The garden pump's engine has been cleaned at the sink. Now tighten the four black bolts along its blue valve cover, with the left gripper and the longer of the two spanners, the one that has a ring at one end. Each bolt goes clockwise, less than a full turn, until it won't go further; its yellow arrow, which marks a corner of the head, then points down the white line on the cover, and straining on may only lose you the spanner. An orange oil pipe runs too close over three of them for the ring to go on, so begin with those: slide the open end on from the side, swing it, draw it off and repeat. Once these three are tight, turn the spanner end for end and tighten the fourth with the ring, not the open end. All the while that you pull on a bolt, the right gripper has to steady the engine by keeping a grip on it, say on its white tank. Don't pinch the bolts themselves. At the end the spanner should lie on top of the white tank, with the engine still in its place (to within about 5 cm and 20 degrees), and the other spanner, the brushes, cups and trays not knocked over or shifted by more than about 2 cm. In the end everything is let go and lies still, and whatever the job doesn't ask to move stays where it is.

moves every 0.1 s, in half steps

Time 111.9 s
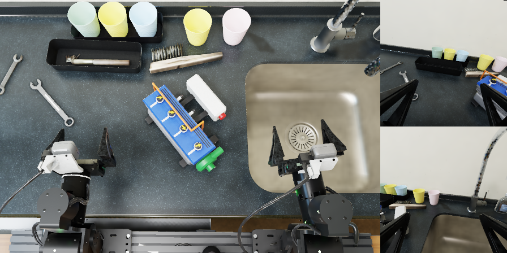C574 R557669302487498599599492513099 L438680304503512599600494498099

R475520509487490496464 L474504524472488491460
R450538516474478493464 L450506545446478484460
R433552524465470491484 L431494561428470478472
R429538524469468488500 L430470569436468474489
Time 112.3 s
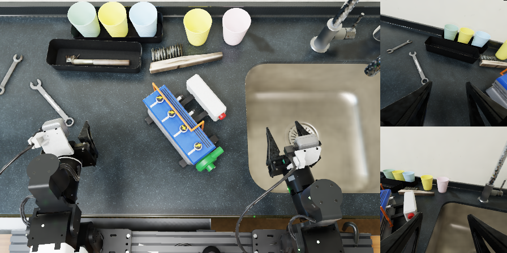C574 R550681305476517595597494525064 L430686309492548587598490515052

R426522525473468489500 L431468575438468474495
R422518526473466489500 L430474579438466474500
R422520528473464489500 L427490584440464473500
R422520530476464491500 L422504587442462475500
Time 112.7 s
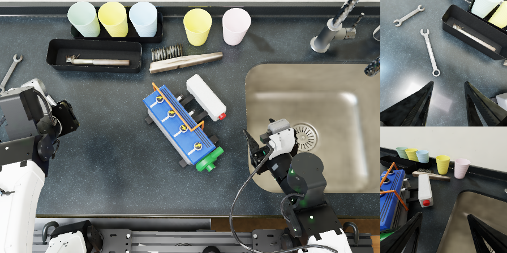C574 R538690308462540583590497543064 L419690319489585552592488538050

R418520531476462493500 L417528586442462475500
R416522531474462493500 L414546591442460475500
R440500524487472496500 L412562591440460475500
R464486515500482498500 L412572591440458475500
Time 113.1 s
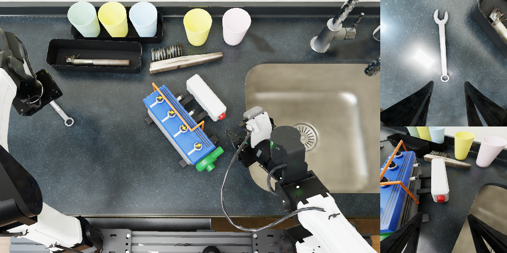C574 R529698311453556568583502556064 L407700330498600508580497559050

R480472510509490502500 L437544570467470486500
R484474511508492500500 L462518546491482498500
R486474511506494501500 L484488524505492503500
R486474513506494501500 L488482523507496503500
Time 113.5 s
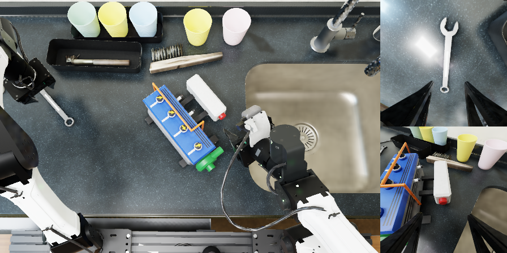C574 R528696311451554568582501558064 L401706336502600497575500567050

R490480510506494501500 L491490516505498503500
R495492505 L491490516505498503500
R496498501 L492496510
L495500505
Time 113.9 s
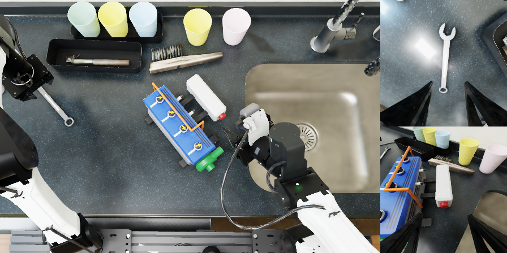C574 R527695312449554568580501560064 L401704338501600500574499567050

R500496502 L496504501
L498506498
L498506498
L498504498
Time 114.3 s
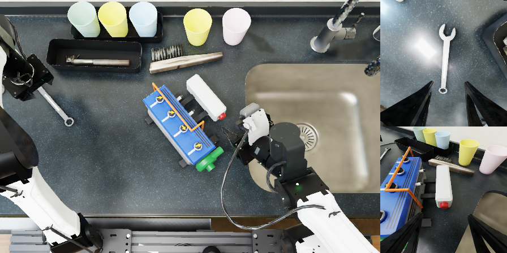C574 R527695312449553568580501560064 L400704338501600499574500567050

hold
hold
hold
R486512519502500502500 L496518501
R473524538505500503500 L494538501
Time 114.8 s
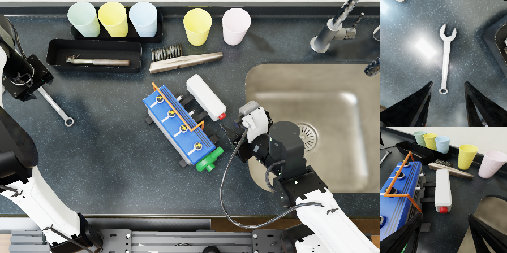C574 R525694315448550569580499561064 L400705338500600500574500567050

R466546542498500502500 L492556500
R469554539495502503500 L497570486495498497500
R483540526494504501500 L502558481493500495500
R488534523496506501500 L502556481493500495500
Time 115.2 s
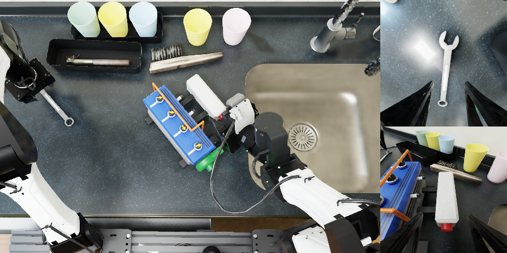C574 R519700321445548568578500563064 L398712339500600501573499568050

R488530523498506502500 L504554487
R490530520498506500500 L505550485493500497500
R495534515496506499500 L508538480493502495500
R497528515496506501500 L507524484495502497500
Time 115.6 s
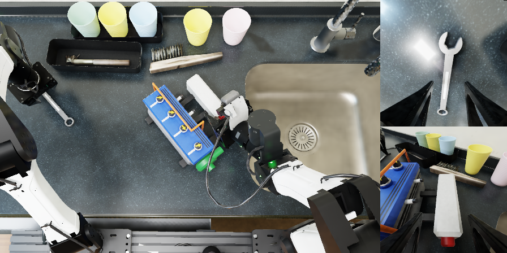C574 R516702324444546569577500563064 L397717339500600500573500569050

R497526515496508501500 L507516486
R500524508496508501500 L507516486
R501522506496506499500 L507516486
R502522508496506499500 L507516486
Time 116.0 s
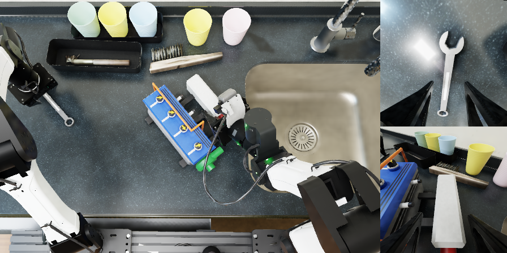C574 R514705326444545569577500563064 L398718338501600500573500569050

R500522510496506501500 L506510489
R500524510496506501500 L505506495
R501524506496506499500
R502520502496506499500
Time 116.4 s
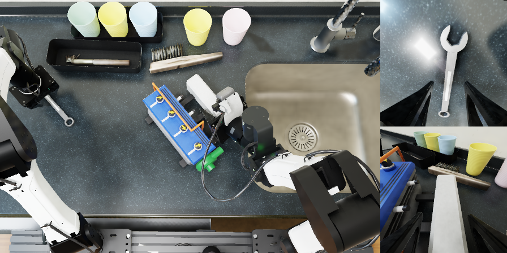C574 R513706328443544570577500563064 L398719337501600498573500568050

R506516499496506499500
R508514498496508499500
R508514498496508499500
R508514498494506499500
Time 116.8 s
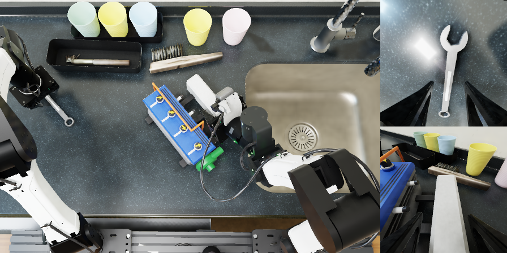C574 R513706328444544570578500563064 L398719337501600498573500568050

R508514498496506499500
R505510497
R505510497
R503504495
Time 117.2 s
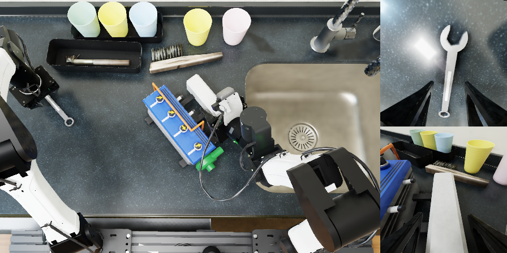C574 R514707329446545571579500561064 L398719337501600498573500568050

R501504496
R501504496
R501504496
R501504496
R501504496
R501504496
R501504496
R501504496
hold
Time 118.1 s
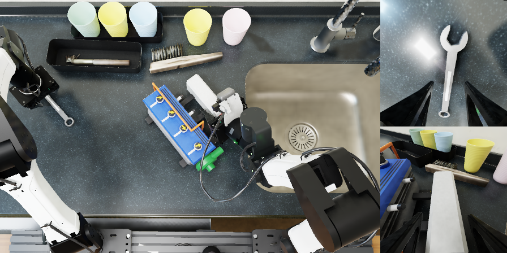C574 R514708328446545571580500560064 L398719337501600498573500568050

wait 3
L500504502
L500508502
L502512502
L502516500
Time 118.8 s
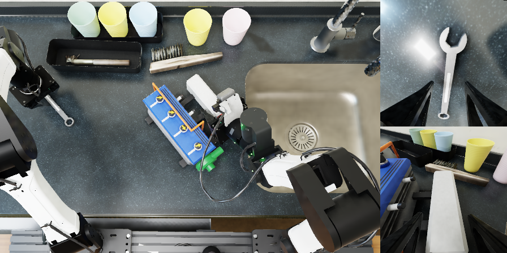C574 R514708328446545571580500560064 L398720338501600500573500568050

L502518500
L502522498
L503524495
L503526493
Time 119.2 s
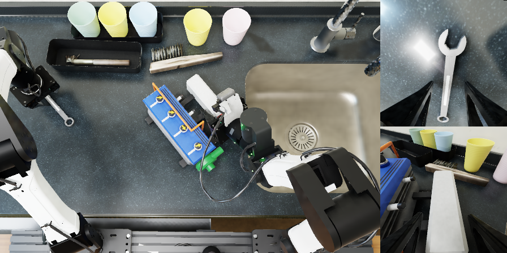C574 R514708328446545571580500560064 L398721338500600501573499568050

L503528493
L503528495
L503528495
L503526495
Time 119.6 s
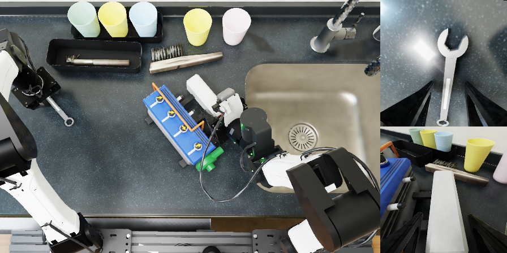C574 R514708328446545571580500560064 L398722338500600501573500568050

L500500500500500500500
hold
L500500500
L502498500
L502496500
L502494500
L500492500
L500492500
R500500500500500500460 L500490500500500500460
R500500500500500500460 L500490500500500500460
R500500500500500500460 L500488500500500500472
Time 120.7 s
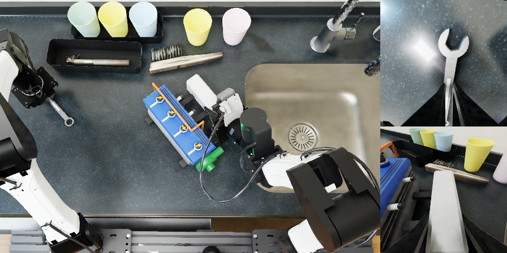C574 R514708328446545571580500560040 L398722338500600500573500568013

R500500500500500500461 L500490500500500500487
R500500500500500500460 L500490502502500500488
R500498500500500500460 L500490502502500500488
L502490500
L502490502
L500490502
L500490502
L500490502
L500490502
L499490504
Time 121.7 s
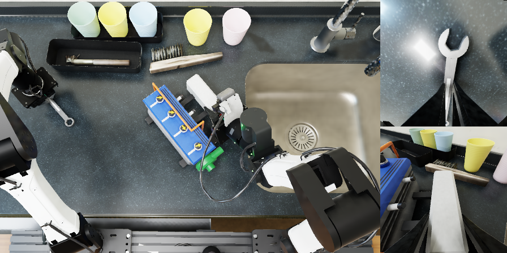C574 R514708328446545571580500560040 L398722338500600500573500568013

L499492504
L499492504
L499492504
L499496504
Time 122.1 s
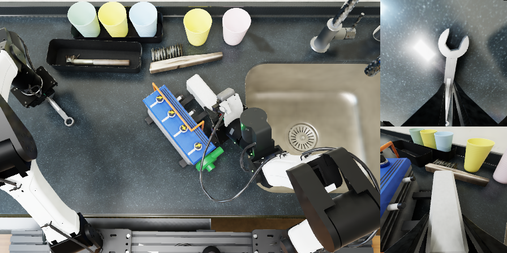C574 R514708328446545571580500560040 L398721338500600501573499568013

hold
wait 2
L502470500
L504438499
L521402504503516504490
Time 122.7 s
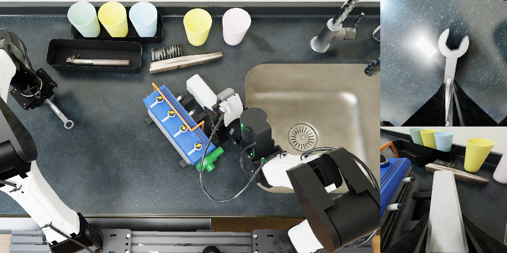C574 R514708328446545571580500560040 L399717335502600496573501568013

L532378518511534504490
L556372515511550504490
L569380511509560504490
L582404502507570503490
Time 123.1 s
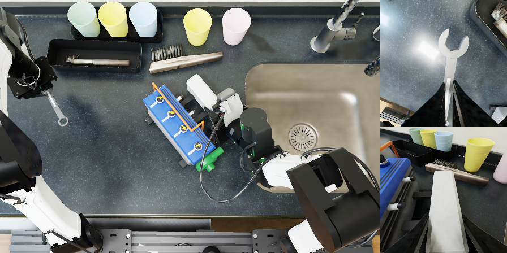C574 R514708328446545571580500560040 L409697334501600498587500549013

L587424499507576503490
L597448495505586503490
L604464491505592503490
L611480482500596502490
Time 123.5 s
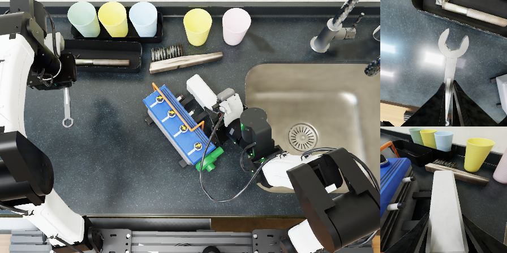C574 R514708328446545571580500560040 L426687334501600502600499507013

L613492471495598503490
L612500467493598504490
L610500468495598503490
L610498468495598505490
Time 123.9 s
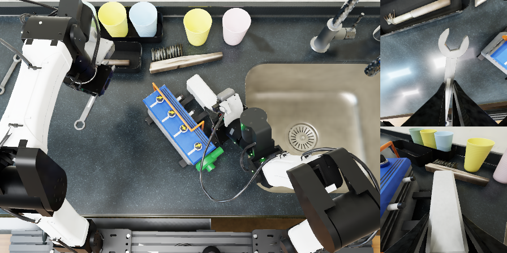C574 R514708328446545571580500560040 L446685330501600500590499457013

L608496468497598505490
L569502478497568505490
L529504490499538504490
L501504496499516504490
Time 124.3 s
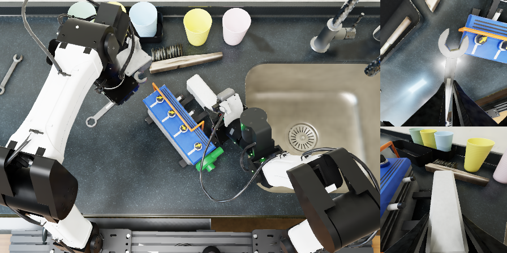C574 R514708328446545571580500560040 L459684326501600499571499430013

L494504499499506504490
L494504499
L494504499
L494504499
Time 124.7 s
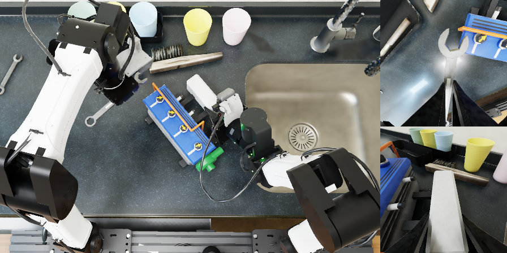C574 R514708328446545571580500560040 L458684326501600499569499428013

L496504499
L498504498
L498504498
L498504498
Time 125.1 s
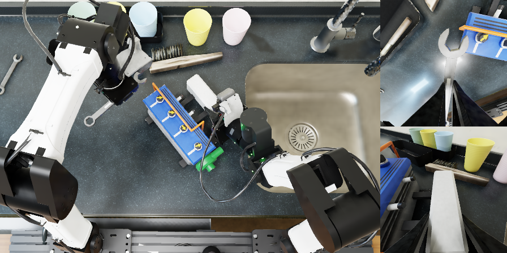C574 R514708328446545571580500561040 L458684326500600499569499428013

L500504498
L500504498
L500504498
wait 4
L484518493500490500490
L469534488500478500490
L472542483500472500490
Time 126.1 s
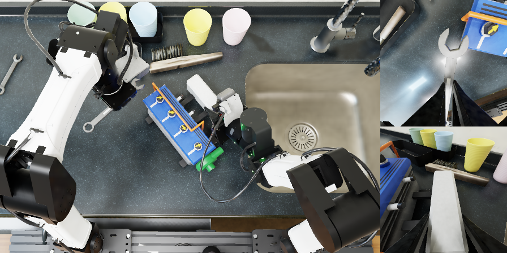C574 R514708328446545571580500561040 L455689324499600496572498431013

L483536485504472499490
L496518491506478499490
L505512493506480499490
L512510498508482498490
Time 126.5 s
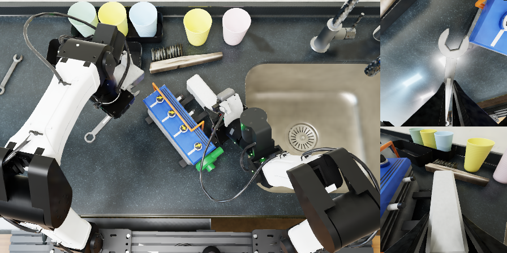C574 R514708328446545571580500561040 L453695321498600496579499439013

L513512495505484497490
L513510495504486497490
L519504502505490497490
L524498507505494497490
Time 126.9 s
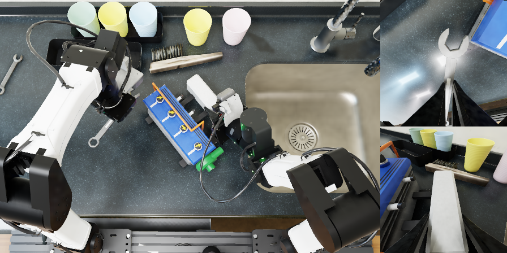C574 R514708328446545571580500561040 L454697319498600495582499443013

L527498511505496497490
L527498511505496497490
L525498513505496497490
L521498514505498497490
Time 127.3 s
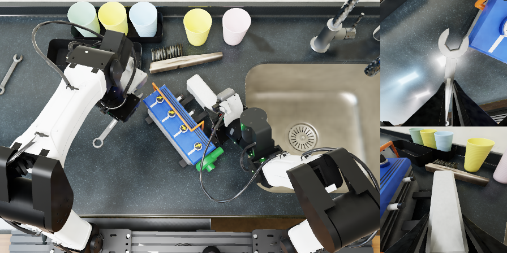C574 R514708328446545571580500561040 L456697319498600496583499444013

L515500513
L513500514
L513500512
L513498512
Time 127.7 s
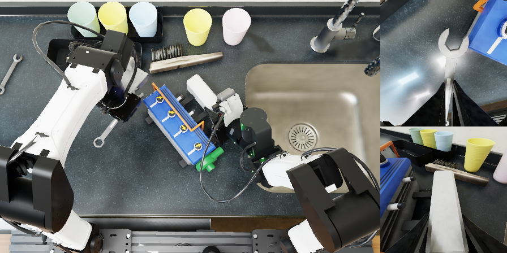C574 R514708328446545571580500561040 L457697320498600497583499444013

L513498512
L510498510
L508498509
L505498507
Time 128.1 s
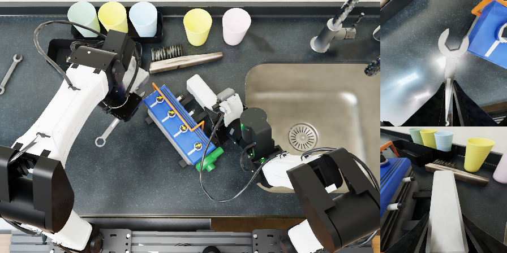C574 R514708328446545571580500561040 L457697320499600498583500444013

L505498507
L505498507
L505500505
hold
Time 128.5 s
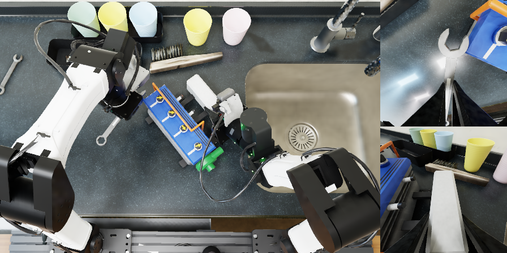C574 R514708328446545571580500561040 L458697321499600498583500444013

hold
hold
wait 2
L509498476500490500490
L518498449500482500490
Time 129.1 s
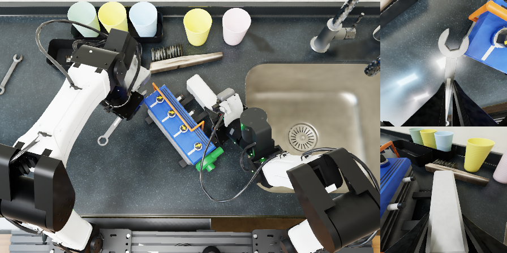C574 R514708328446545571580500561040 L460698320500600498584499446013

L531498429498472500490
L532494424498466502490
L525492442500466502490
L522496455500466502490
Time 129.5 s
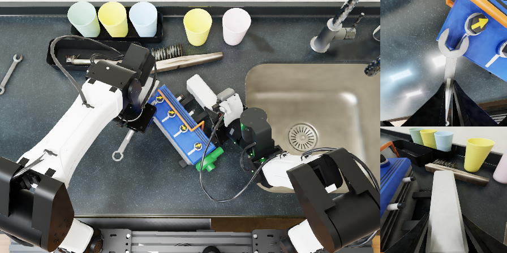C574 R514708328446545571580500561040 L467697312499600498590500456013

L517500462500468502490
L516500466500472502490
L511500471500476502490
L502498477500482502490
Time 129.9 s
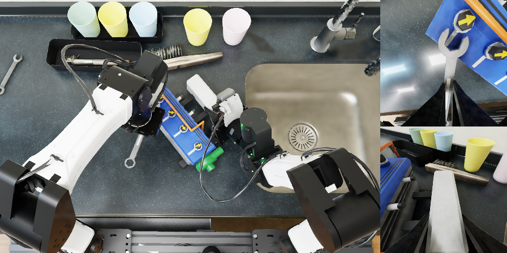C574 R514708328446545571580500561040 L471697309499600498594500467013

L498498482500486502490
L499498486500488502490
L504498487500490502490
L506498491500490502490
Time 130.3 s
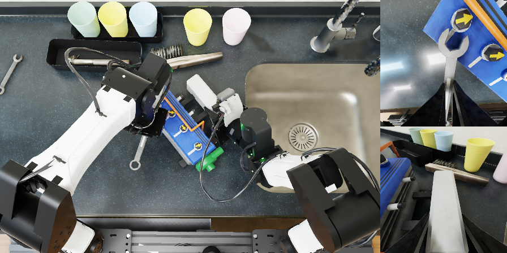C574 R514708328446545571580500561040 L473697309499600498596500472013

L507498495500490502490
L502498498500492502490
L498498498500494502490
L496500499
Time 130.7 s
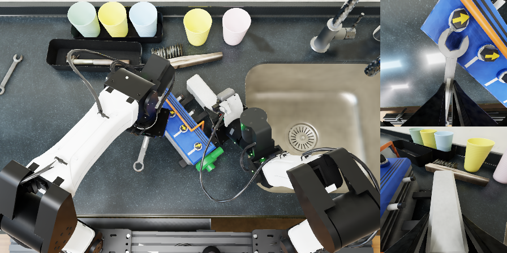C574 R514708328446545571580500561040 L474697308500600499597500475013

L496500499
L496500499
L496500499
L496500499
L496500499
L496500499
L496500499
hold
L498500502
L500500508498498500490
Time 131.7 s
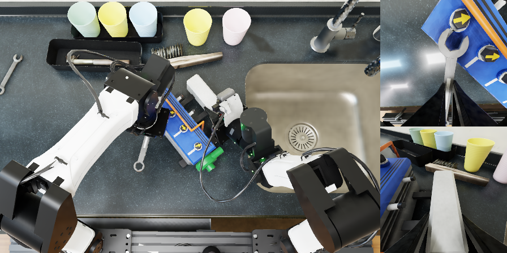C574 R514708328446545571580500561040 L474697308500600499597500476013

L505500513
L507500515
L504500511
L501500506
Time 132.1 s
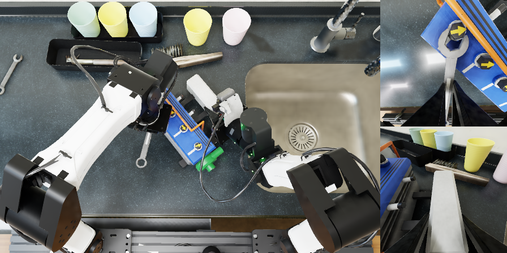C574 R514708328446545571580500561040 L475697310499600498597500477013

hold
hold
hold
L502500510
L508502519
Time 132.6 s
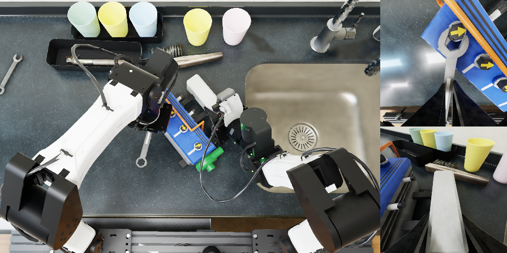C574 R514708328446545571580500561040 L475697311499600498597501477013

L511502522
L508502519
L502502510
L501502506
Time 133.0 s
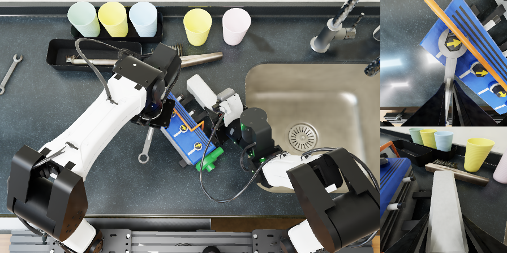C574 R514708328446545571580500561040 L476697313498600497597501477013

L493502507502514498490
L485502507502528498490
L478502511502550498490
L472504514502566498490
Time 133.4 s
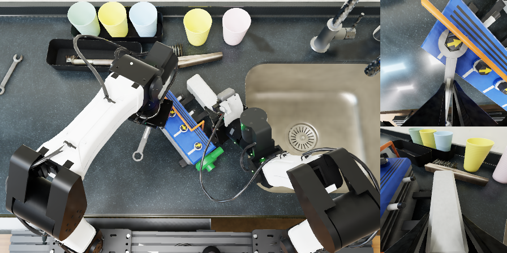C574 R514708328446545571580500560040 L474697314498600497594501465013

L469504518502576498490
L467504521502580498490
L470504524502584498490
L471504528502586498490
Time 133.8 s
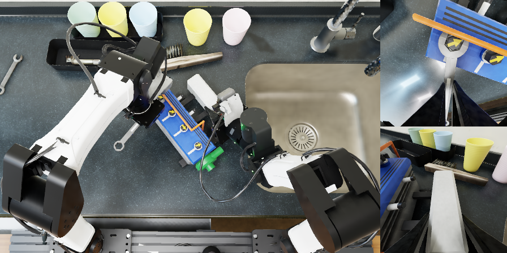C574 R515708328447546571580500560040 L470697316498600497579500439013

L476502531502588498490
L478502535500590498490
L483502538500590498490
L487502537500588498490
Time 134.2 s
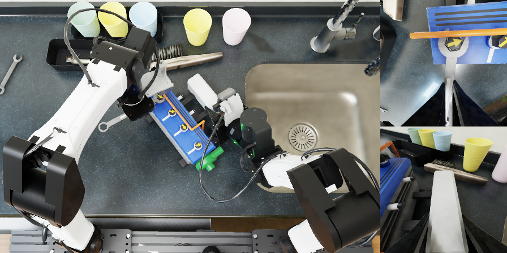C574 R515708328447546571580500560040 L466697321498600498550499413013

L492504530500576498490
R496502499 L495504524499562496490
R496502499 L497504515499544496490
L501504506499528496490
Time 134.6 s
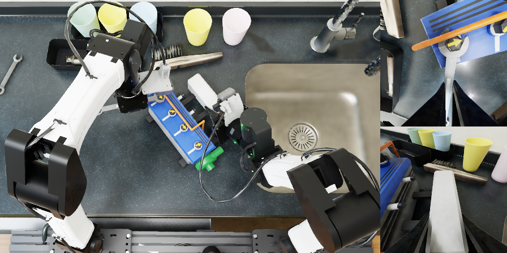C574 R515708328447546572580500559040 L465697326497600498523499403012

L503504493499506496490
L503504485499490496490
L502504477499478496490
L498504472500466498490
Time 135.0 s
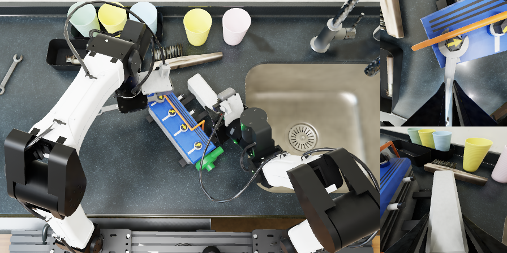C574 R515708328447546572580500559040 L465697326498600498525499403013

L488502470500464498490
L478502472500468500490
L468502474500478500490
L463500477498486502490
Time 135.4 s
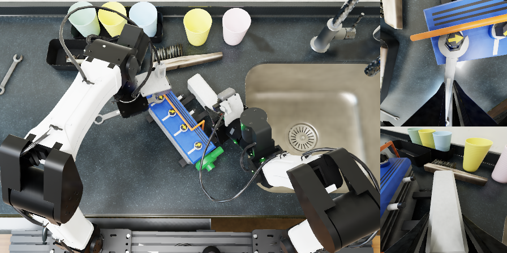C574 R515708328447545571580500560040 L464697323500600498537499407013

L467500480498492502490
L476500482
L480500484
L482500483
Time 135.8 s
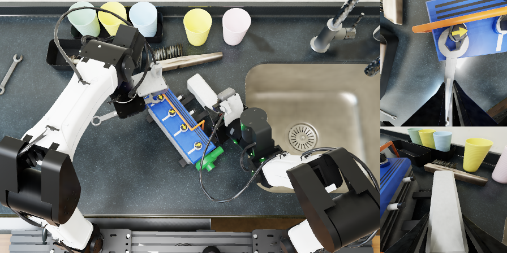C574 R515708328447545571580500560040 L462697323500600498539498408013

L482500483
L485500489
L493500493
L497500496
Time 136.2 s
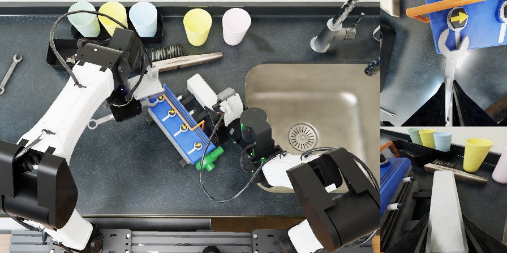C574 R515708328447545571580500560040 L460698321498600497540498408013

hold
L502496502
L502496502
L502496502
hold
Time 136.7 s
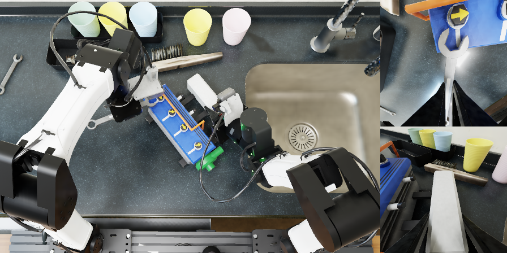C574 R515708328447545571580500560040 L460697321498600497540498408013

hold
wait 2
L504498491502482498490
L510496480502464498490
L523498461500438498490
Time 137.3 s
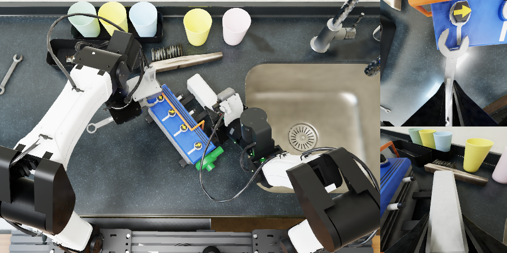C574 R514708328446545571580500560040 L460697319498600498549499413013

L534500448500420498490
L552502445500408498490
L561502447500400498490
L565504460500396498490
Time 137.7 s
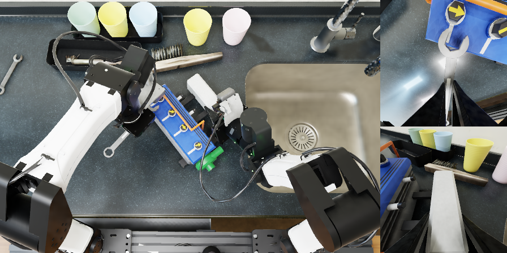C574 R514708328446545571580500560040 L467696311499600499580500440012

L569506468498392498490
L559506480498408498490
L549506488498426498490
L530506498498452498490
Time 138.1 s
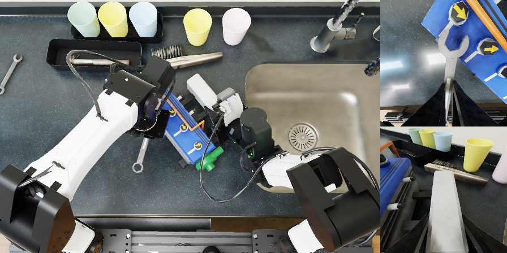C574 R514708328446545571580500560040 L474696307499600499597501478013

L524506505498472498490
L518506511498486498490
L517506515498494498490
L517506523
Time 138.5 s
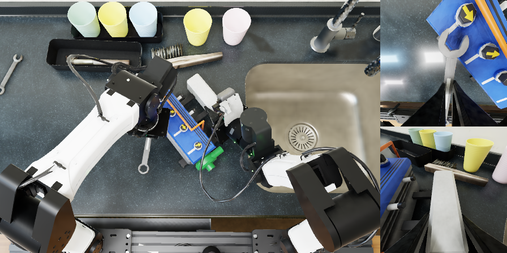C574 R514708328446545571580500560040 L475696307499600499599501486013

L516506527
L515506522
L513506516
L511506512
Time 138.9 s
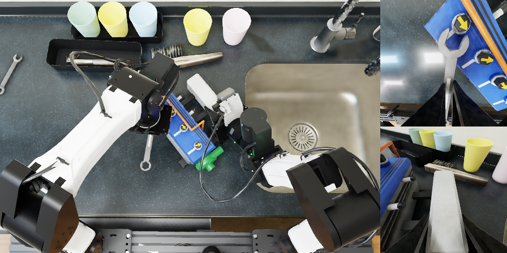C574 R514708328446545571580500560040 L476696309499600500599501486013

L510506510
L510508510
L510508510
L507506507
L505502503
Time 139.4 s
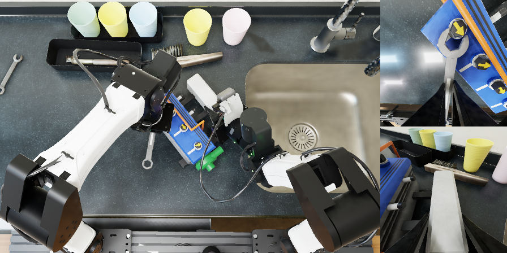C574 R514708328446545571580500560040 L477697310500600499599500486013

hold
hold
hold
L504502511
L507502523
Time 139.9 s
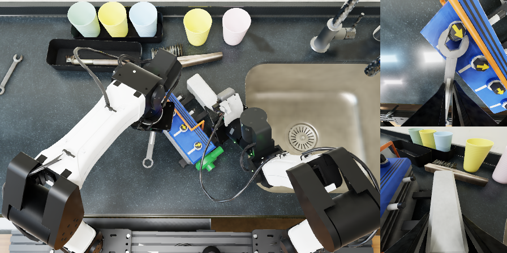C574 R514708328446545571580500560040 L477697311500600498599500486013

L509502527
L508500521
L504500511
L504500507
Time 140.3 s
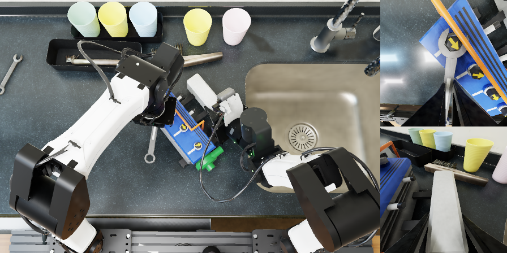C574 R514708328446545571580500560040 L478697313499600497599501486013

L495500507502514500490
L487500509502528500490
L474500513502552500490
L467502517504572499490
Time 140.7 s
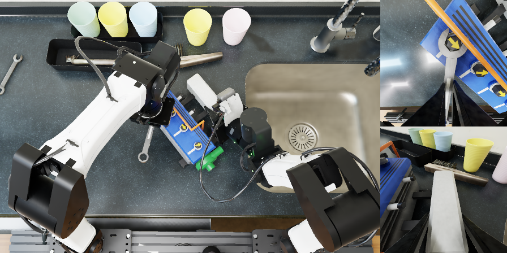C574 R514708328446545571580500560040 L476697314499600496596500473013

L462502524504584499490
L461502528504592499490
L462502534506598499490
L465502538506600499490
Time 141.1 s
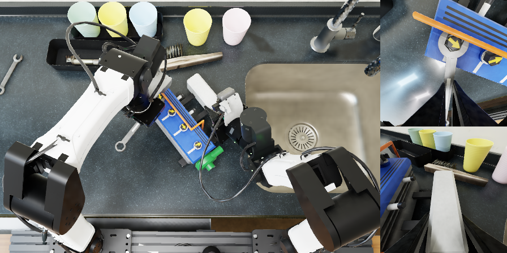C574 R514708329447545571580500560040 L470697317499600496578498437013

L470502543504600499490
L475502546504600499490
L481502549504600499490
L488502549504600499490
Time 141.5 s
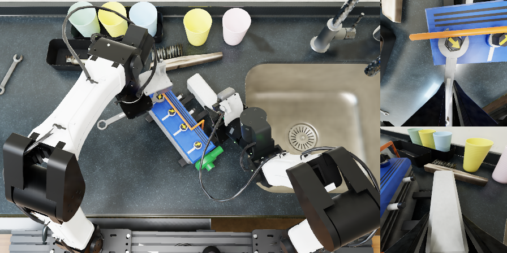C574 R514708329447545571580501560040 L466697323499600496542497409013

L494502550506600499490
L498502551506600499490
L506502552504600497490
L512502551504600497490
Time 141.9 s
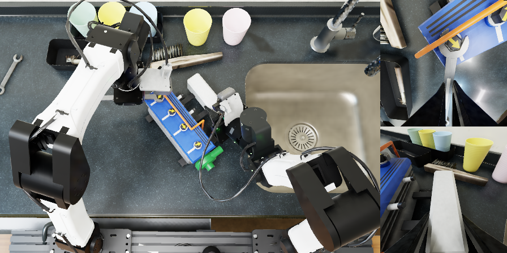C574 R514708329447545571580501560040 L464697330498600496497496400013

L512502540504584497490
L511502533504566497490
L510502520502542498490
L508502511502526498490
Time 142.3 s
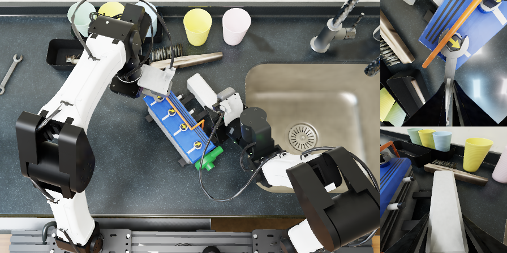C574 R514708329447545571580501560040 L465697335498600498470497405012

L507502505502516498490
L507502503502512500490
L507502503502512500490
L505502503502512500490
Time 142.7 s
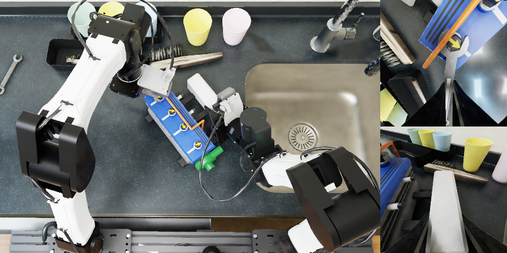C574 R514708329447545571580501560040 L465697335498600498468497405012

L505502503502510500490
L502502502500510500490
L502502502500508500490
L502502502500508500490
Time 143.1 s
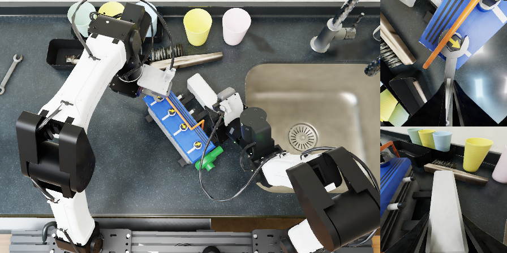C574 R514708329447545571580501560040 L465697335498600498467498406012

L499500494500490500490
L497500484500474500490
L492500479500462500490
L489500474500452500490
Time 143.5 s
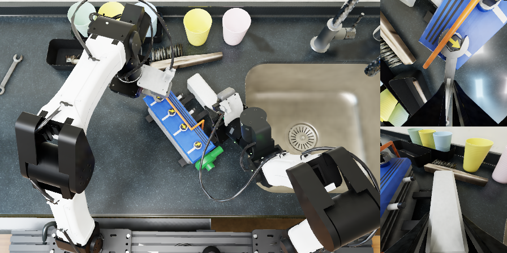C574 R514708329447545571580500560040 L465697335498600499467498406012

L480500480498454500490
L475500487498460500490
L476498491498466500490
L472498491498468502490
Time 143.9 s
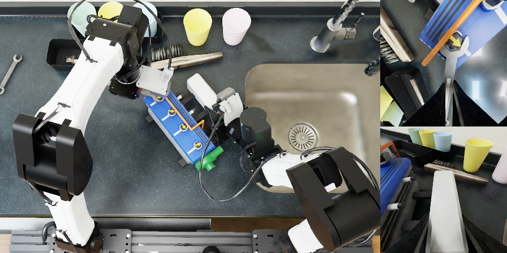C574 R514708329447545571580500560040 L464697335499600499473498404013

L468498494498470502490
L470498494498472502490
L470498494498472502490
L476498493498474502490
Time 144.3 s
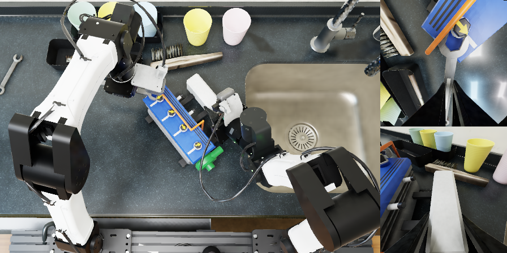C574 R514708328446545571580500561040 L461697335499600499476499403013

L482498491498476502490
L486498491498478502490
L488498490498478502490
L488498490498478502490
L490498490498478502490
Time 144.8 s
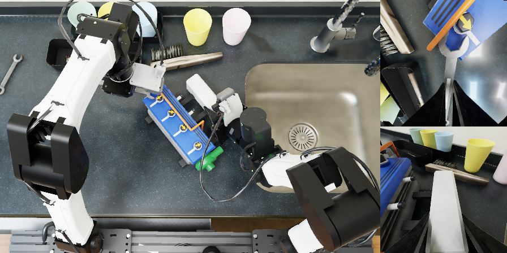C574 R514708328446545571579500561040 L460698336499600499478498402013

L492498489498480502490
L494496491500484502490
L495492495500488502490
L495490497502494502490
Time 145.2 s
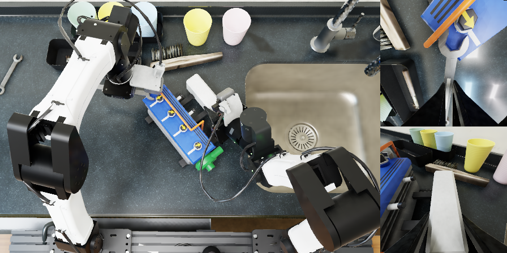C574 R514708328446545571579500561040 L459698334498600497485497401013

L498488500
L500490500
hold
hold
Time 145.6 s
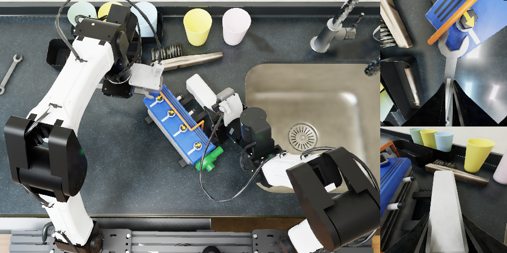C574 R514708328446545571579500561040 L459697335498600499486499401013

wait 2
L485502476500478498490
L470504453500456498490
L469500435500438498490
L476496433502432500490
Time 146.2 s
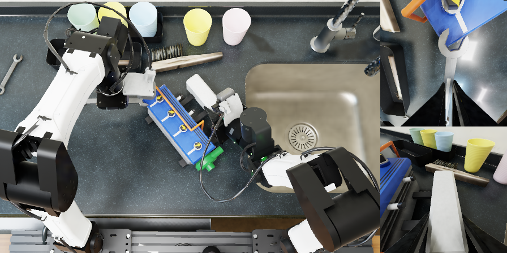C574 R514708328446545571579500561040 L454697326498600497506497400013

L502498430502430498490
L519502431502428498490
L535502432500424498490
L550502433500424498490
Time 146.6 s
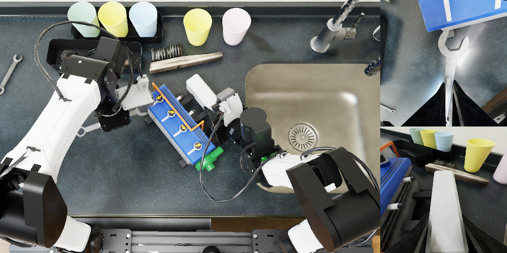C574 R514708328446545571579500561040 L455696314498600497540498408012

L558504435500422498490
L561504437500420498490
L563506447500422498490
L564506452500424498490
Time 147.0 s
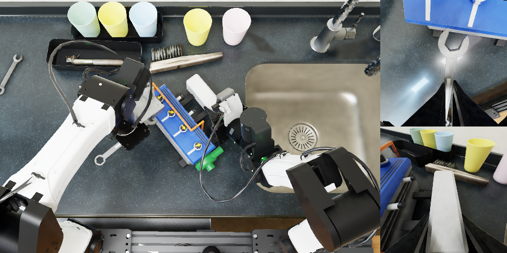C574 R514708328446545571579500561040 L463696304498600498566500425013

L563506461500426498490
L566506464500428498490
L560506482500440498490
L553506498500452498490
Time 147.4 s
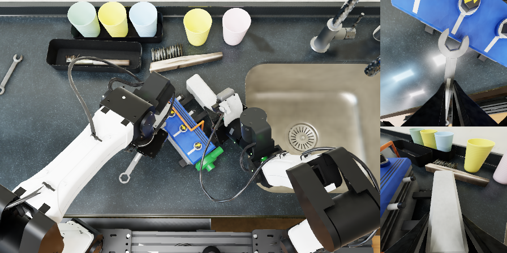C574 R514708328446545571579500561040 L473696298498600498588501452013

L538506509500470498490
L533506512500482498490
L530504516500492498490
L529502521
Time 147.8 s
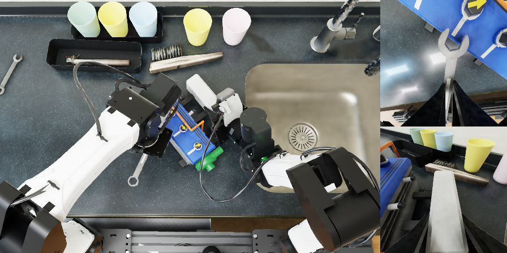C574 R514708328446545571579500561040 L475696298498600498592501461013

L529504525
L527504525
L525504522
L522504516
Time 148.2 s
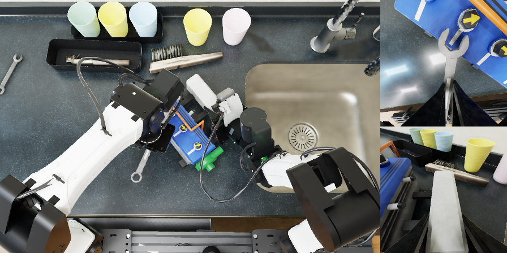C574 R514708328446545571579500561040 L476696300498600498592501462013

L519504513
L518504511
L518504511
L518504511
L513504505
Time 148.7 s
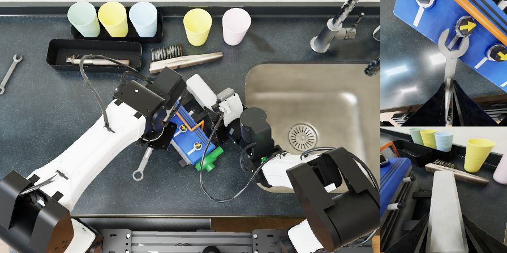C574 R514708328446545571579500561040 L477696302498600498592501461013

L511502502
L507500503
L505500503
L503500504
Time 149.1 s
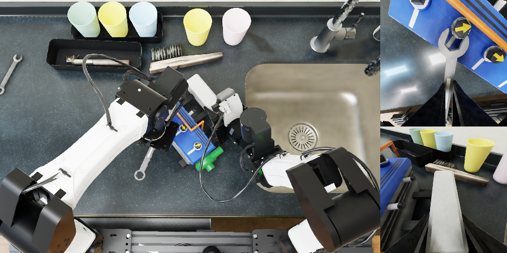C574 R514708328446545571580500561040 L478697302498600497592500461013

hold
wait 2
L508502511500502500490
L516502521500506500490
L517502523
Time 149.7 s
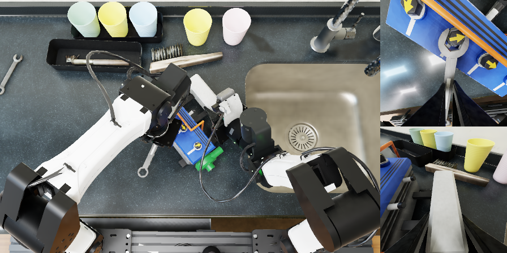C574 R514708328446545571580500560040 L481697304499600497592499461013

L514500520
L506500509
L504502507
L495502507502518500490
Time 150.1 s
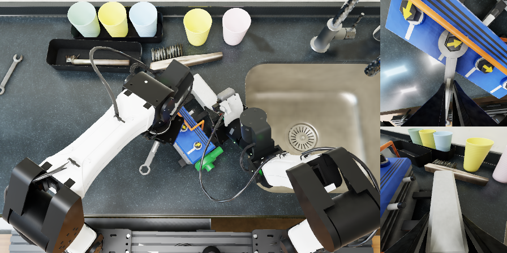C574 R514708328446545571580501560040 L481697305499600497592500460013

L488502511502532500490
L477502517502552500490
L474502522502568498490
L473502526502580498490
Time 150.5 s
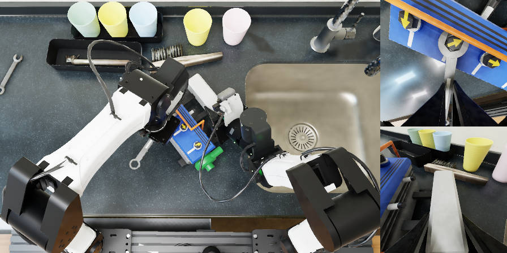C574 R514708328447545571580501559040 L478697307498600497581500442013

L473504528502584498490
L476504533502588498490
L478502535500590498490
L483502538500590500490
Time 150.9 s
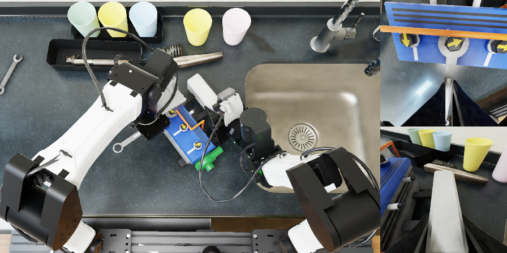C574 R514708328447545571580501559040 L474697311497600498555499416013

L486502542500590498490
L491504535500576498490
L493504528499564496490
L497504517499544496490
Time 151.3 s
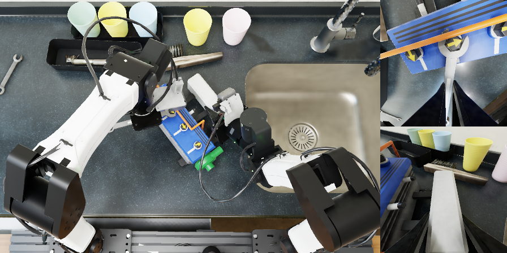C574 R515708328447545572581501559040 L472697316497600498525499403012

L500504510500528498490
L502504498500506498490
L500504490500488498490
L498504482500476498490
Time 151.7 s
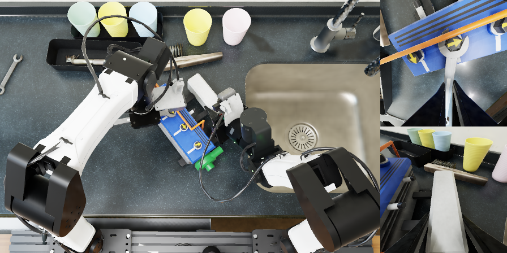C574 R515708328447545572581501559040 L472697316497600498522499402012

L497504476500466498490
L489504474500464498490
L478502474500466498490
L469502478500476500490
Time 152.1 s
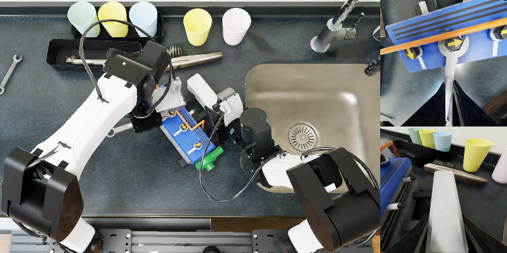C574 R515708328447545572580500560040 L472697314499600498533498406013

L461500479500484502490
L464500481500490502490
L468500484498494502490
L477500486
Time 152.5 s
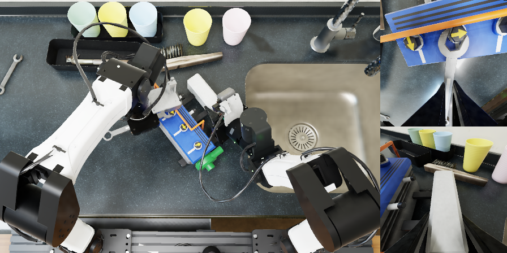C574 R515708328447545572580500560040 L471697313499600498538498407013

L479500486
L479500486
L479500486
L483500487
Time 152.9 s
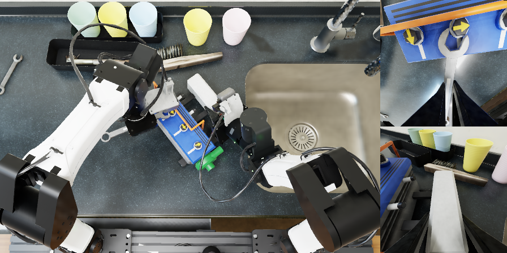C574 R515708328447545572580500560040 L469697313499600498539498408013

L490498492
L495498495
L495498497
L497498496
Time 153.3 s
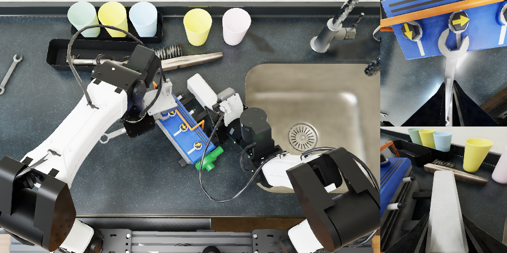C574 R515708328447545572580500560040 L468697312499600498540498408013

hold
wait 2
L502500487502482500490
L503500473502464500490
L518500456500438500490
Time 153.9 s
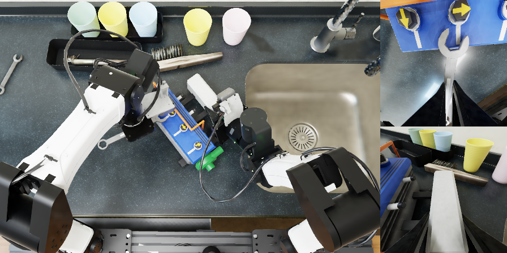C574 R514708328446545571580500560040 L467697309498600497549498413012

L533500451502418500490
L553502449502408500490
L562502453502400498490
L569502466502394498490
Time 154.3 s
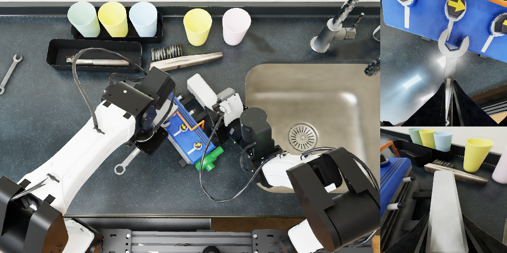C574 R514708328446545571580500560040 L473697301498600498576500435013

L570502474502392498490
L562502485500408498490
L553502498500424498490
L541502510500450498490
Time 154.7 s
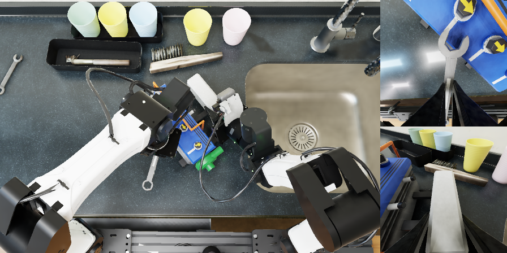C574 R514708328446545571580500560040 L480697297498600498597502477013

L531502512500470498490
L526502515500486498490
L524502518500494498490
L523502522
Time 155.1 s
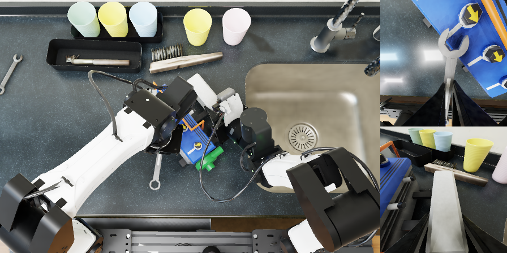C574 R514708328446545571580500560040 L481697298498600498599502486013

L520502527
L517502523
L518502517
L515502513
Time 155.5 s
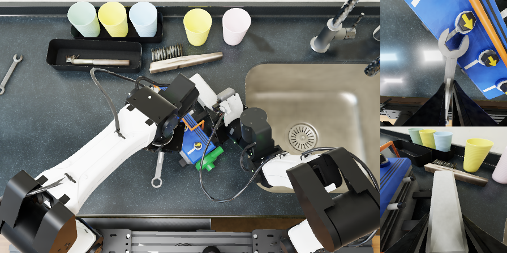C574 R514708328446545571580500560040 L482697299498600499599502486013

L515502513
L515502513
L515502513
L512502510
L507502505
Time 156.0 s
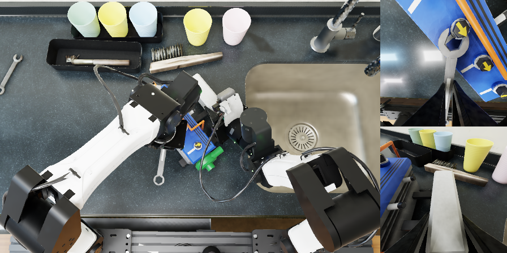C574 R514708328446545571580500560040 L484697300498600498599501486013

L505500503
hold
hold
hold
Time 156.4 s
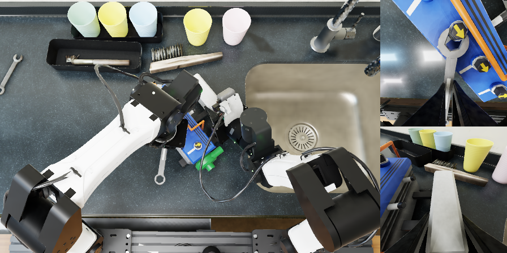C574 R514708328446545571580500560040 L484697301499600498599501486013

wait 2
L504500509
L508500521500498500490
L511500524
L509500523
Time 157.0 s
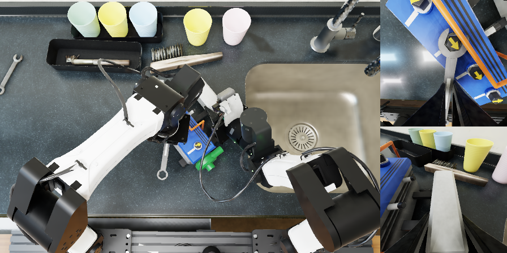C574 R514708328446545571580500560040 L485697304499600498599501487013

L504500511
L504500509
L496502509502514500490
L487502509504528499490
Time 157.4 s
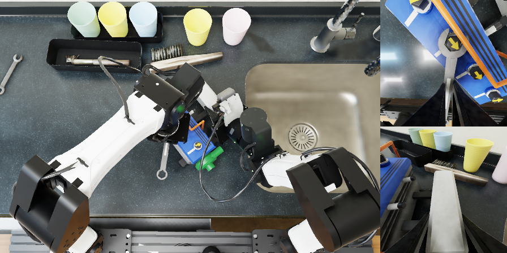C574 R514708328446545571580500560040 L485697304499600496599501485013

L474502513504554499490
L465502517504572499490
L462504522504586497490
L458504527506594499490
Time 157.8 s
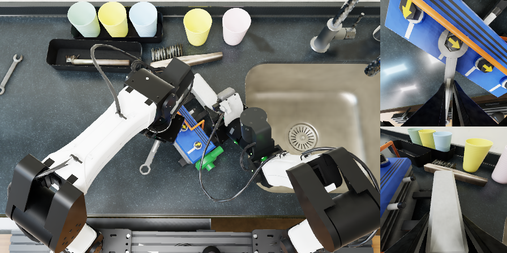C574 R515708329447545572580500560040 L481696305499600494590499456013

L462504532506598499490
L464504534508600498490
L469504539508600498490
L472504542506602499490
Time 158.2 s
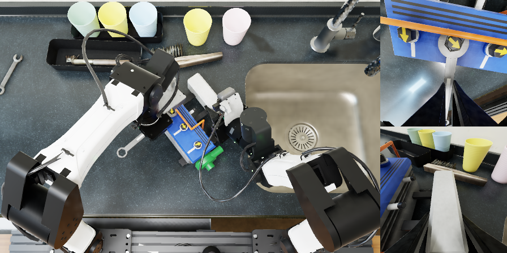C574 R515708329447545572580500559040 L475697310499600495562497422013

L478502545506602499490
L483500548506604501490
L490500551506604501490
L494500552504602501490
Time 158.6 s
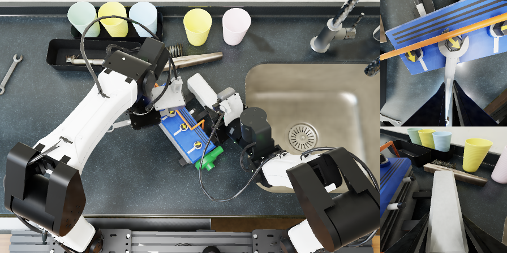C574 R515708329447545572580500559040 L472697317498600496520497402013

L500500551504602501490
L506500550504600499490
L508500541504584499490
L509500533504568499490
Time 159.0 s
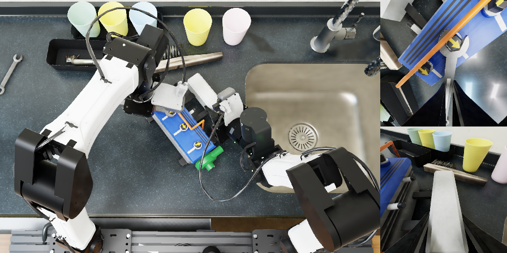C574 R515708329447545572580500559040 L472697324498600498478497403012

L506500519504544499490
L504500509502526500490
L503500504502516500490
L503500504502514500490
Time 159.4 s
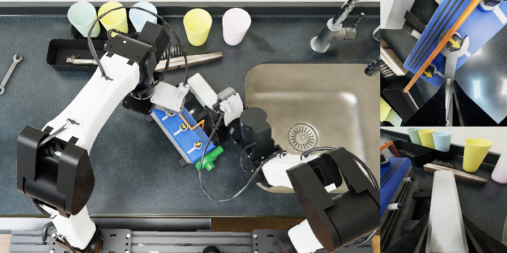C574 R515708329447545572580500560040 L473697325498600498468498405012

L502500502502514502490
L502500502502514502490
L502500502500512502490
L500500502500510502490
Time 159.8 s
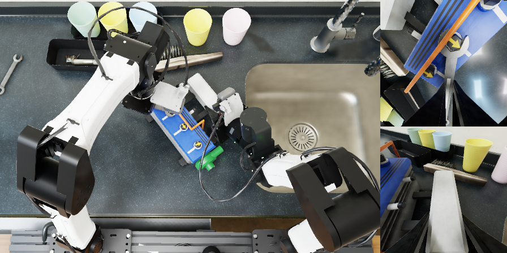C574 R515708329447545572580500559040 L473697325498600499467498406012

L500500502500508502490
L500500500500508502490
L498500500500506502490
L495500493500488502490
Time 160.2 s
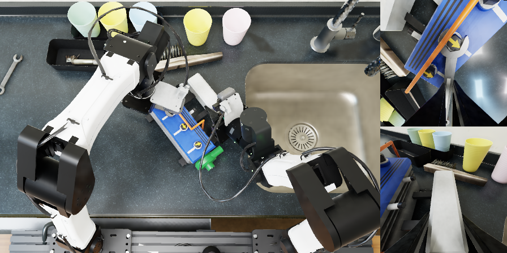C574 R515708329447545572580500559040 L473697325498600499465498406012

L495500485500470502490
L490500480500460502490
L487500474500448502490
L477500478500452502490
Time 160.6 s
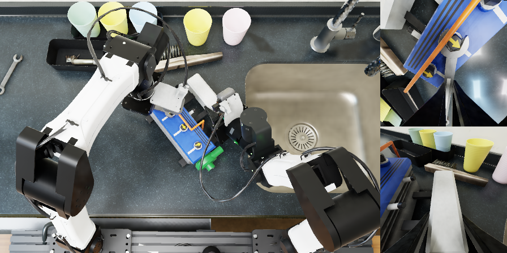C574 R514708328446545571580500560040 L472697325498600498469498405012

L469500488500456502490
L462500493500464502490
L452500495500466502490
L454498495503466504490
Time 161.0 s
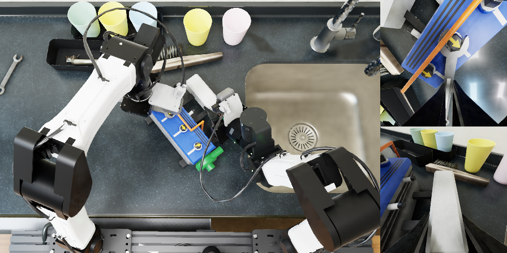C574 R514708328445545571579500561040 L472698323501600496473497404013

R504500501 L454496497505468507490
R505500503 L457494498506468509490
R507500503 L457494500506468511490
R507500503 L457494500506468511490
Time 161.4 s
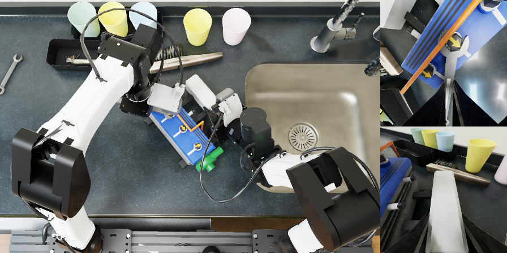C574 R514708328445545570579500562040 L471698323503600496473497404013

R507500503 L457494500506468511490
R507500505 L460492502504470511490
R509500506498506500490 L462492506506470511490
R509500506498506500490 L462492506506470511490
R509500504 L479494496506474511490
R509500504 L494494489506478511490
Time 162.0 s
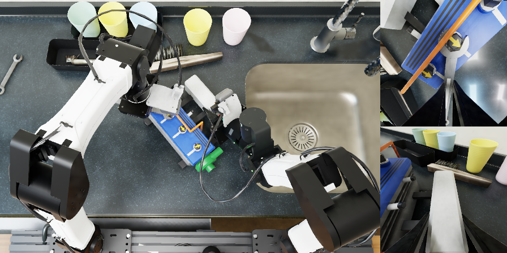C574 R513708328444545570578500562040 L471698322503600496473497404013

R509500504 L497494486506480511490
R509500504 L493494483504470511490
R509498504 L487496478502458508490
R509498504 L480498482501460506490
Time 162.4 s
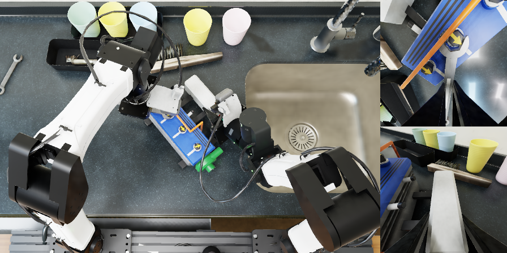C574 R513708328444545570578500562040 L470697322499600499478499402013

R509498504 L479498486501466504490
R507498505 L481500487498472500490
R505498503 L479500488498474500490
R505498503 L481500487498476498490
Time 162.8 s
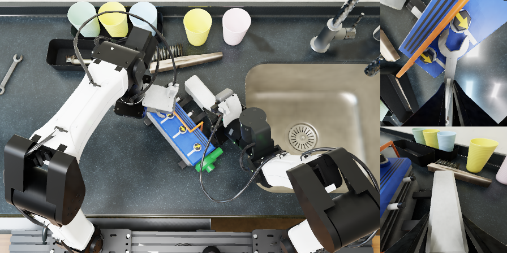C574 R513708328445545570578500562040 L466697323496600500483499402013

R505498503 L487500484498478498490
R505498505 L489498486499480496490
R505498505 L495496485499482496490
R503498505 L501494485499482494490
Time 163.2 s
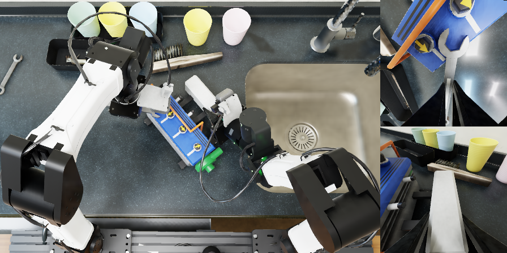C574 R513708328445546570579501562040 L463698323495600499483498401013

R503498504 L505494487499482494490
R503498504 L507496486499482494490
R503498504 L507494486499480494490
R503498504 L509494486499480494490
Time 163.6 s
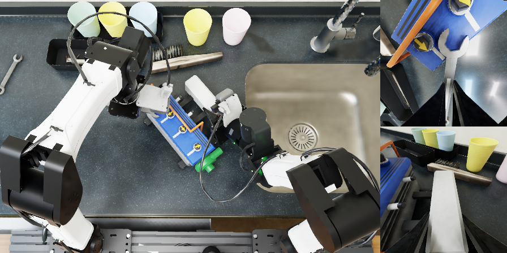C574 R513708328445546570579501562040 L463698323495600499483498401013

R503498504 L509496486499480494490
R503498504 L510498488499482494490
R503498504 L509500492499486496490
R503498504 L507502495499490496490
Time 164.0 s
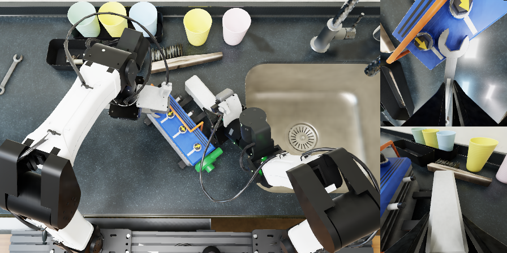C574 R513708328445546570579501562040 L463697321496600499490498401013

R503498504 L504500497
R503498504
hold
hold
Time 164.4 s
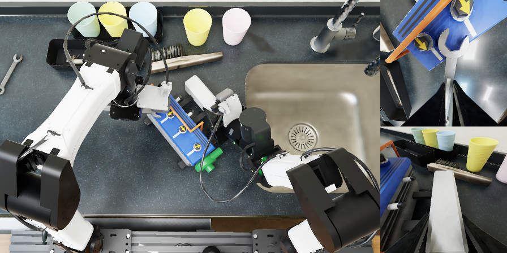C574 R513708328445546570579501562040 L463697321497600498492498400013

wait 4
L492500479500478502490
L483498458500454502490
L486496440500434502490
L491496436500426502490
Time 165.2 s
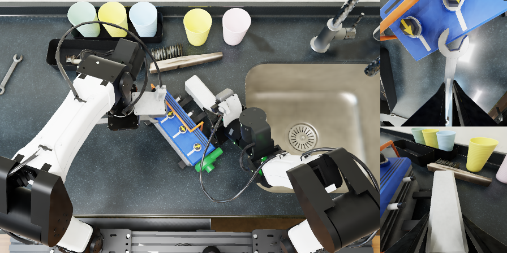C574 R513708328445546570579501562040 L461697315497600498508498400013

L511500433500422502490
L527504431500422502490
L542504432500422500490
L544504436500420500490
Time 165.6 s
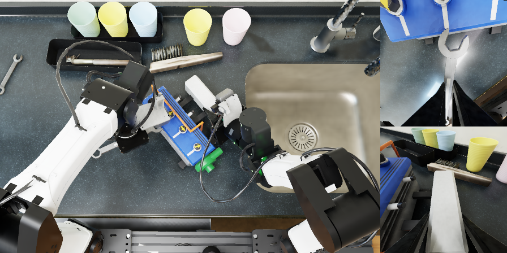C574 R513708328445546570579501562040 L464696303497600498542499409013

L551504439498418500490
L554504442498418500490
L557504448498418502490
L556504452498420502490
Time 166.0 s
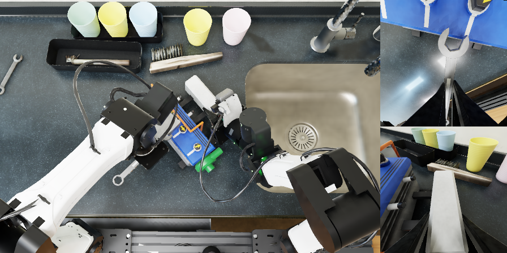C574 R513708328445546570579501562040 L474696293499600498574500433012

L555506460498424502490
L552506465498428502490
L556506472498428502490
L559506480498430502490
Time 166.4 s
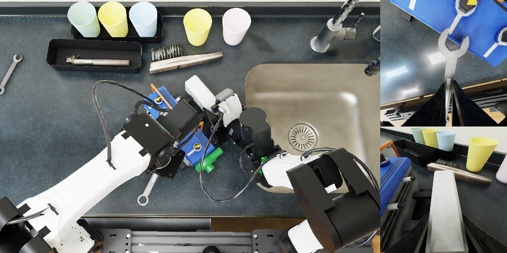C574 R513708328445546570579501562040 L483696286499600498592500460013

L557506499498436502490
L557502517498444502490
L544500524500460502490
L532502518500476502490
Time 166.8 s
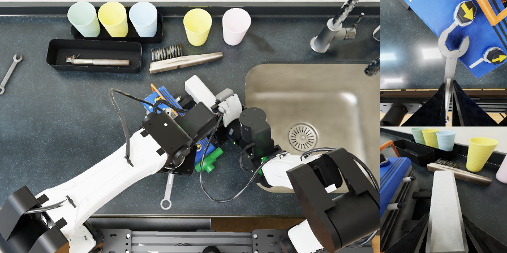C574 R513708328445546570579501562040 L489696286499600497599500484013

L522502516500488502490
L518502519
L517502523
L516502527
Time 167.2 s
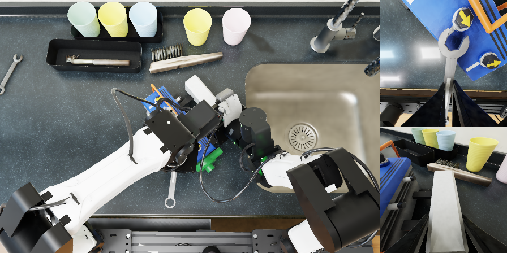C574 R513708328445546570579501562040 L490696287500600497599500487013

L513502524
L512504518
L507504515
L507504515
L507504515
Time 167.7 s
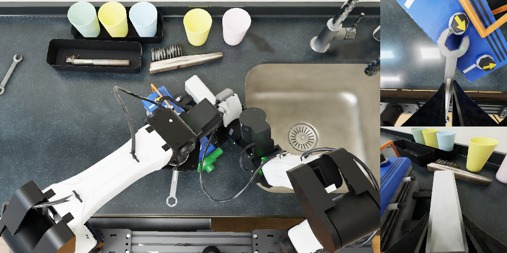C574 R513708328445546570579501562040 L491696288500600497599500487013

L507504515
L504502511
L504500507
L503500504
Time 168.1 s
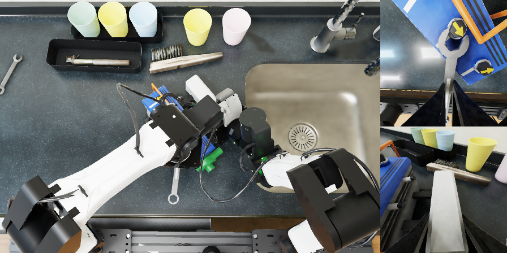C574 R514708328445546570579501561040 L492697289499600496599501488013

hold
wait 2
L502500512
L502502522502504500490
L506502527
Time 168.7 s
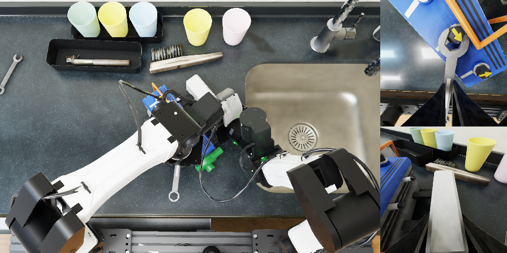C574 R514708328446546570579501561040 L492697291498600497599501488013

L507502525
L503502514
R496500499 L501500506
R493500497 L493500504500514500490
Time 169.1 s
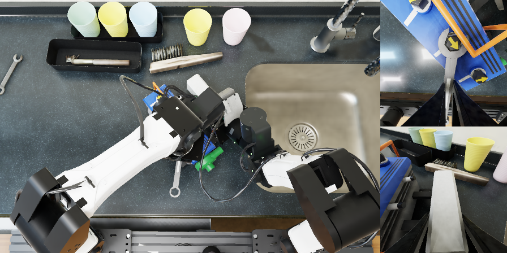C574 R514708328446546571580501560040 L493697293498600497599501486013

R495500497 L484500503500528500490
R495500497 L473500507500552500490
R495500497 L464502511500572498490
R493502495 L458502515502586498490
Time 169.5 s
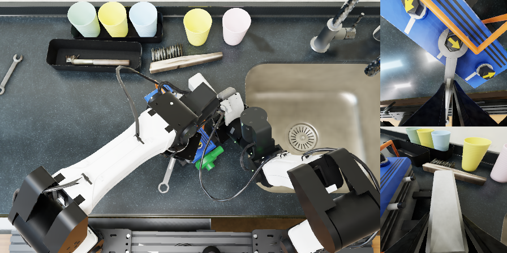C574 R515708329448546572581500559040 L491697295498600496595501469013

R491500494500494500490 L454502515502592498490
R488502492500492500490 L455502517502596500490
R488502492500492500490 L457502521502598500490
R491502494500492500490 L462502526502600500490
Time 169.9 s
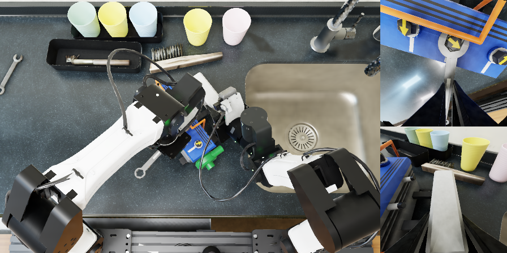C574 R516708329448546572581500558040 L484697299497600496571499429012

R491502494500494500490 L465502529502600500490
R491502494500494500490 L472500532502600500490
R491502494500494500490 L477500535500602500490
R493502495 L485500538500602500490
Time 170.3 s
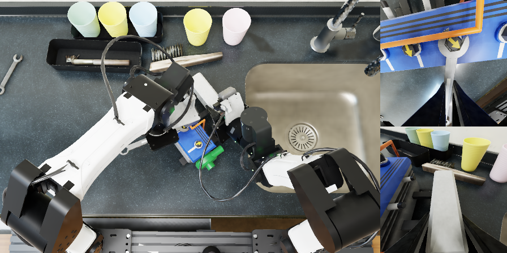C574 R515708329448546572581500558040 L480697305498600498533499405012

R493502495 L489500539500602502490
R493502495 L496500540500602502490
R493502495 L500500539500602500490
R493502495 L502500530498584500490
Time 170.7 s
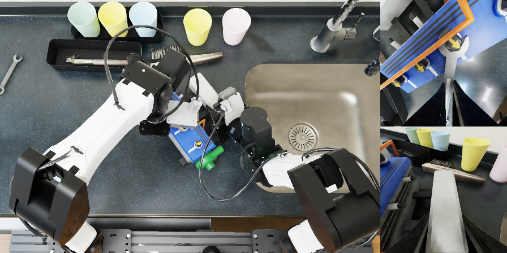C574 R515708329448546572581500558040 L480697312496600500492499400012

R495502495 L502500520498568500490
R495502495 L502500508498544500490
R495502495 L500500500498528500490
R497502496 L499500496498516500490
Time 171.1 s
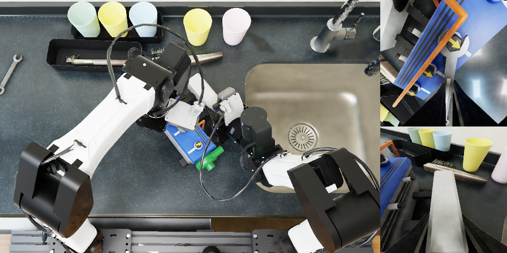C574 R515708329447546571580500560040 L480697315497600500468499405012

L499500494498510500490
L499500494498510498490
L499500494498510500490
L499500494498510500490
L499500496498508498490
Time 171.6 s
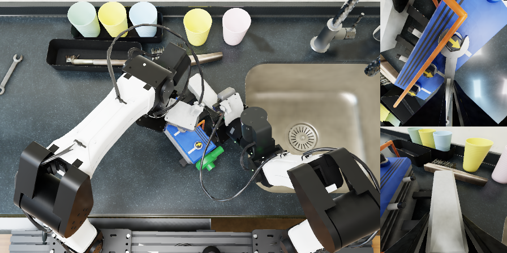C574 R515708329447546571580500560040 L480697315497600501467499406012

L498500490498492500490
L497502484498476500490
L494502479498464500490
L487502474498452500490
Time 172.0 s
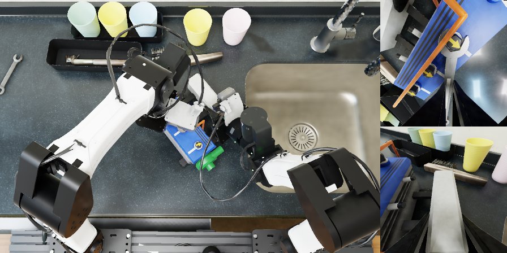C574 R515708329447546571580500560040 L480697315497600500470499405012

L478502480498454500490
L471502486500462502490
L471500489500470502490
L468500492500472502490
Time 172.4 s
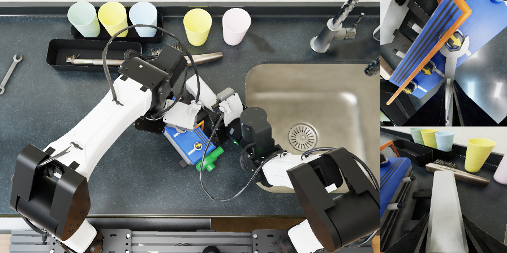C574 R514708328445546570579500561040 L479697313497600499477498403013

R504502501 L466500495500476502490
R504502501 L466500493500476502490
R504502501 L466500493501478504490
R504502501 L472500491503480504490
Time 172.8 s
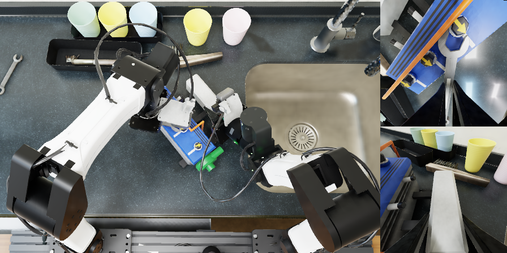C574 R514708328445546570579500561040 L475697314497600498479497402013

R504500501 L478500490503482504490
R504500501 L484498491503482504490
R504500501 L486496491502482502490
R504500501 L486496491502482502490
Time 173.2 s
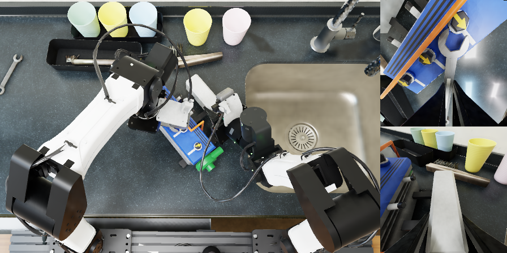C574 R514708328445546570579500561040 L475698314497600498480497402013

R504500501 L486496491502482502490
R507500503 L489496494502482502490
R507502503 L493498497502486502490
R507500503 L496500499502488502490
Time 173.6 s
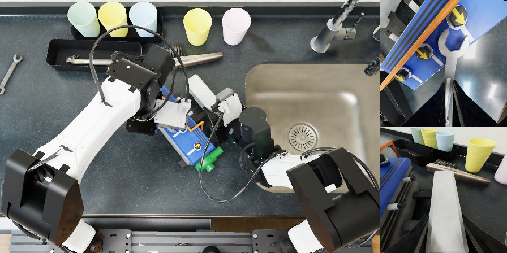C574 R514708328445546570579500561040 L473697312496600498484498401013

R507500503 L498500500502492502490
R507500503
R507500503
R507500503
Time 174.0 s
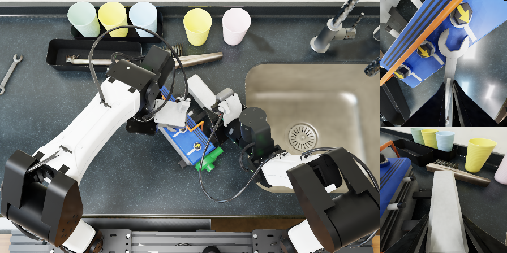C574 R514708328445546570579500561040 L473697313496600499488498401013

R504500501
R504500501 L480498484
R504500501 L461496469
R504500501 L441500459498510500490
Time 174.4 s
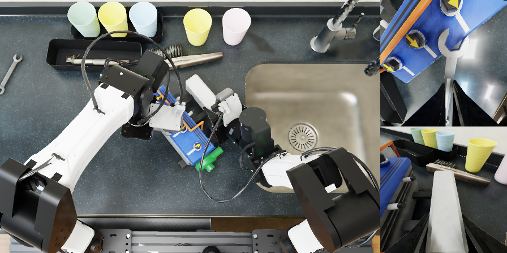C574 R514708328445546570579500561040 L470697310496600499489498401013

R504500501 L433506460500520498490
R504500501 L449512471498522500490
R504500501 L458534476498524500490
R504500501 L468556482498524498490
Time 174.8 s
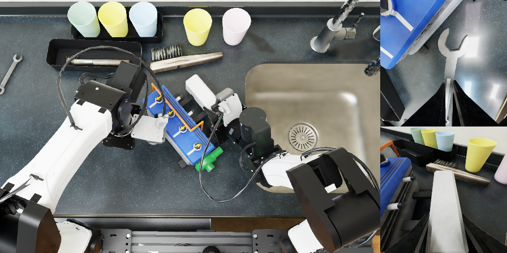C574 R514708328445546570579500561040 L461698305497600501483501401013

L471552479494520501490
L478550482494518501490
L488548490498514498490
L485548489496512499490
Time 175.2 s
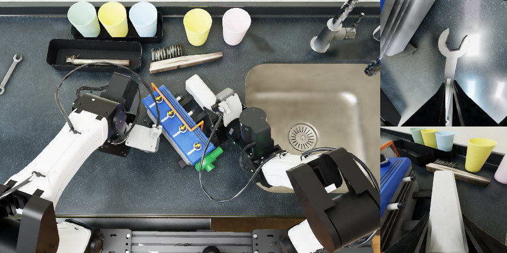C574 R514708328445546570579500561040 L456708303497600502477501403013

L489542486494510501490
L492534489494510501490
L496532491494508499490
L496532493492506502490
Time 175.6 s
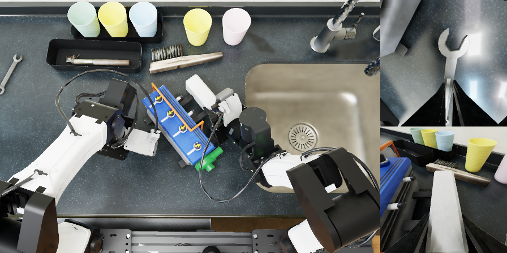C574 R514708328445546570579500561040 L455712302497600503474502403013

L496532491492506502490
L498534490490504502490
L496536489490504502490
L496536491490504502490
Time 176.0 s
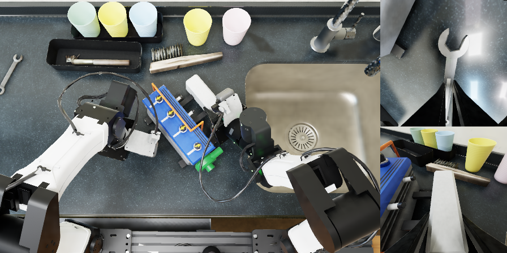C574 R514708328446546570579500561040 L455715303497600503474502404013

L496530489490504502490
L496524491490504502490
L498518490492504502490
L498518492492504502490
L498518490492504502490
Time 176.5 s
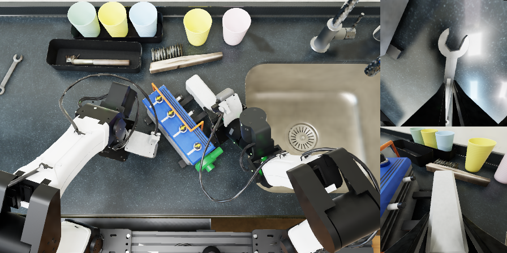C574 R514708328446546570579500561040 L455716302497600503474502404013

L498516492492504502490
L498514492494504499490
L499508496
L500504498
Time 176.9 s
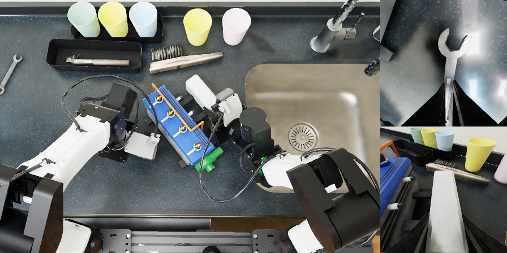C574 R514708328446546570579500561040 L454718301496600500472499404013

hold
hold
hold
hold
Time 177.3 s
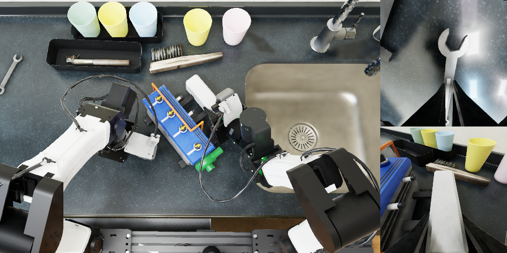C574 R514708328446546570579500561040 L454718301496600500472499404013

hold
L502504500
L502510500
L500514498
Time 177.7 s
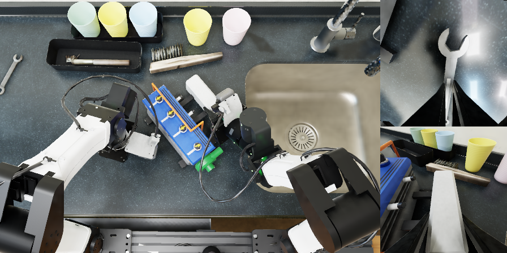C574 R514708328446546570579500561040 L455719302497600500472499404013

L499516496
L499514496
L500512498
L500512498
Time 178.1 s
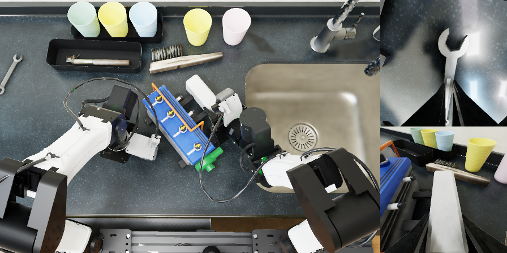C574 R514708328446546570579500561040 L455721301497600500472499404013

L500512498
L499512496
L499512496
L497516495
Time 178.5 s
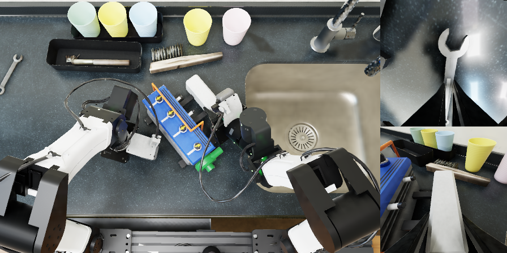C574 R514708328446546570579500561040 L455722302498600500472500404013

L500500500500500500490
hold
L500498500
hold
L500494500
L500492500
L500492500
L500490502
L500488502
L501486504
L501486504
L501486504502500500534
L501486504502500500534
L501486506502500500523
L502486510
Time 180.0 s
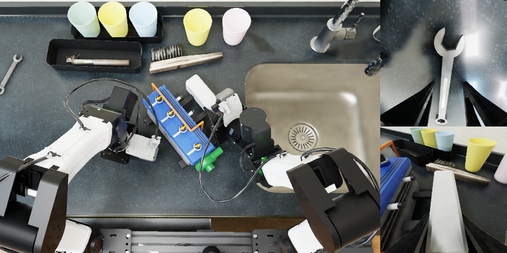C574 R514708328446546570579500561040 L455722301498600499472498404045

L502486512
L505488513
L502490510
L501494504
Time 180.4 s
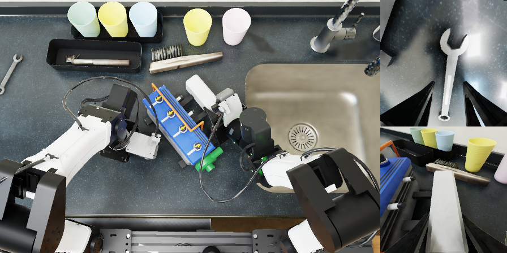C574 R514708328446546570579500561040 L455720302499600501472500404045

L500476500
L500458500
L499462506504456499500
L496480511504412499500
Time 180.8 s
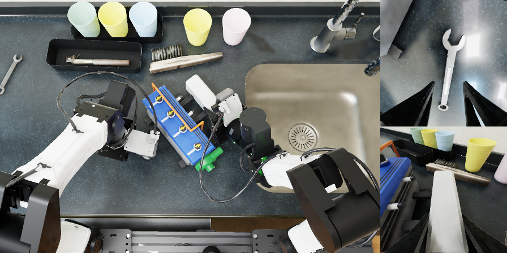C574 R514708328446546570579500561040 L455715302499600501480501402045

L493496505500376498500
L490502502498356498500
L490502502500348498500
L492502502499344496500
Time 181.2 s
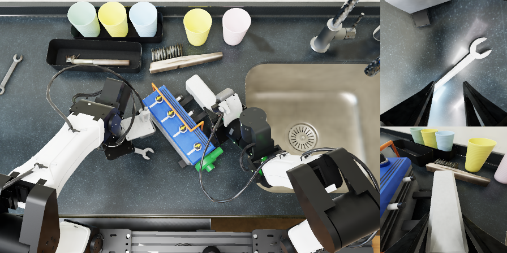C574 R514708328446546570579500561040 L453714303499600501544501410045

L492502500497342496500
L492502500497342496500
L492502502498340498500
L493500504500340498500
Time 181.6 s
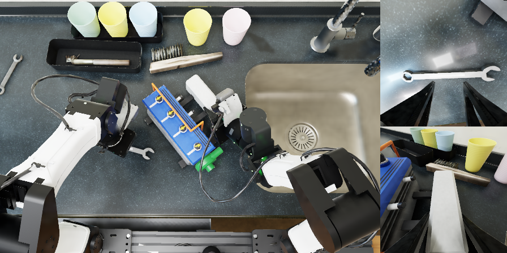C574 R514708328446546570579500561040 L452714303500600500590500456045

L491500504500340498500
L491502504500340500500
L491500504498340500500
L488500502498340500500
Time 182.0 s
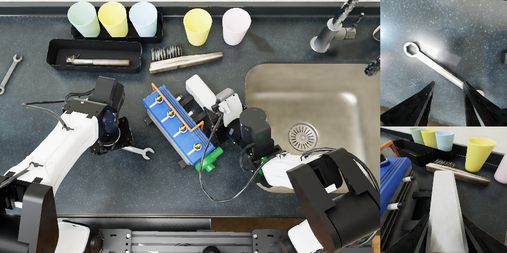C574 R514708328446546570579500561040 L450714303501600500592499539045

L487500505500340500500
L488502502498340500500
L490512502498372500500
L492522502500402502500
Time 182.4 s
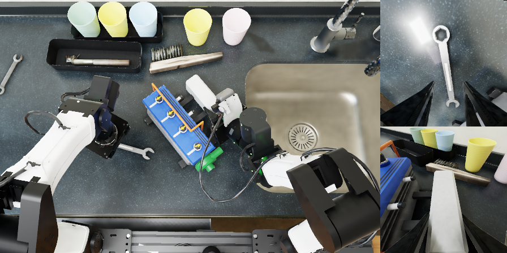C574 R514708328446546570579500561040 L449714304501600501545499589045

L494522499498440502500
L494522491495464503500
L493522485493480504500
L493522485493488504500
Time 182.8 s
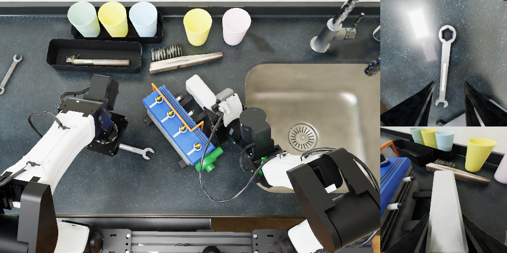C574 R514708328446546570579500561040 L449714305502600503529497596045

L493522485493494505500
L493522485493494505500
L493522485493496504500
L495516487495498503500
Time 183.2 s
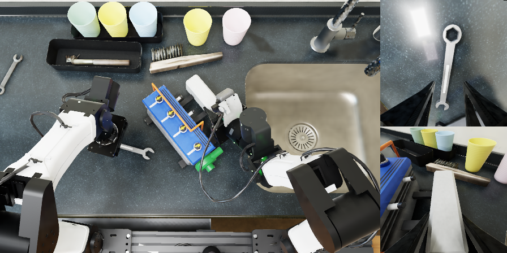C574 R514708328446546570579500561040 L449716304501600500526499597045

L496508493
L498504498
hold
hold
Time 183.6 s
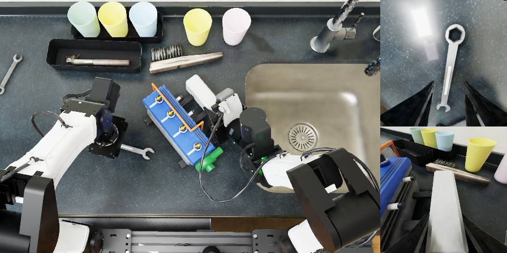C574 R514708328446546570579500561040 L449716303501600500526500597045

hold
hold
hold
hold
hold
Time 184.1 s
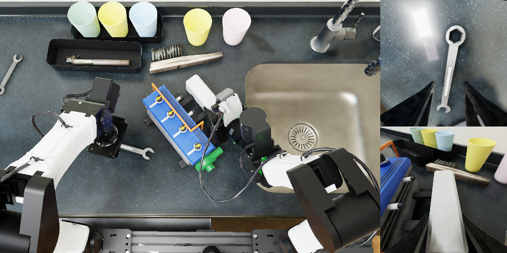C574 R514708328446546570579500561040 L449716303500600500526500597045

hold
L498504502
L499510504
L498512502
L496512503
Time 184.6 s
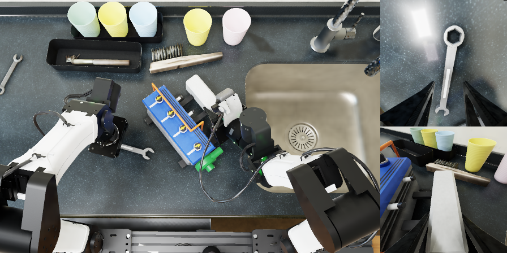C574 R514708328446546570579500561040 L449718304500600500526500597045

L495512505
L495510505
L496510501
L496510501
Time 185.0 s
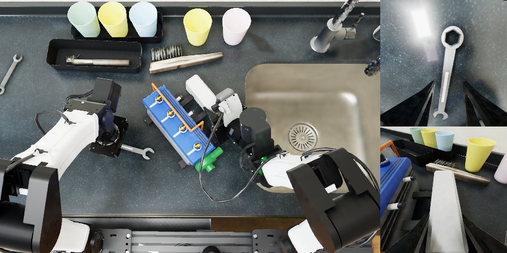C574 R514708328446546570579500561040 L449720305500600500525500597045

L496512501
L496512499
L498512498
L498512498
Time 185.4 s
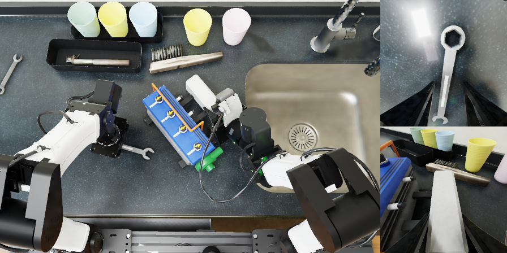C574 R514708328446546570579500561040 L449722305500600500525500597045

L498510500
L500500500
hold
L500498500
L500496500
L500494500
L500492500
L500490502
L501488504
L503486504
L503486505
L501486506
L501486506
L501486506502500500460
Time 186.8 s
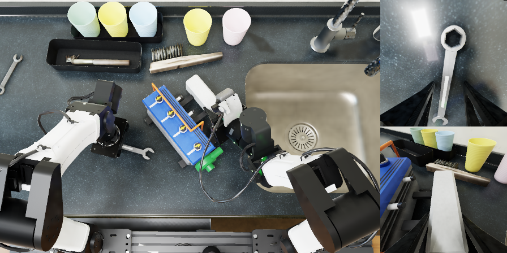C574 R514708328446546570579500561040 L448722304500600499525501597034

L501484506502500500460
L502486512506500499478
L503486514506500499488
L503486514506500499488
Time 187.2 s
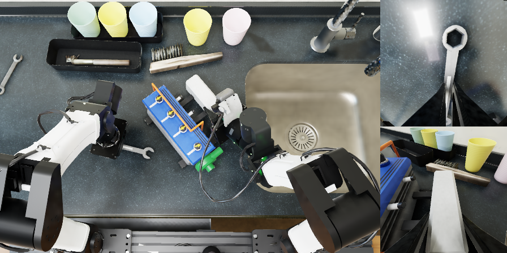C574 R514708328446546570579500561040 L448722303500600498525502597012

L503486514506500499488
L502490512
L501496506
hold
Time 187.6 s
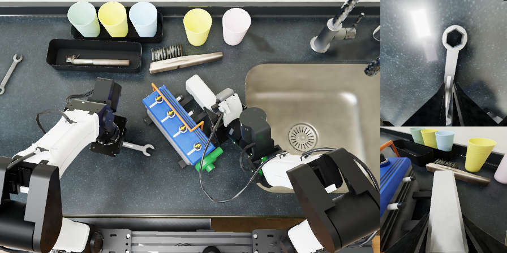C574 R514708328446546570579500561040 L449720305500600500525500597012

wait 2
L502470500
L504440499
L518410498504520499490
L535398499508540498490
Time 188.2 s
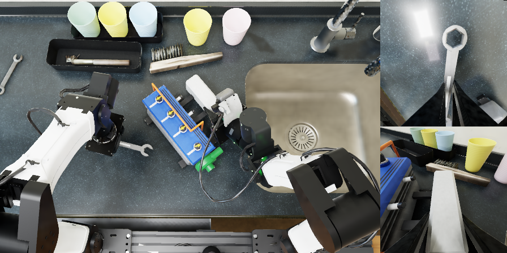C574 R514708328446546570579500561040 L449710303500600498529502596013

L551398490506558499490
L556402485504568499490
L567420478502574500490
L576436474502580500490
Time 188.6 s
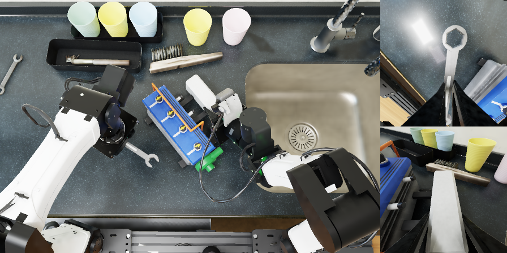C574 R514708328446546570579500561040 L459693300500600500559500581013

L593464465502586498490
L602482459500590498490
L609494452500592500490
L612500449498590500490
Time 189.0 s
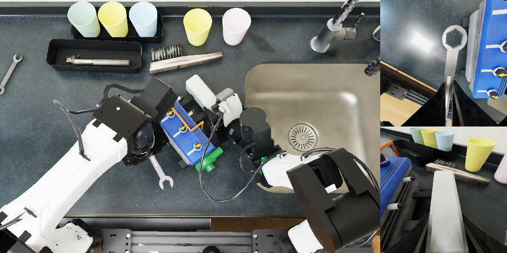C574 R514708328446546570579500561040 L477688293502600502590498544013

L612508449496590503490
L610512449495590505490
L600516451495586507490
L591518457497580505490
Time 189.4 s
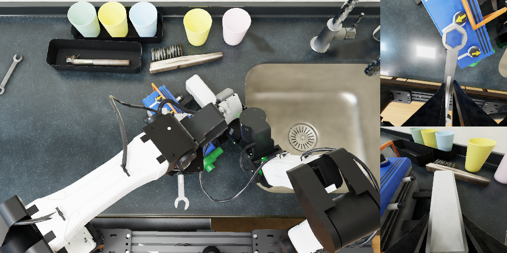C574 R514708328446546570579500561040 L495688284502600501600498499013

L558530472497554505490
L530538486497530505490
L511534496497514505490
L505530495495508505490
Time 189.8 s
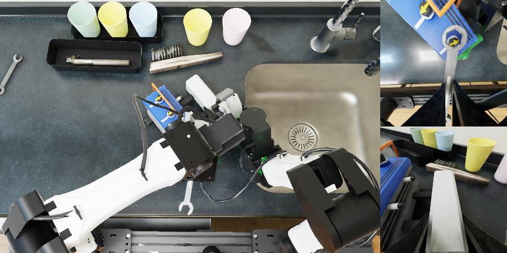C574 R514708328446546570579500561040 L500689283502600501599498483013

L500528492495506507490
L500528492495506507490
L500528492495504507490
L500528492495504507490
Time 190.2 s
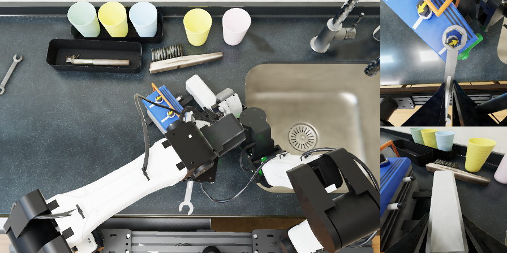C574 R514708328446546570579500561040 L501690282502600501598498482013

L498524492495504507490
L496516493497502505490
L497510495
L497504496
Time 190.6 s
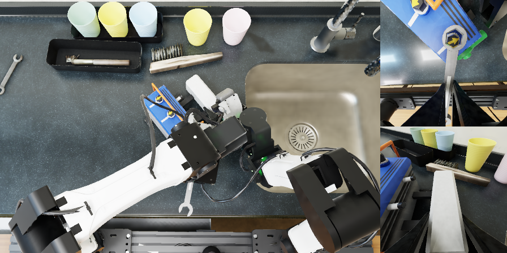C574 R514708328446546570579500561040 L500692282499600499598500481013

hold
hold
hold
L499504496
L499506494
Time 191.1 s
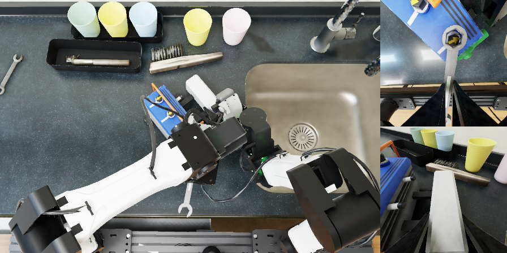C574 R514708328446546570579500561040 L500693281499600499598501481013

L499506494
L500504498
hold
hold
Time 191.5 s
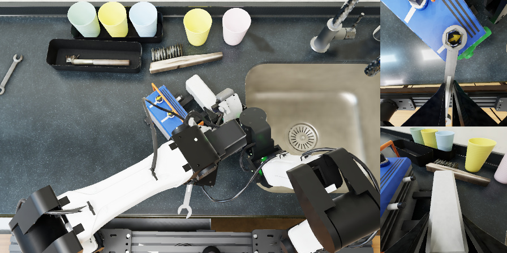C574 R514708328446546570579500561040 L500694281499600499598501480013

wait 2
L502498500
L502500500
L500502500
L500504500
L500504500
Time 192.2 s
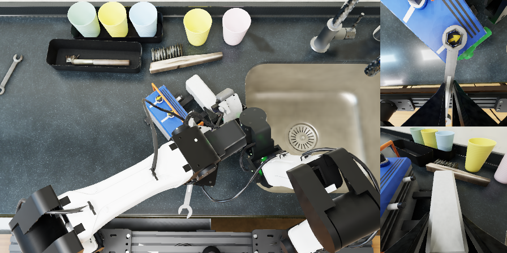C574 R514708328446546570579500561040 L500695281499600499598501481013

L500506500
L500510500
L500514500
L500510500
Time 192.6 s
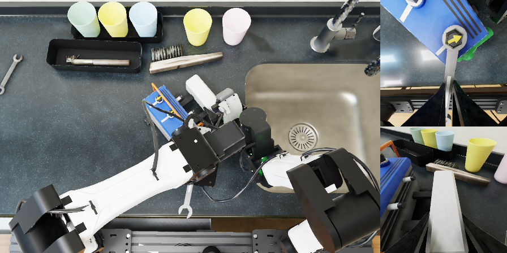C574 R514708328446546570579500561040 L500696281499600499598500481013

L500504500
hold
hold
L492500502500516500490
L482500504500528500490
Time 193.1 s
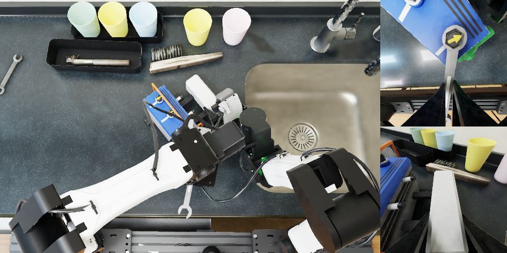C574 R514708328446546570579500561040 L500697281499600499598501478013

L470500512500552500490
L462498516500572498490
L458498523500584498490
L458498527498590498490
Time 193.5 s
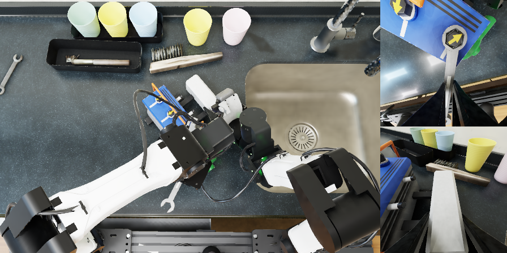C574 R514708328446546570579500561040 L495697283499600499587500450013

L460498533500596500490
L461498538500598500490
L466498542500600500490
L470498545500602500490
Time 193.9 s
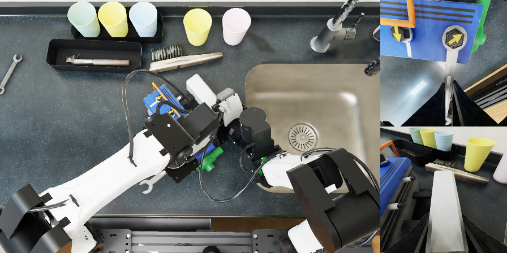C574 R514708328446546571580500560040 L490697287499600499562499422013

L477498549502600500490
L484496552500600500490
L491496555500602500490
L497496556500602500490
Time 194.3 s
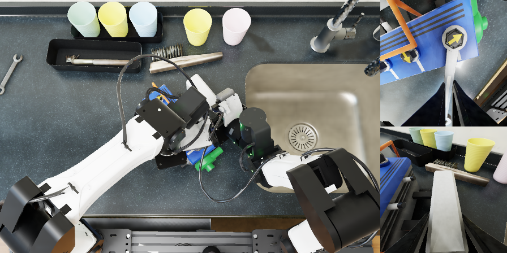C574 R514708328446546571580500560040 L487697295500600499517499401013

L503496556500602500490
L509496555500602500490
L511496547500586498490
L513496536500570498490
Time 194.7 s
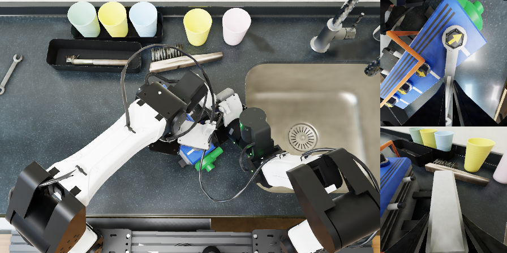C574 R514708328446546571580500560040 L487697302499600499475499403013

L509496525500546498490
L507496517500530498490
L501496506500506500490
L499496496500490500490
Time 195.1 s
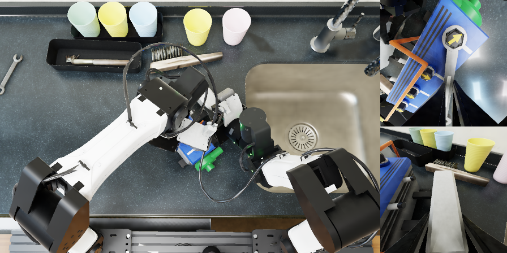C574 R514708328446546571580500560040 L488697303499600499466499406013

L496498489500478500490
L492498481500468498490
L494490483500470498490
L495482487498478500490
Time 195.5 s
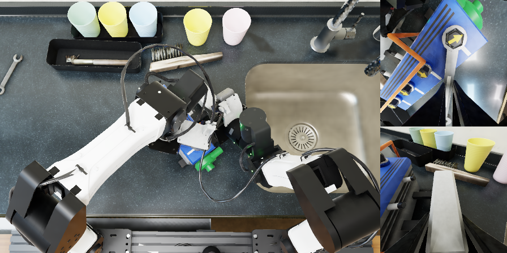C574 R514708328446546571580500560040 L487697302499600499476499403013

L496474493498486500490
L500468498502492498490
L500468502
L501470504
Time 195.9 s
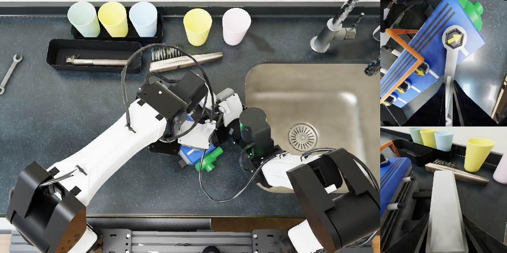C574 R514708328446546571580500560040 L487697301498600498481498402013

L501470504
L501470506
L501470506
L501470506
L501476504
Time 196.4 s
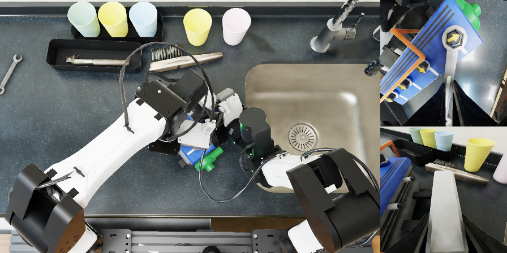C574 R514708328446546571580500560040 L487695301498600498482498402013

L503484505
L505492507
L503496505
L503500504
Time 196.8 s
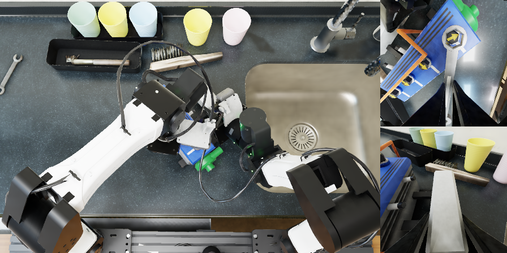C574 R514708328446546571580500560040 L487693301499600499481499402013

L503500504
hold
L502498489500482500490
L500498480498464502490
L501498463498434502490
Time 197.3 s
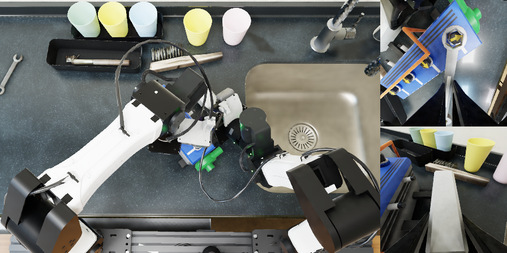C574 R514708328446546571580500560040 L487692300500600500490500401012

L502502449498414502490
L504508438496400503490
L503516434493392504490
L509520435493390505490
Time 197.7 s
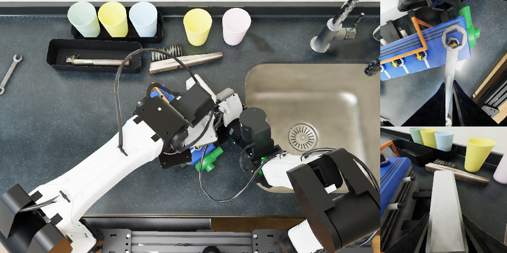C574 R514708328446546571579500561040 L490690294502600502527501404013

L514522438491388506490
L521520443493386505490
L522520447493384505490
L527520454493384505490
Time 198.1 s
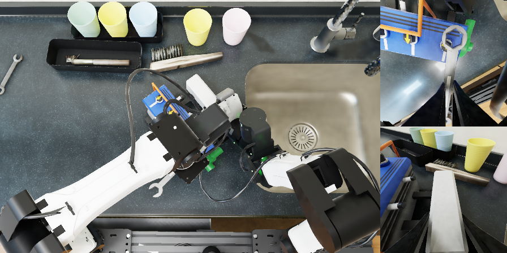C574 R514708328446546571579500561040 L496690286502600501575499434013

L531520461493382505490
L539520472493382505490
L549520480493384504490
L553520489493384504490
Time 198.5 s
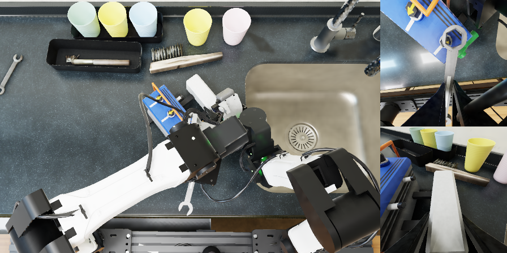C574 R514708328446546571579500561040 L503690282503600501598498481013

L552520494493386505490
L540522498493404505490
L530526498493424505490
L515526495493450505490
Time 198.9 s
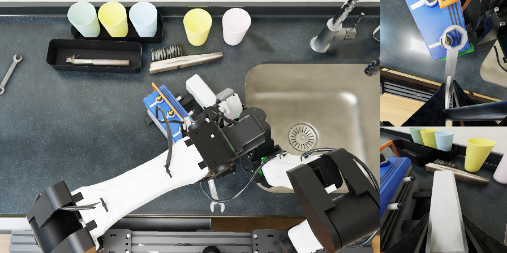C574 R514708328446546571579500561040 L509691283503600501597497525013

L509526492495470505490
L504526491495484505490
L502524489493492507490
L500524490493496507490
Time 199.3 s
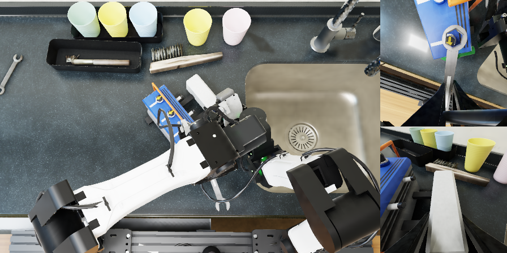C574 R514708328446546571579500561040 L510691283502600501594497533013

L502524489495496507490
L502524491495498505490
L500520492495498505490
L499514494
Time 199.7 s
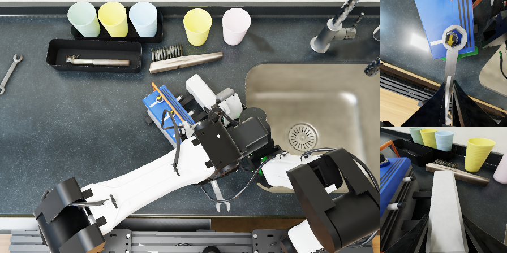C574 R514708328446546571579500561040 L510693282500600500594500534013

L497508496
L497504496
L497504496
L497504496
L498504498
L498504498
L498504498
L496504499
L496504499
L498504498
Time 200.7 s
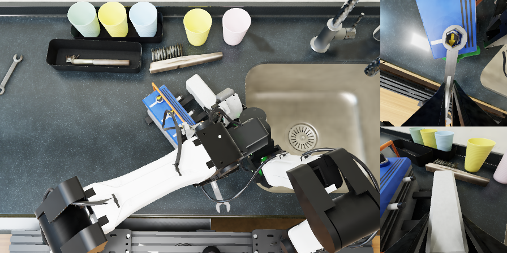C574 R514708328446546571579500561040 L510694282499600499594501534013

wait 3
L500502498
hold
L502502498
hold
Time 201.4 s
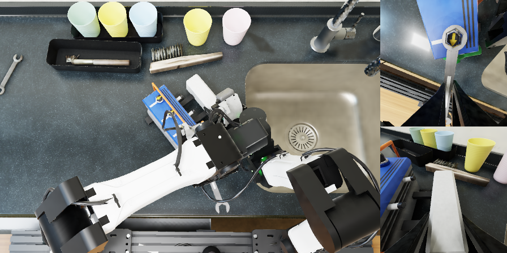C574 R514708328446546571579500561040 L509694282499600499594501534013

hold
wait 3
L500502498
L500504498
L500504500
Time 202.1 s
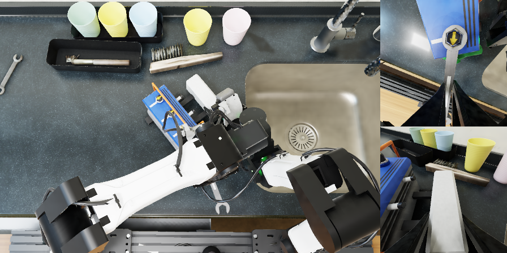C574 R514708328446546571579500561040 L509695281499600499594501534013

L500504500
L500506500
L498508500
L498510500
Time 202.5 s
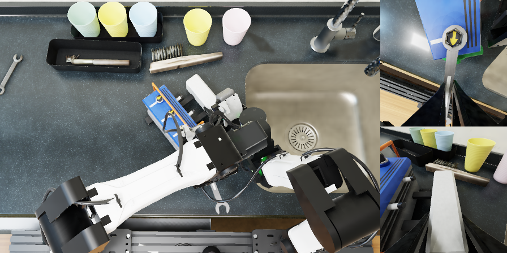C574 R514708328446546571579500561040 L509696281499600499594501534013

L500512500
L500510500
L498506500
hold
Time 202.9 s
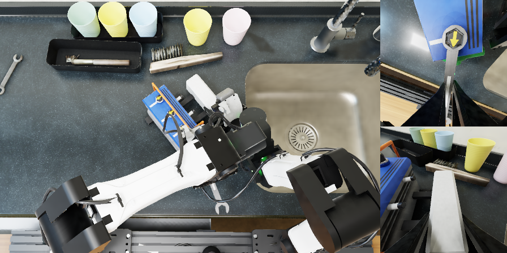C574 R514708328446546571579500561040 L509697281499600499594501534013

hold
hold
L491500498500514502490
L483498495500528502490
L470498494500550502490
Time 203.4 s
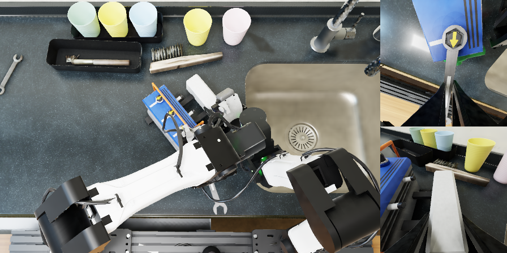C574 R514708328446546571579500561040 L508697281499600500596501529013

L458498492500568500490
L452498495498578500490
L451496498496586501490
L449496502496590501490
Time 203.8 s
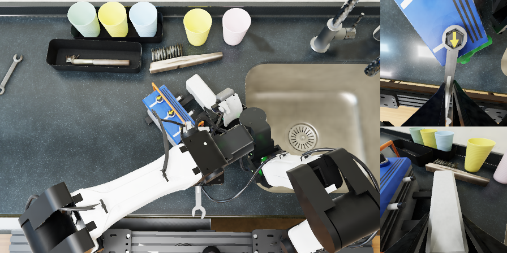C574 R514708328446546571579500561040 L504697280499600501600501500013

L448498506498594500490
L448498515498594500490
L449498518498596502490
L452498524498596502490
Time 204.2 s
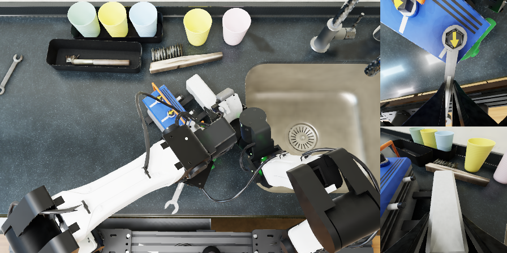C574 R514708328446546571579500561040 L496697282499600499590500456013

L455498528500596502490
L460498533500598502490
L463498538500598502490
L470498535500584500490
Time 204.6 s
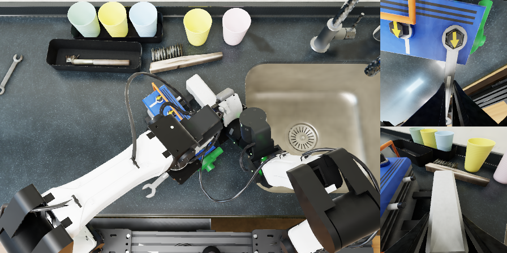C574 R514708328446546571579500561040 L491697287499600498564499423012

L477498529502568500490
L486498519502546502490
L490498512502530502490
L493498507502520502490
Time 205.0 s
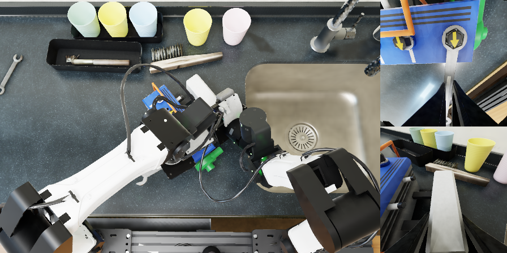C574 R514708328446546571579500561040 L489697289499600498549499413012

L495498507500516502490
L495498507500514502490
L495498507500512502490
L495498505500510502490
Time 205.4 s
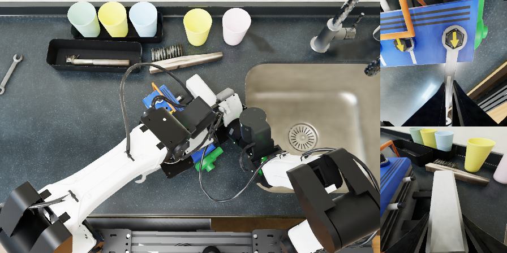C574 R514708328446546571579500561040 L489697290499600499546499411012

L497498505502508502490
L501498504502508500490
L500498502500508500490
L503498495500494500490
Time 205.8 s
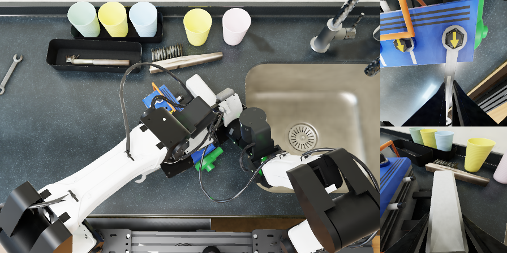C574 R514708328446546571580500561040 L489697290499600499546499411012

L508498490500480500490
L509498486500470500490
L511498484500462500490
L511490485500464500490
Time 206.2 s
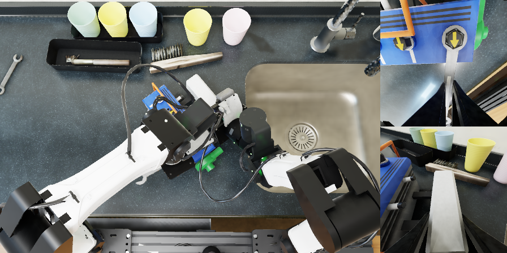C574 R514708328446546571579500561040 L489697289498600499549500413012

L508484488500470500490
L506476491500474500490
L507470493502476498490
L507474495502478498490
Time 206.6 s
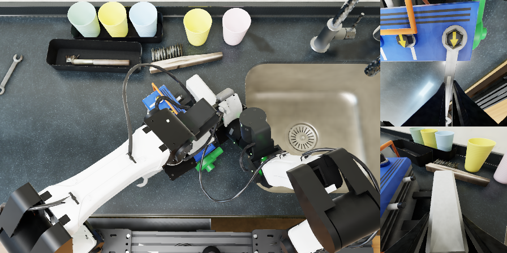C574 R514708328446546571579500561040 L489696289497600499552500415013

L507480495502478498490
L507484495502478498490
L507486495501478496490
L507486495501480496490
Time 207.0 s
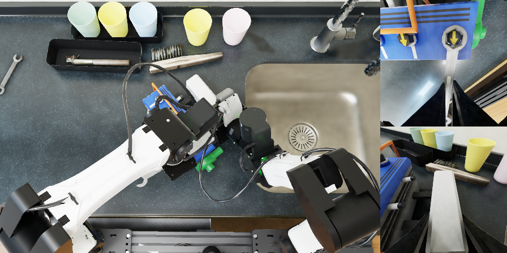C574 R514708328446546571579500561040 L489695288497600498552500415013

L507486495501480496490
L507488496501480496490
L506488499503482495490
L506490499503486495490
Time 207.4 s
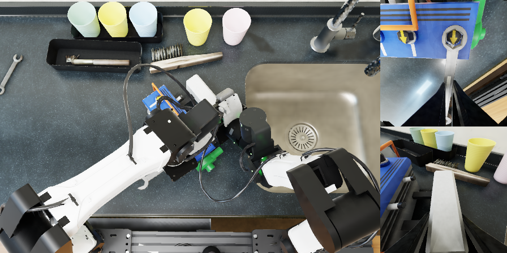C574 R514708328446546571579500561040 L489694288497600498556500417013

L504490501503488495490
L502492502501492496490
L502496502
hold
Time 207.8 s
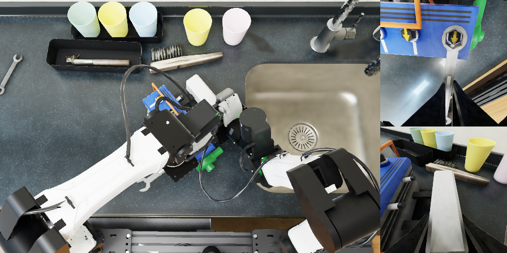C574 R514708328446546571579500561040 L490694287498600499560500420013

hold
hold
hold
R500500500500500500524 L501488504
R500500500500500500524 L501478504
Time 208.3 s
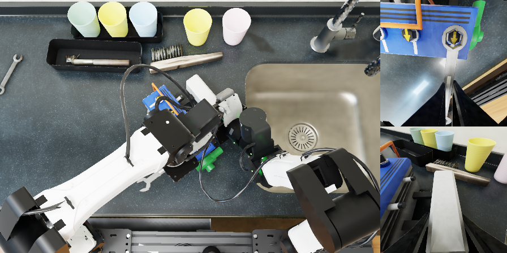C574 R513708328445546570579502561052 L490692287498600499560500420013

R514478481500500500521 L505478515502486500490
R536456464503502495500 L509482527502472500490
R557436458507502495500 L515492544500446502490
R568432462509502494500 L518504560496426503490
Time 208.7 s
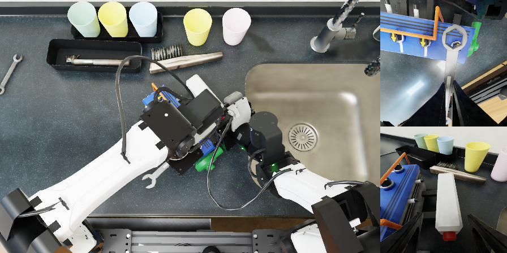C574 R517702322444546569579506561063 L492687291501600501567500426012

R587442474509500492500 L520518567493410505490
R598448482508498490500 L518522568493404505490
R609452494510494488500 L522520571495404505490
R610448500512490489500 L523520573495404505490
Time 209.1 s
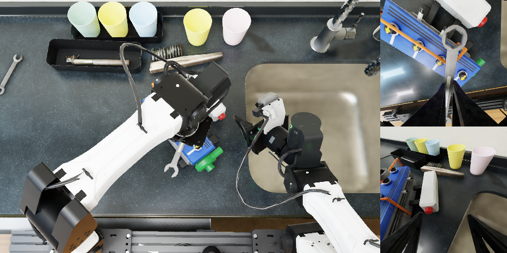C574 R534694318447548570583509556063 L497687302501600501593499462013

R567448511518486488500 L524524577495408503490
R521454512522482489500 L522528579493412504490
R497472507518484488500 L522532581493414505490
R501486506512492487500 L525534585493416505490
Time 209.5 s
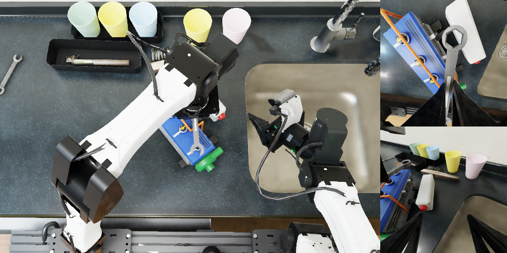C574 R541689318444545569580508560063 L503687317502600501599498511013

R508488509510496488500 L525536585495418505490
R511488512510498488500 L523536585495418503490
R508490511508500490500 L520542578495424503490
R505494507507500493500 L518550570495428503490
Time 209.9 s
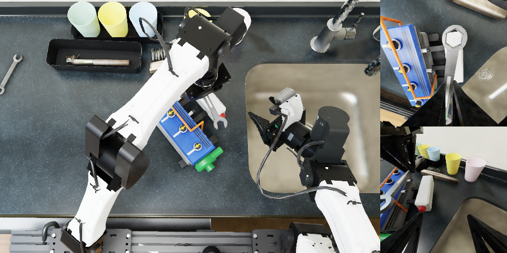C574 R542688319444544570579504561063 L508688331502600501588497547013

R505500505503502495500 L509572545493450505490
R505500503 L501590524493470505490
R505500503 L494574509493484505490
R505500503 L485558497489492508490
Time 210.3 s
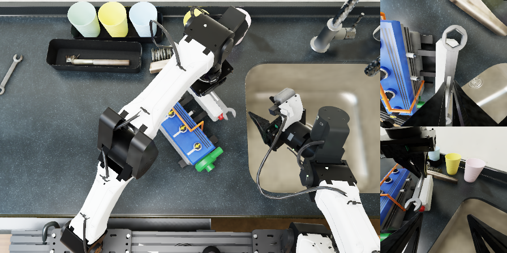C574 R542688319444545570579502561063 L510695335503600501580497560013

R503500504 L485538497491494508490
L487534498493496507490
L487534498493498507490
L487534498493498507490
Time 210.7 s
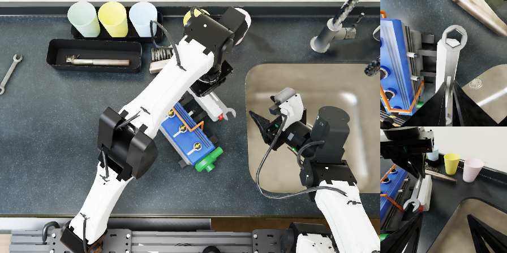C574 R542688320445545571579501561063 L510696335502600501579498561013

L487534498493498507490
L489530498495498505490
L494522499
L498512498
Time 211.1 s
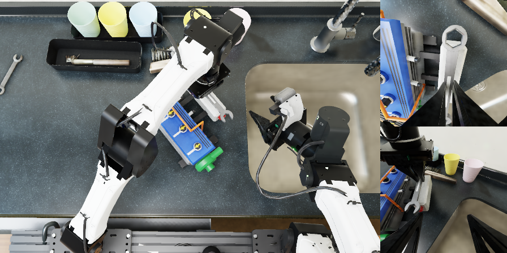C574 R542687320445545571579501561063 L508699334500600498578501562013

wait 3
L502502502
L505508503
L505512505
L507514505498500498490
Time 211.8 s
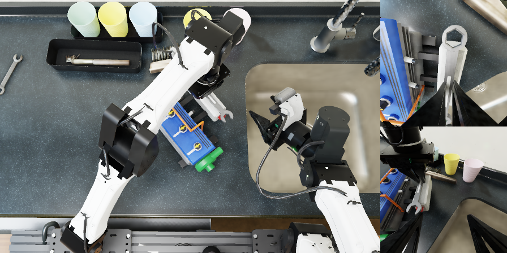C574 R542687320445545571580501561063 L508701335500600498578502562013

L505514503
L505510505
L505502507
L500500500500500500490
hold
L500498500
L500496500
L500494500
L500492498
L502490500
L502488500
L502488500
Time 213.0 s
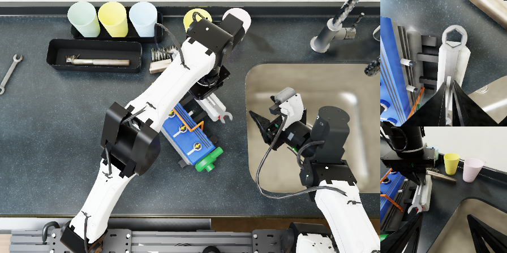C574 R542688320445545571580501561063 L508703334499600496578503562013

L502490502502500498532
L502488502502500498532
L502490500502500498522
L502490500
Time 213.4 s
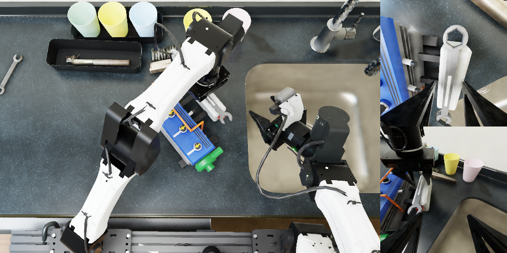C574 R542688320445545571580501561063 L508703334498600496578504562043

L502490500
L502490500
L502490502
L502488502
L500464502
L502438502
L491426496
L479440488505500497500
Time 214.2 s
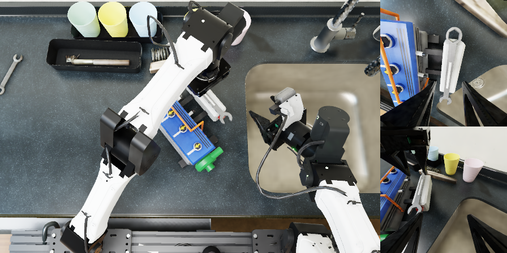C574 R542688320445545571580501561063 L507693333500600497578502562043

L452448465
L432426448
L450434465
L474462485
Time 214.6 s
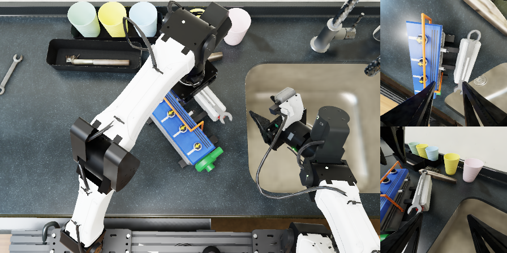C574 R542688320445545571580501561063 L499682327501600499577500564043

L491498496
L495516495496504503500
L498508498
hold
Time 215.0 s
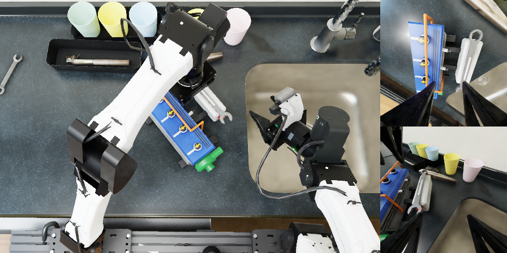C574 R542688320445545571580501561063 L499683326500600498578501563043

hold
hold
hold
hold
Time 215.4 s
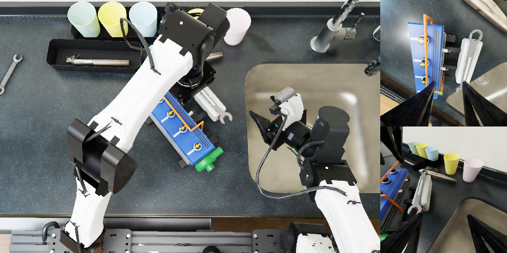C574 R542688320445545571580501561063 L499683326500600498578501563043

hold
hold
hold
hold
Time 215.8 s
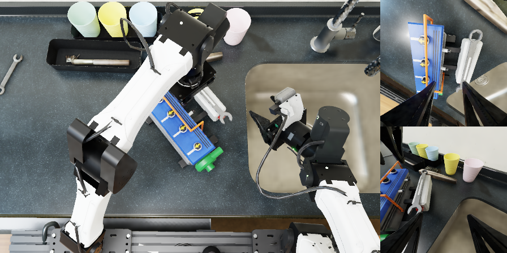C574 R542688320445545571580501561063 L499683326500600498578501563043

hold
hold
hold
hold
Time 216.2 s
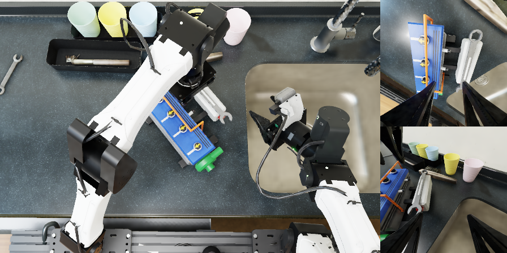C574 R542688320445545571580501561063 L499683326501600498578501563043

done
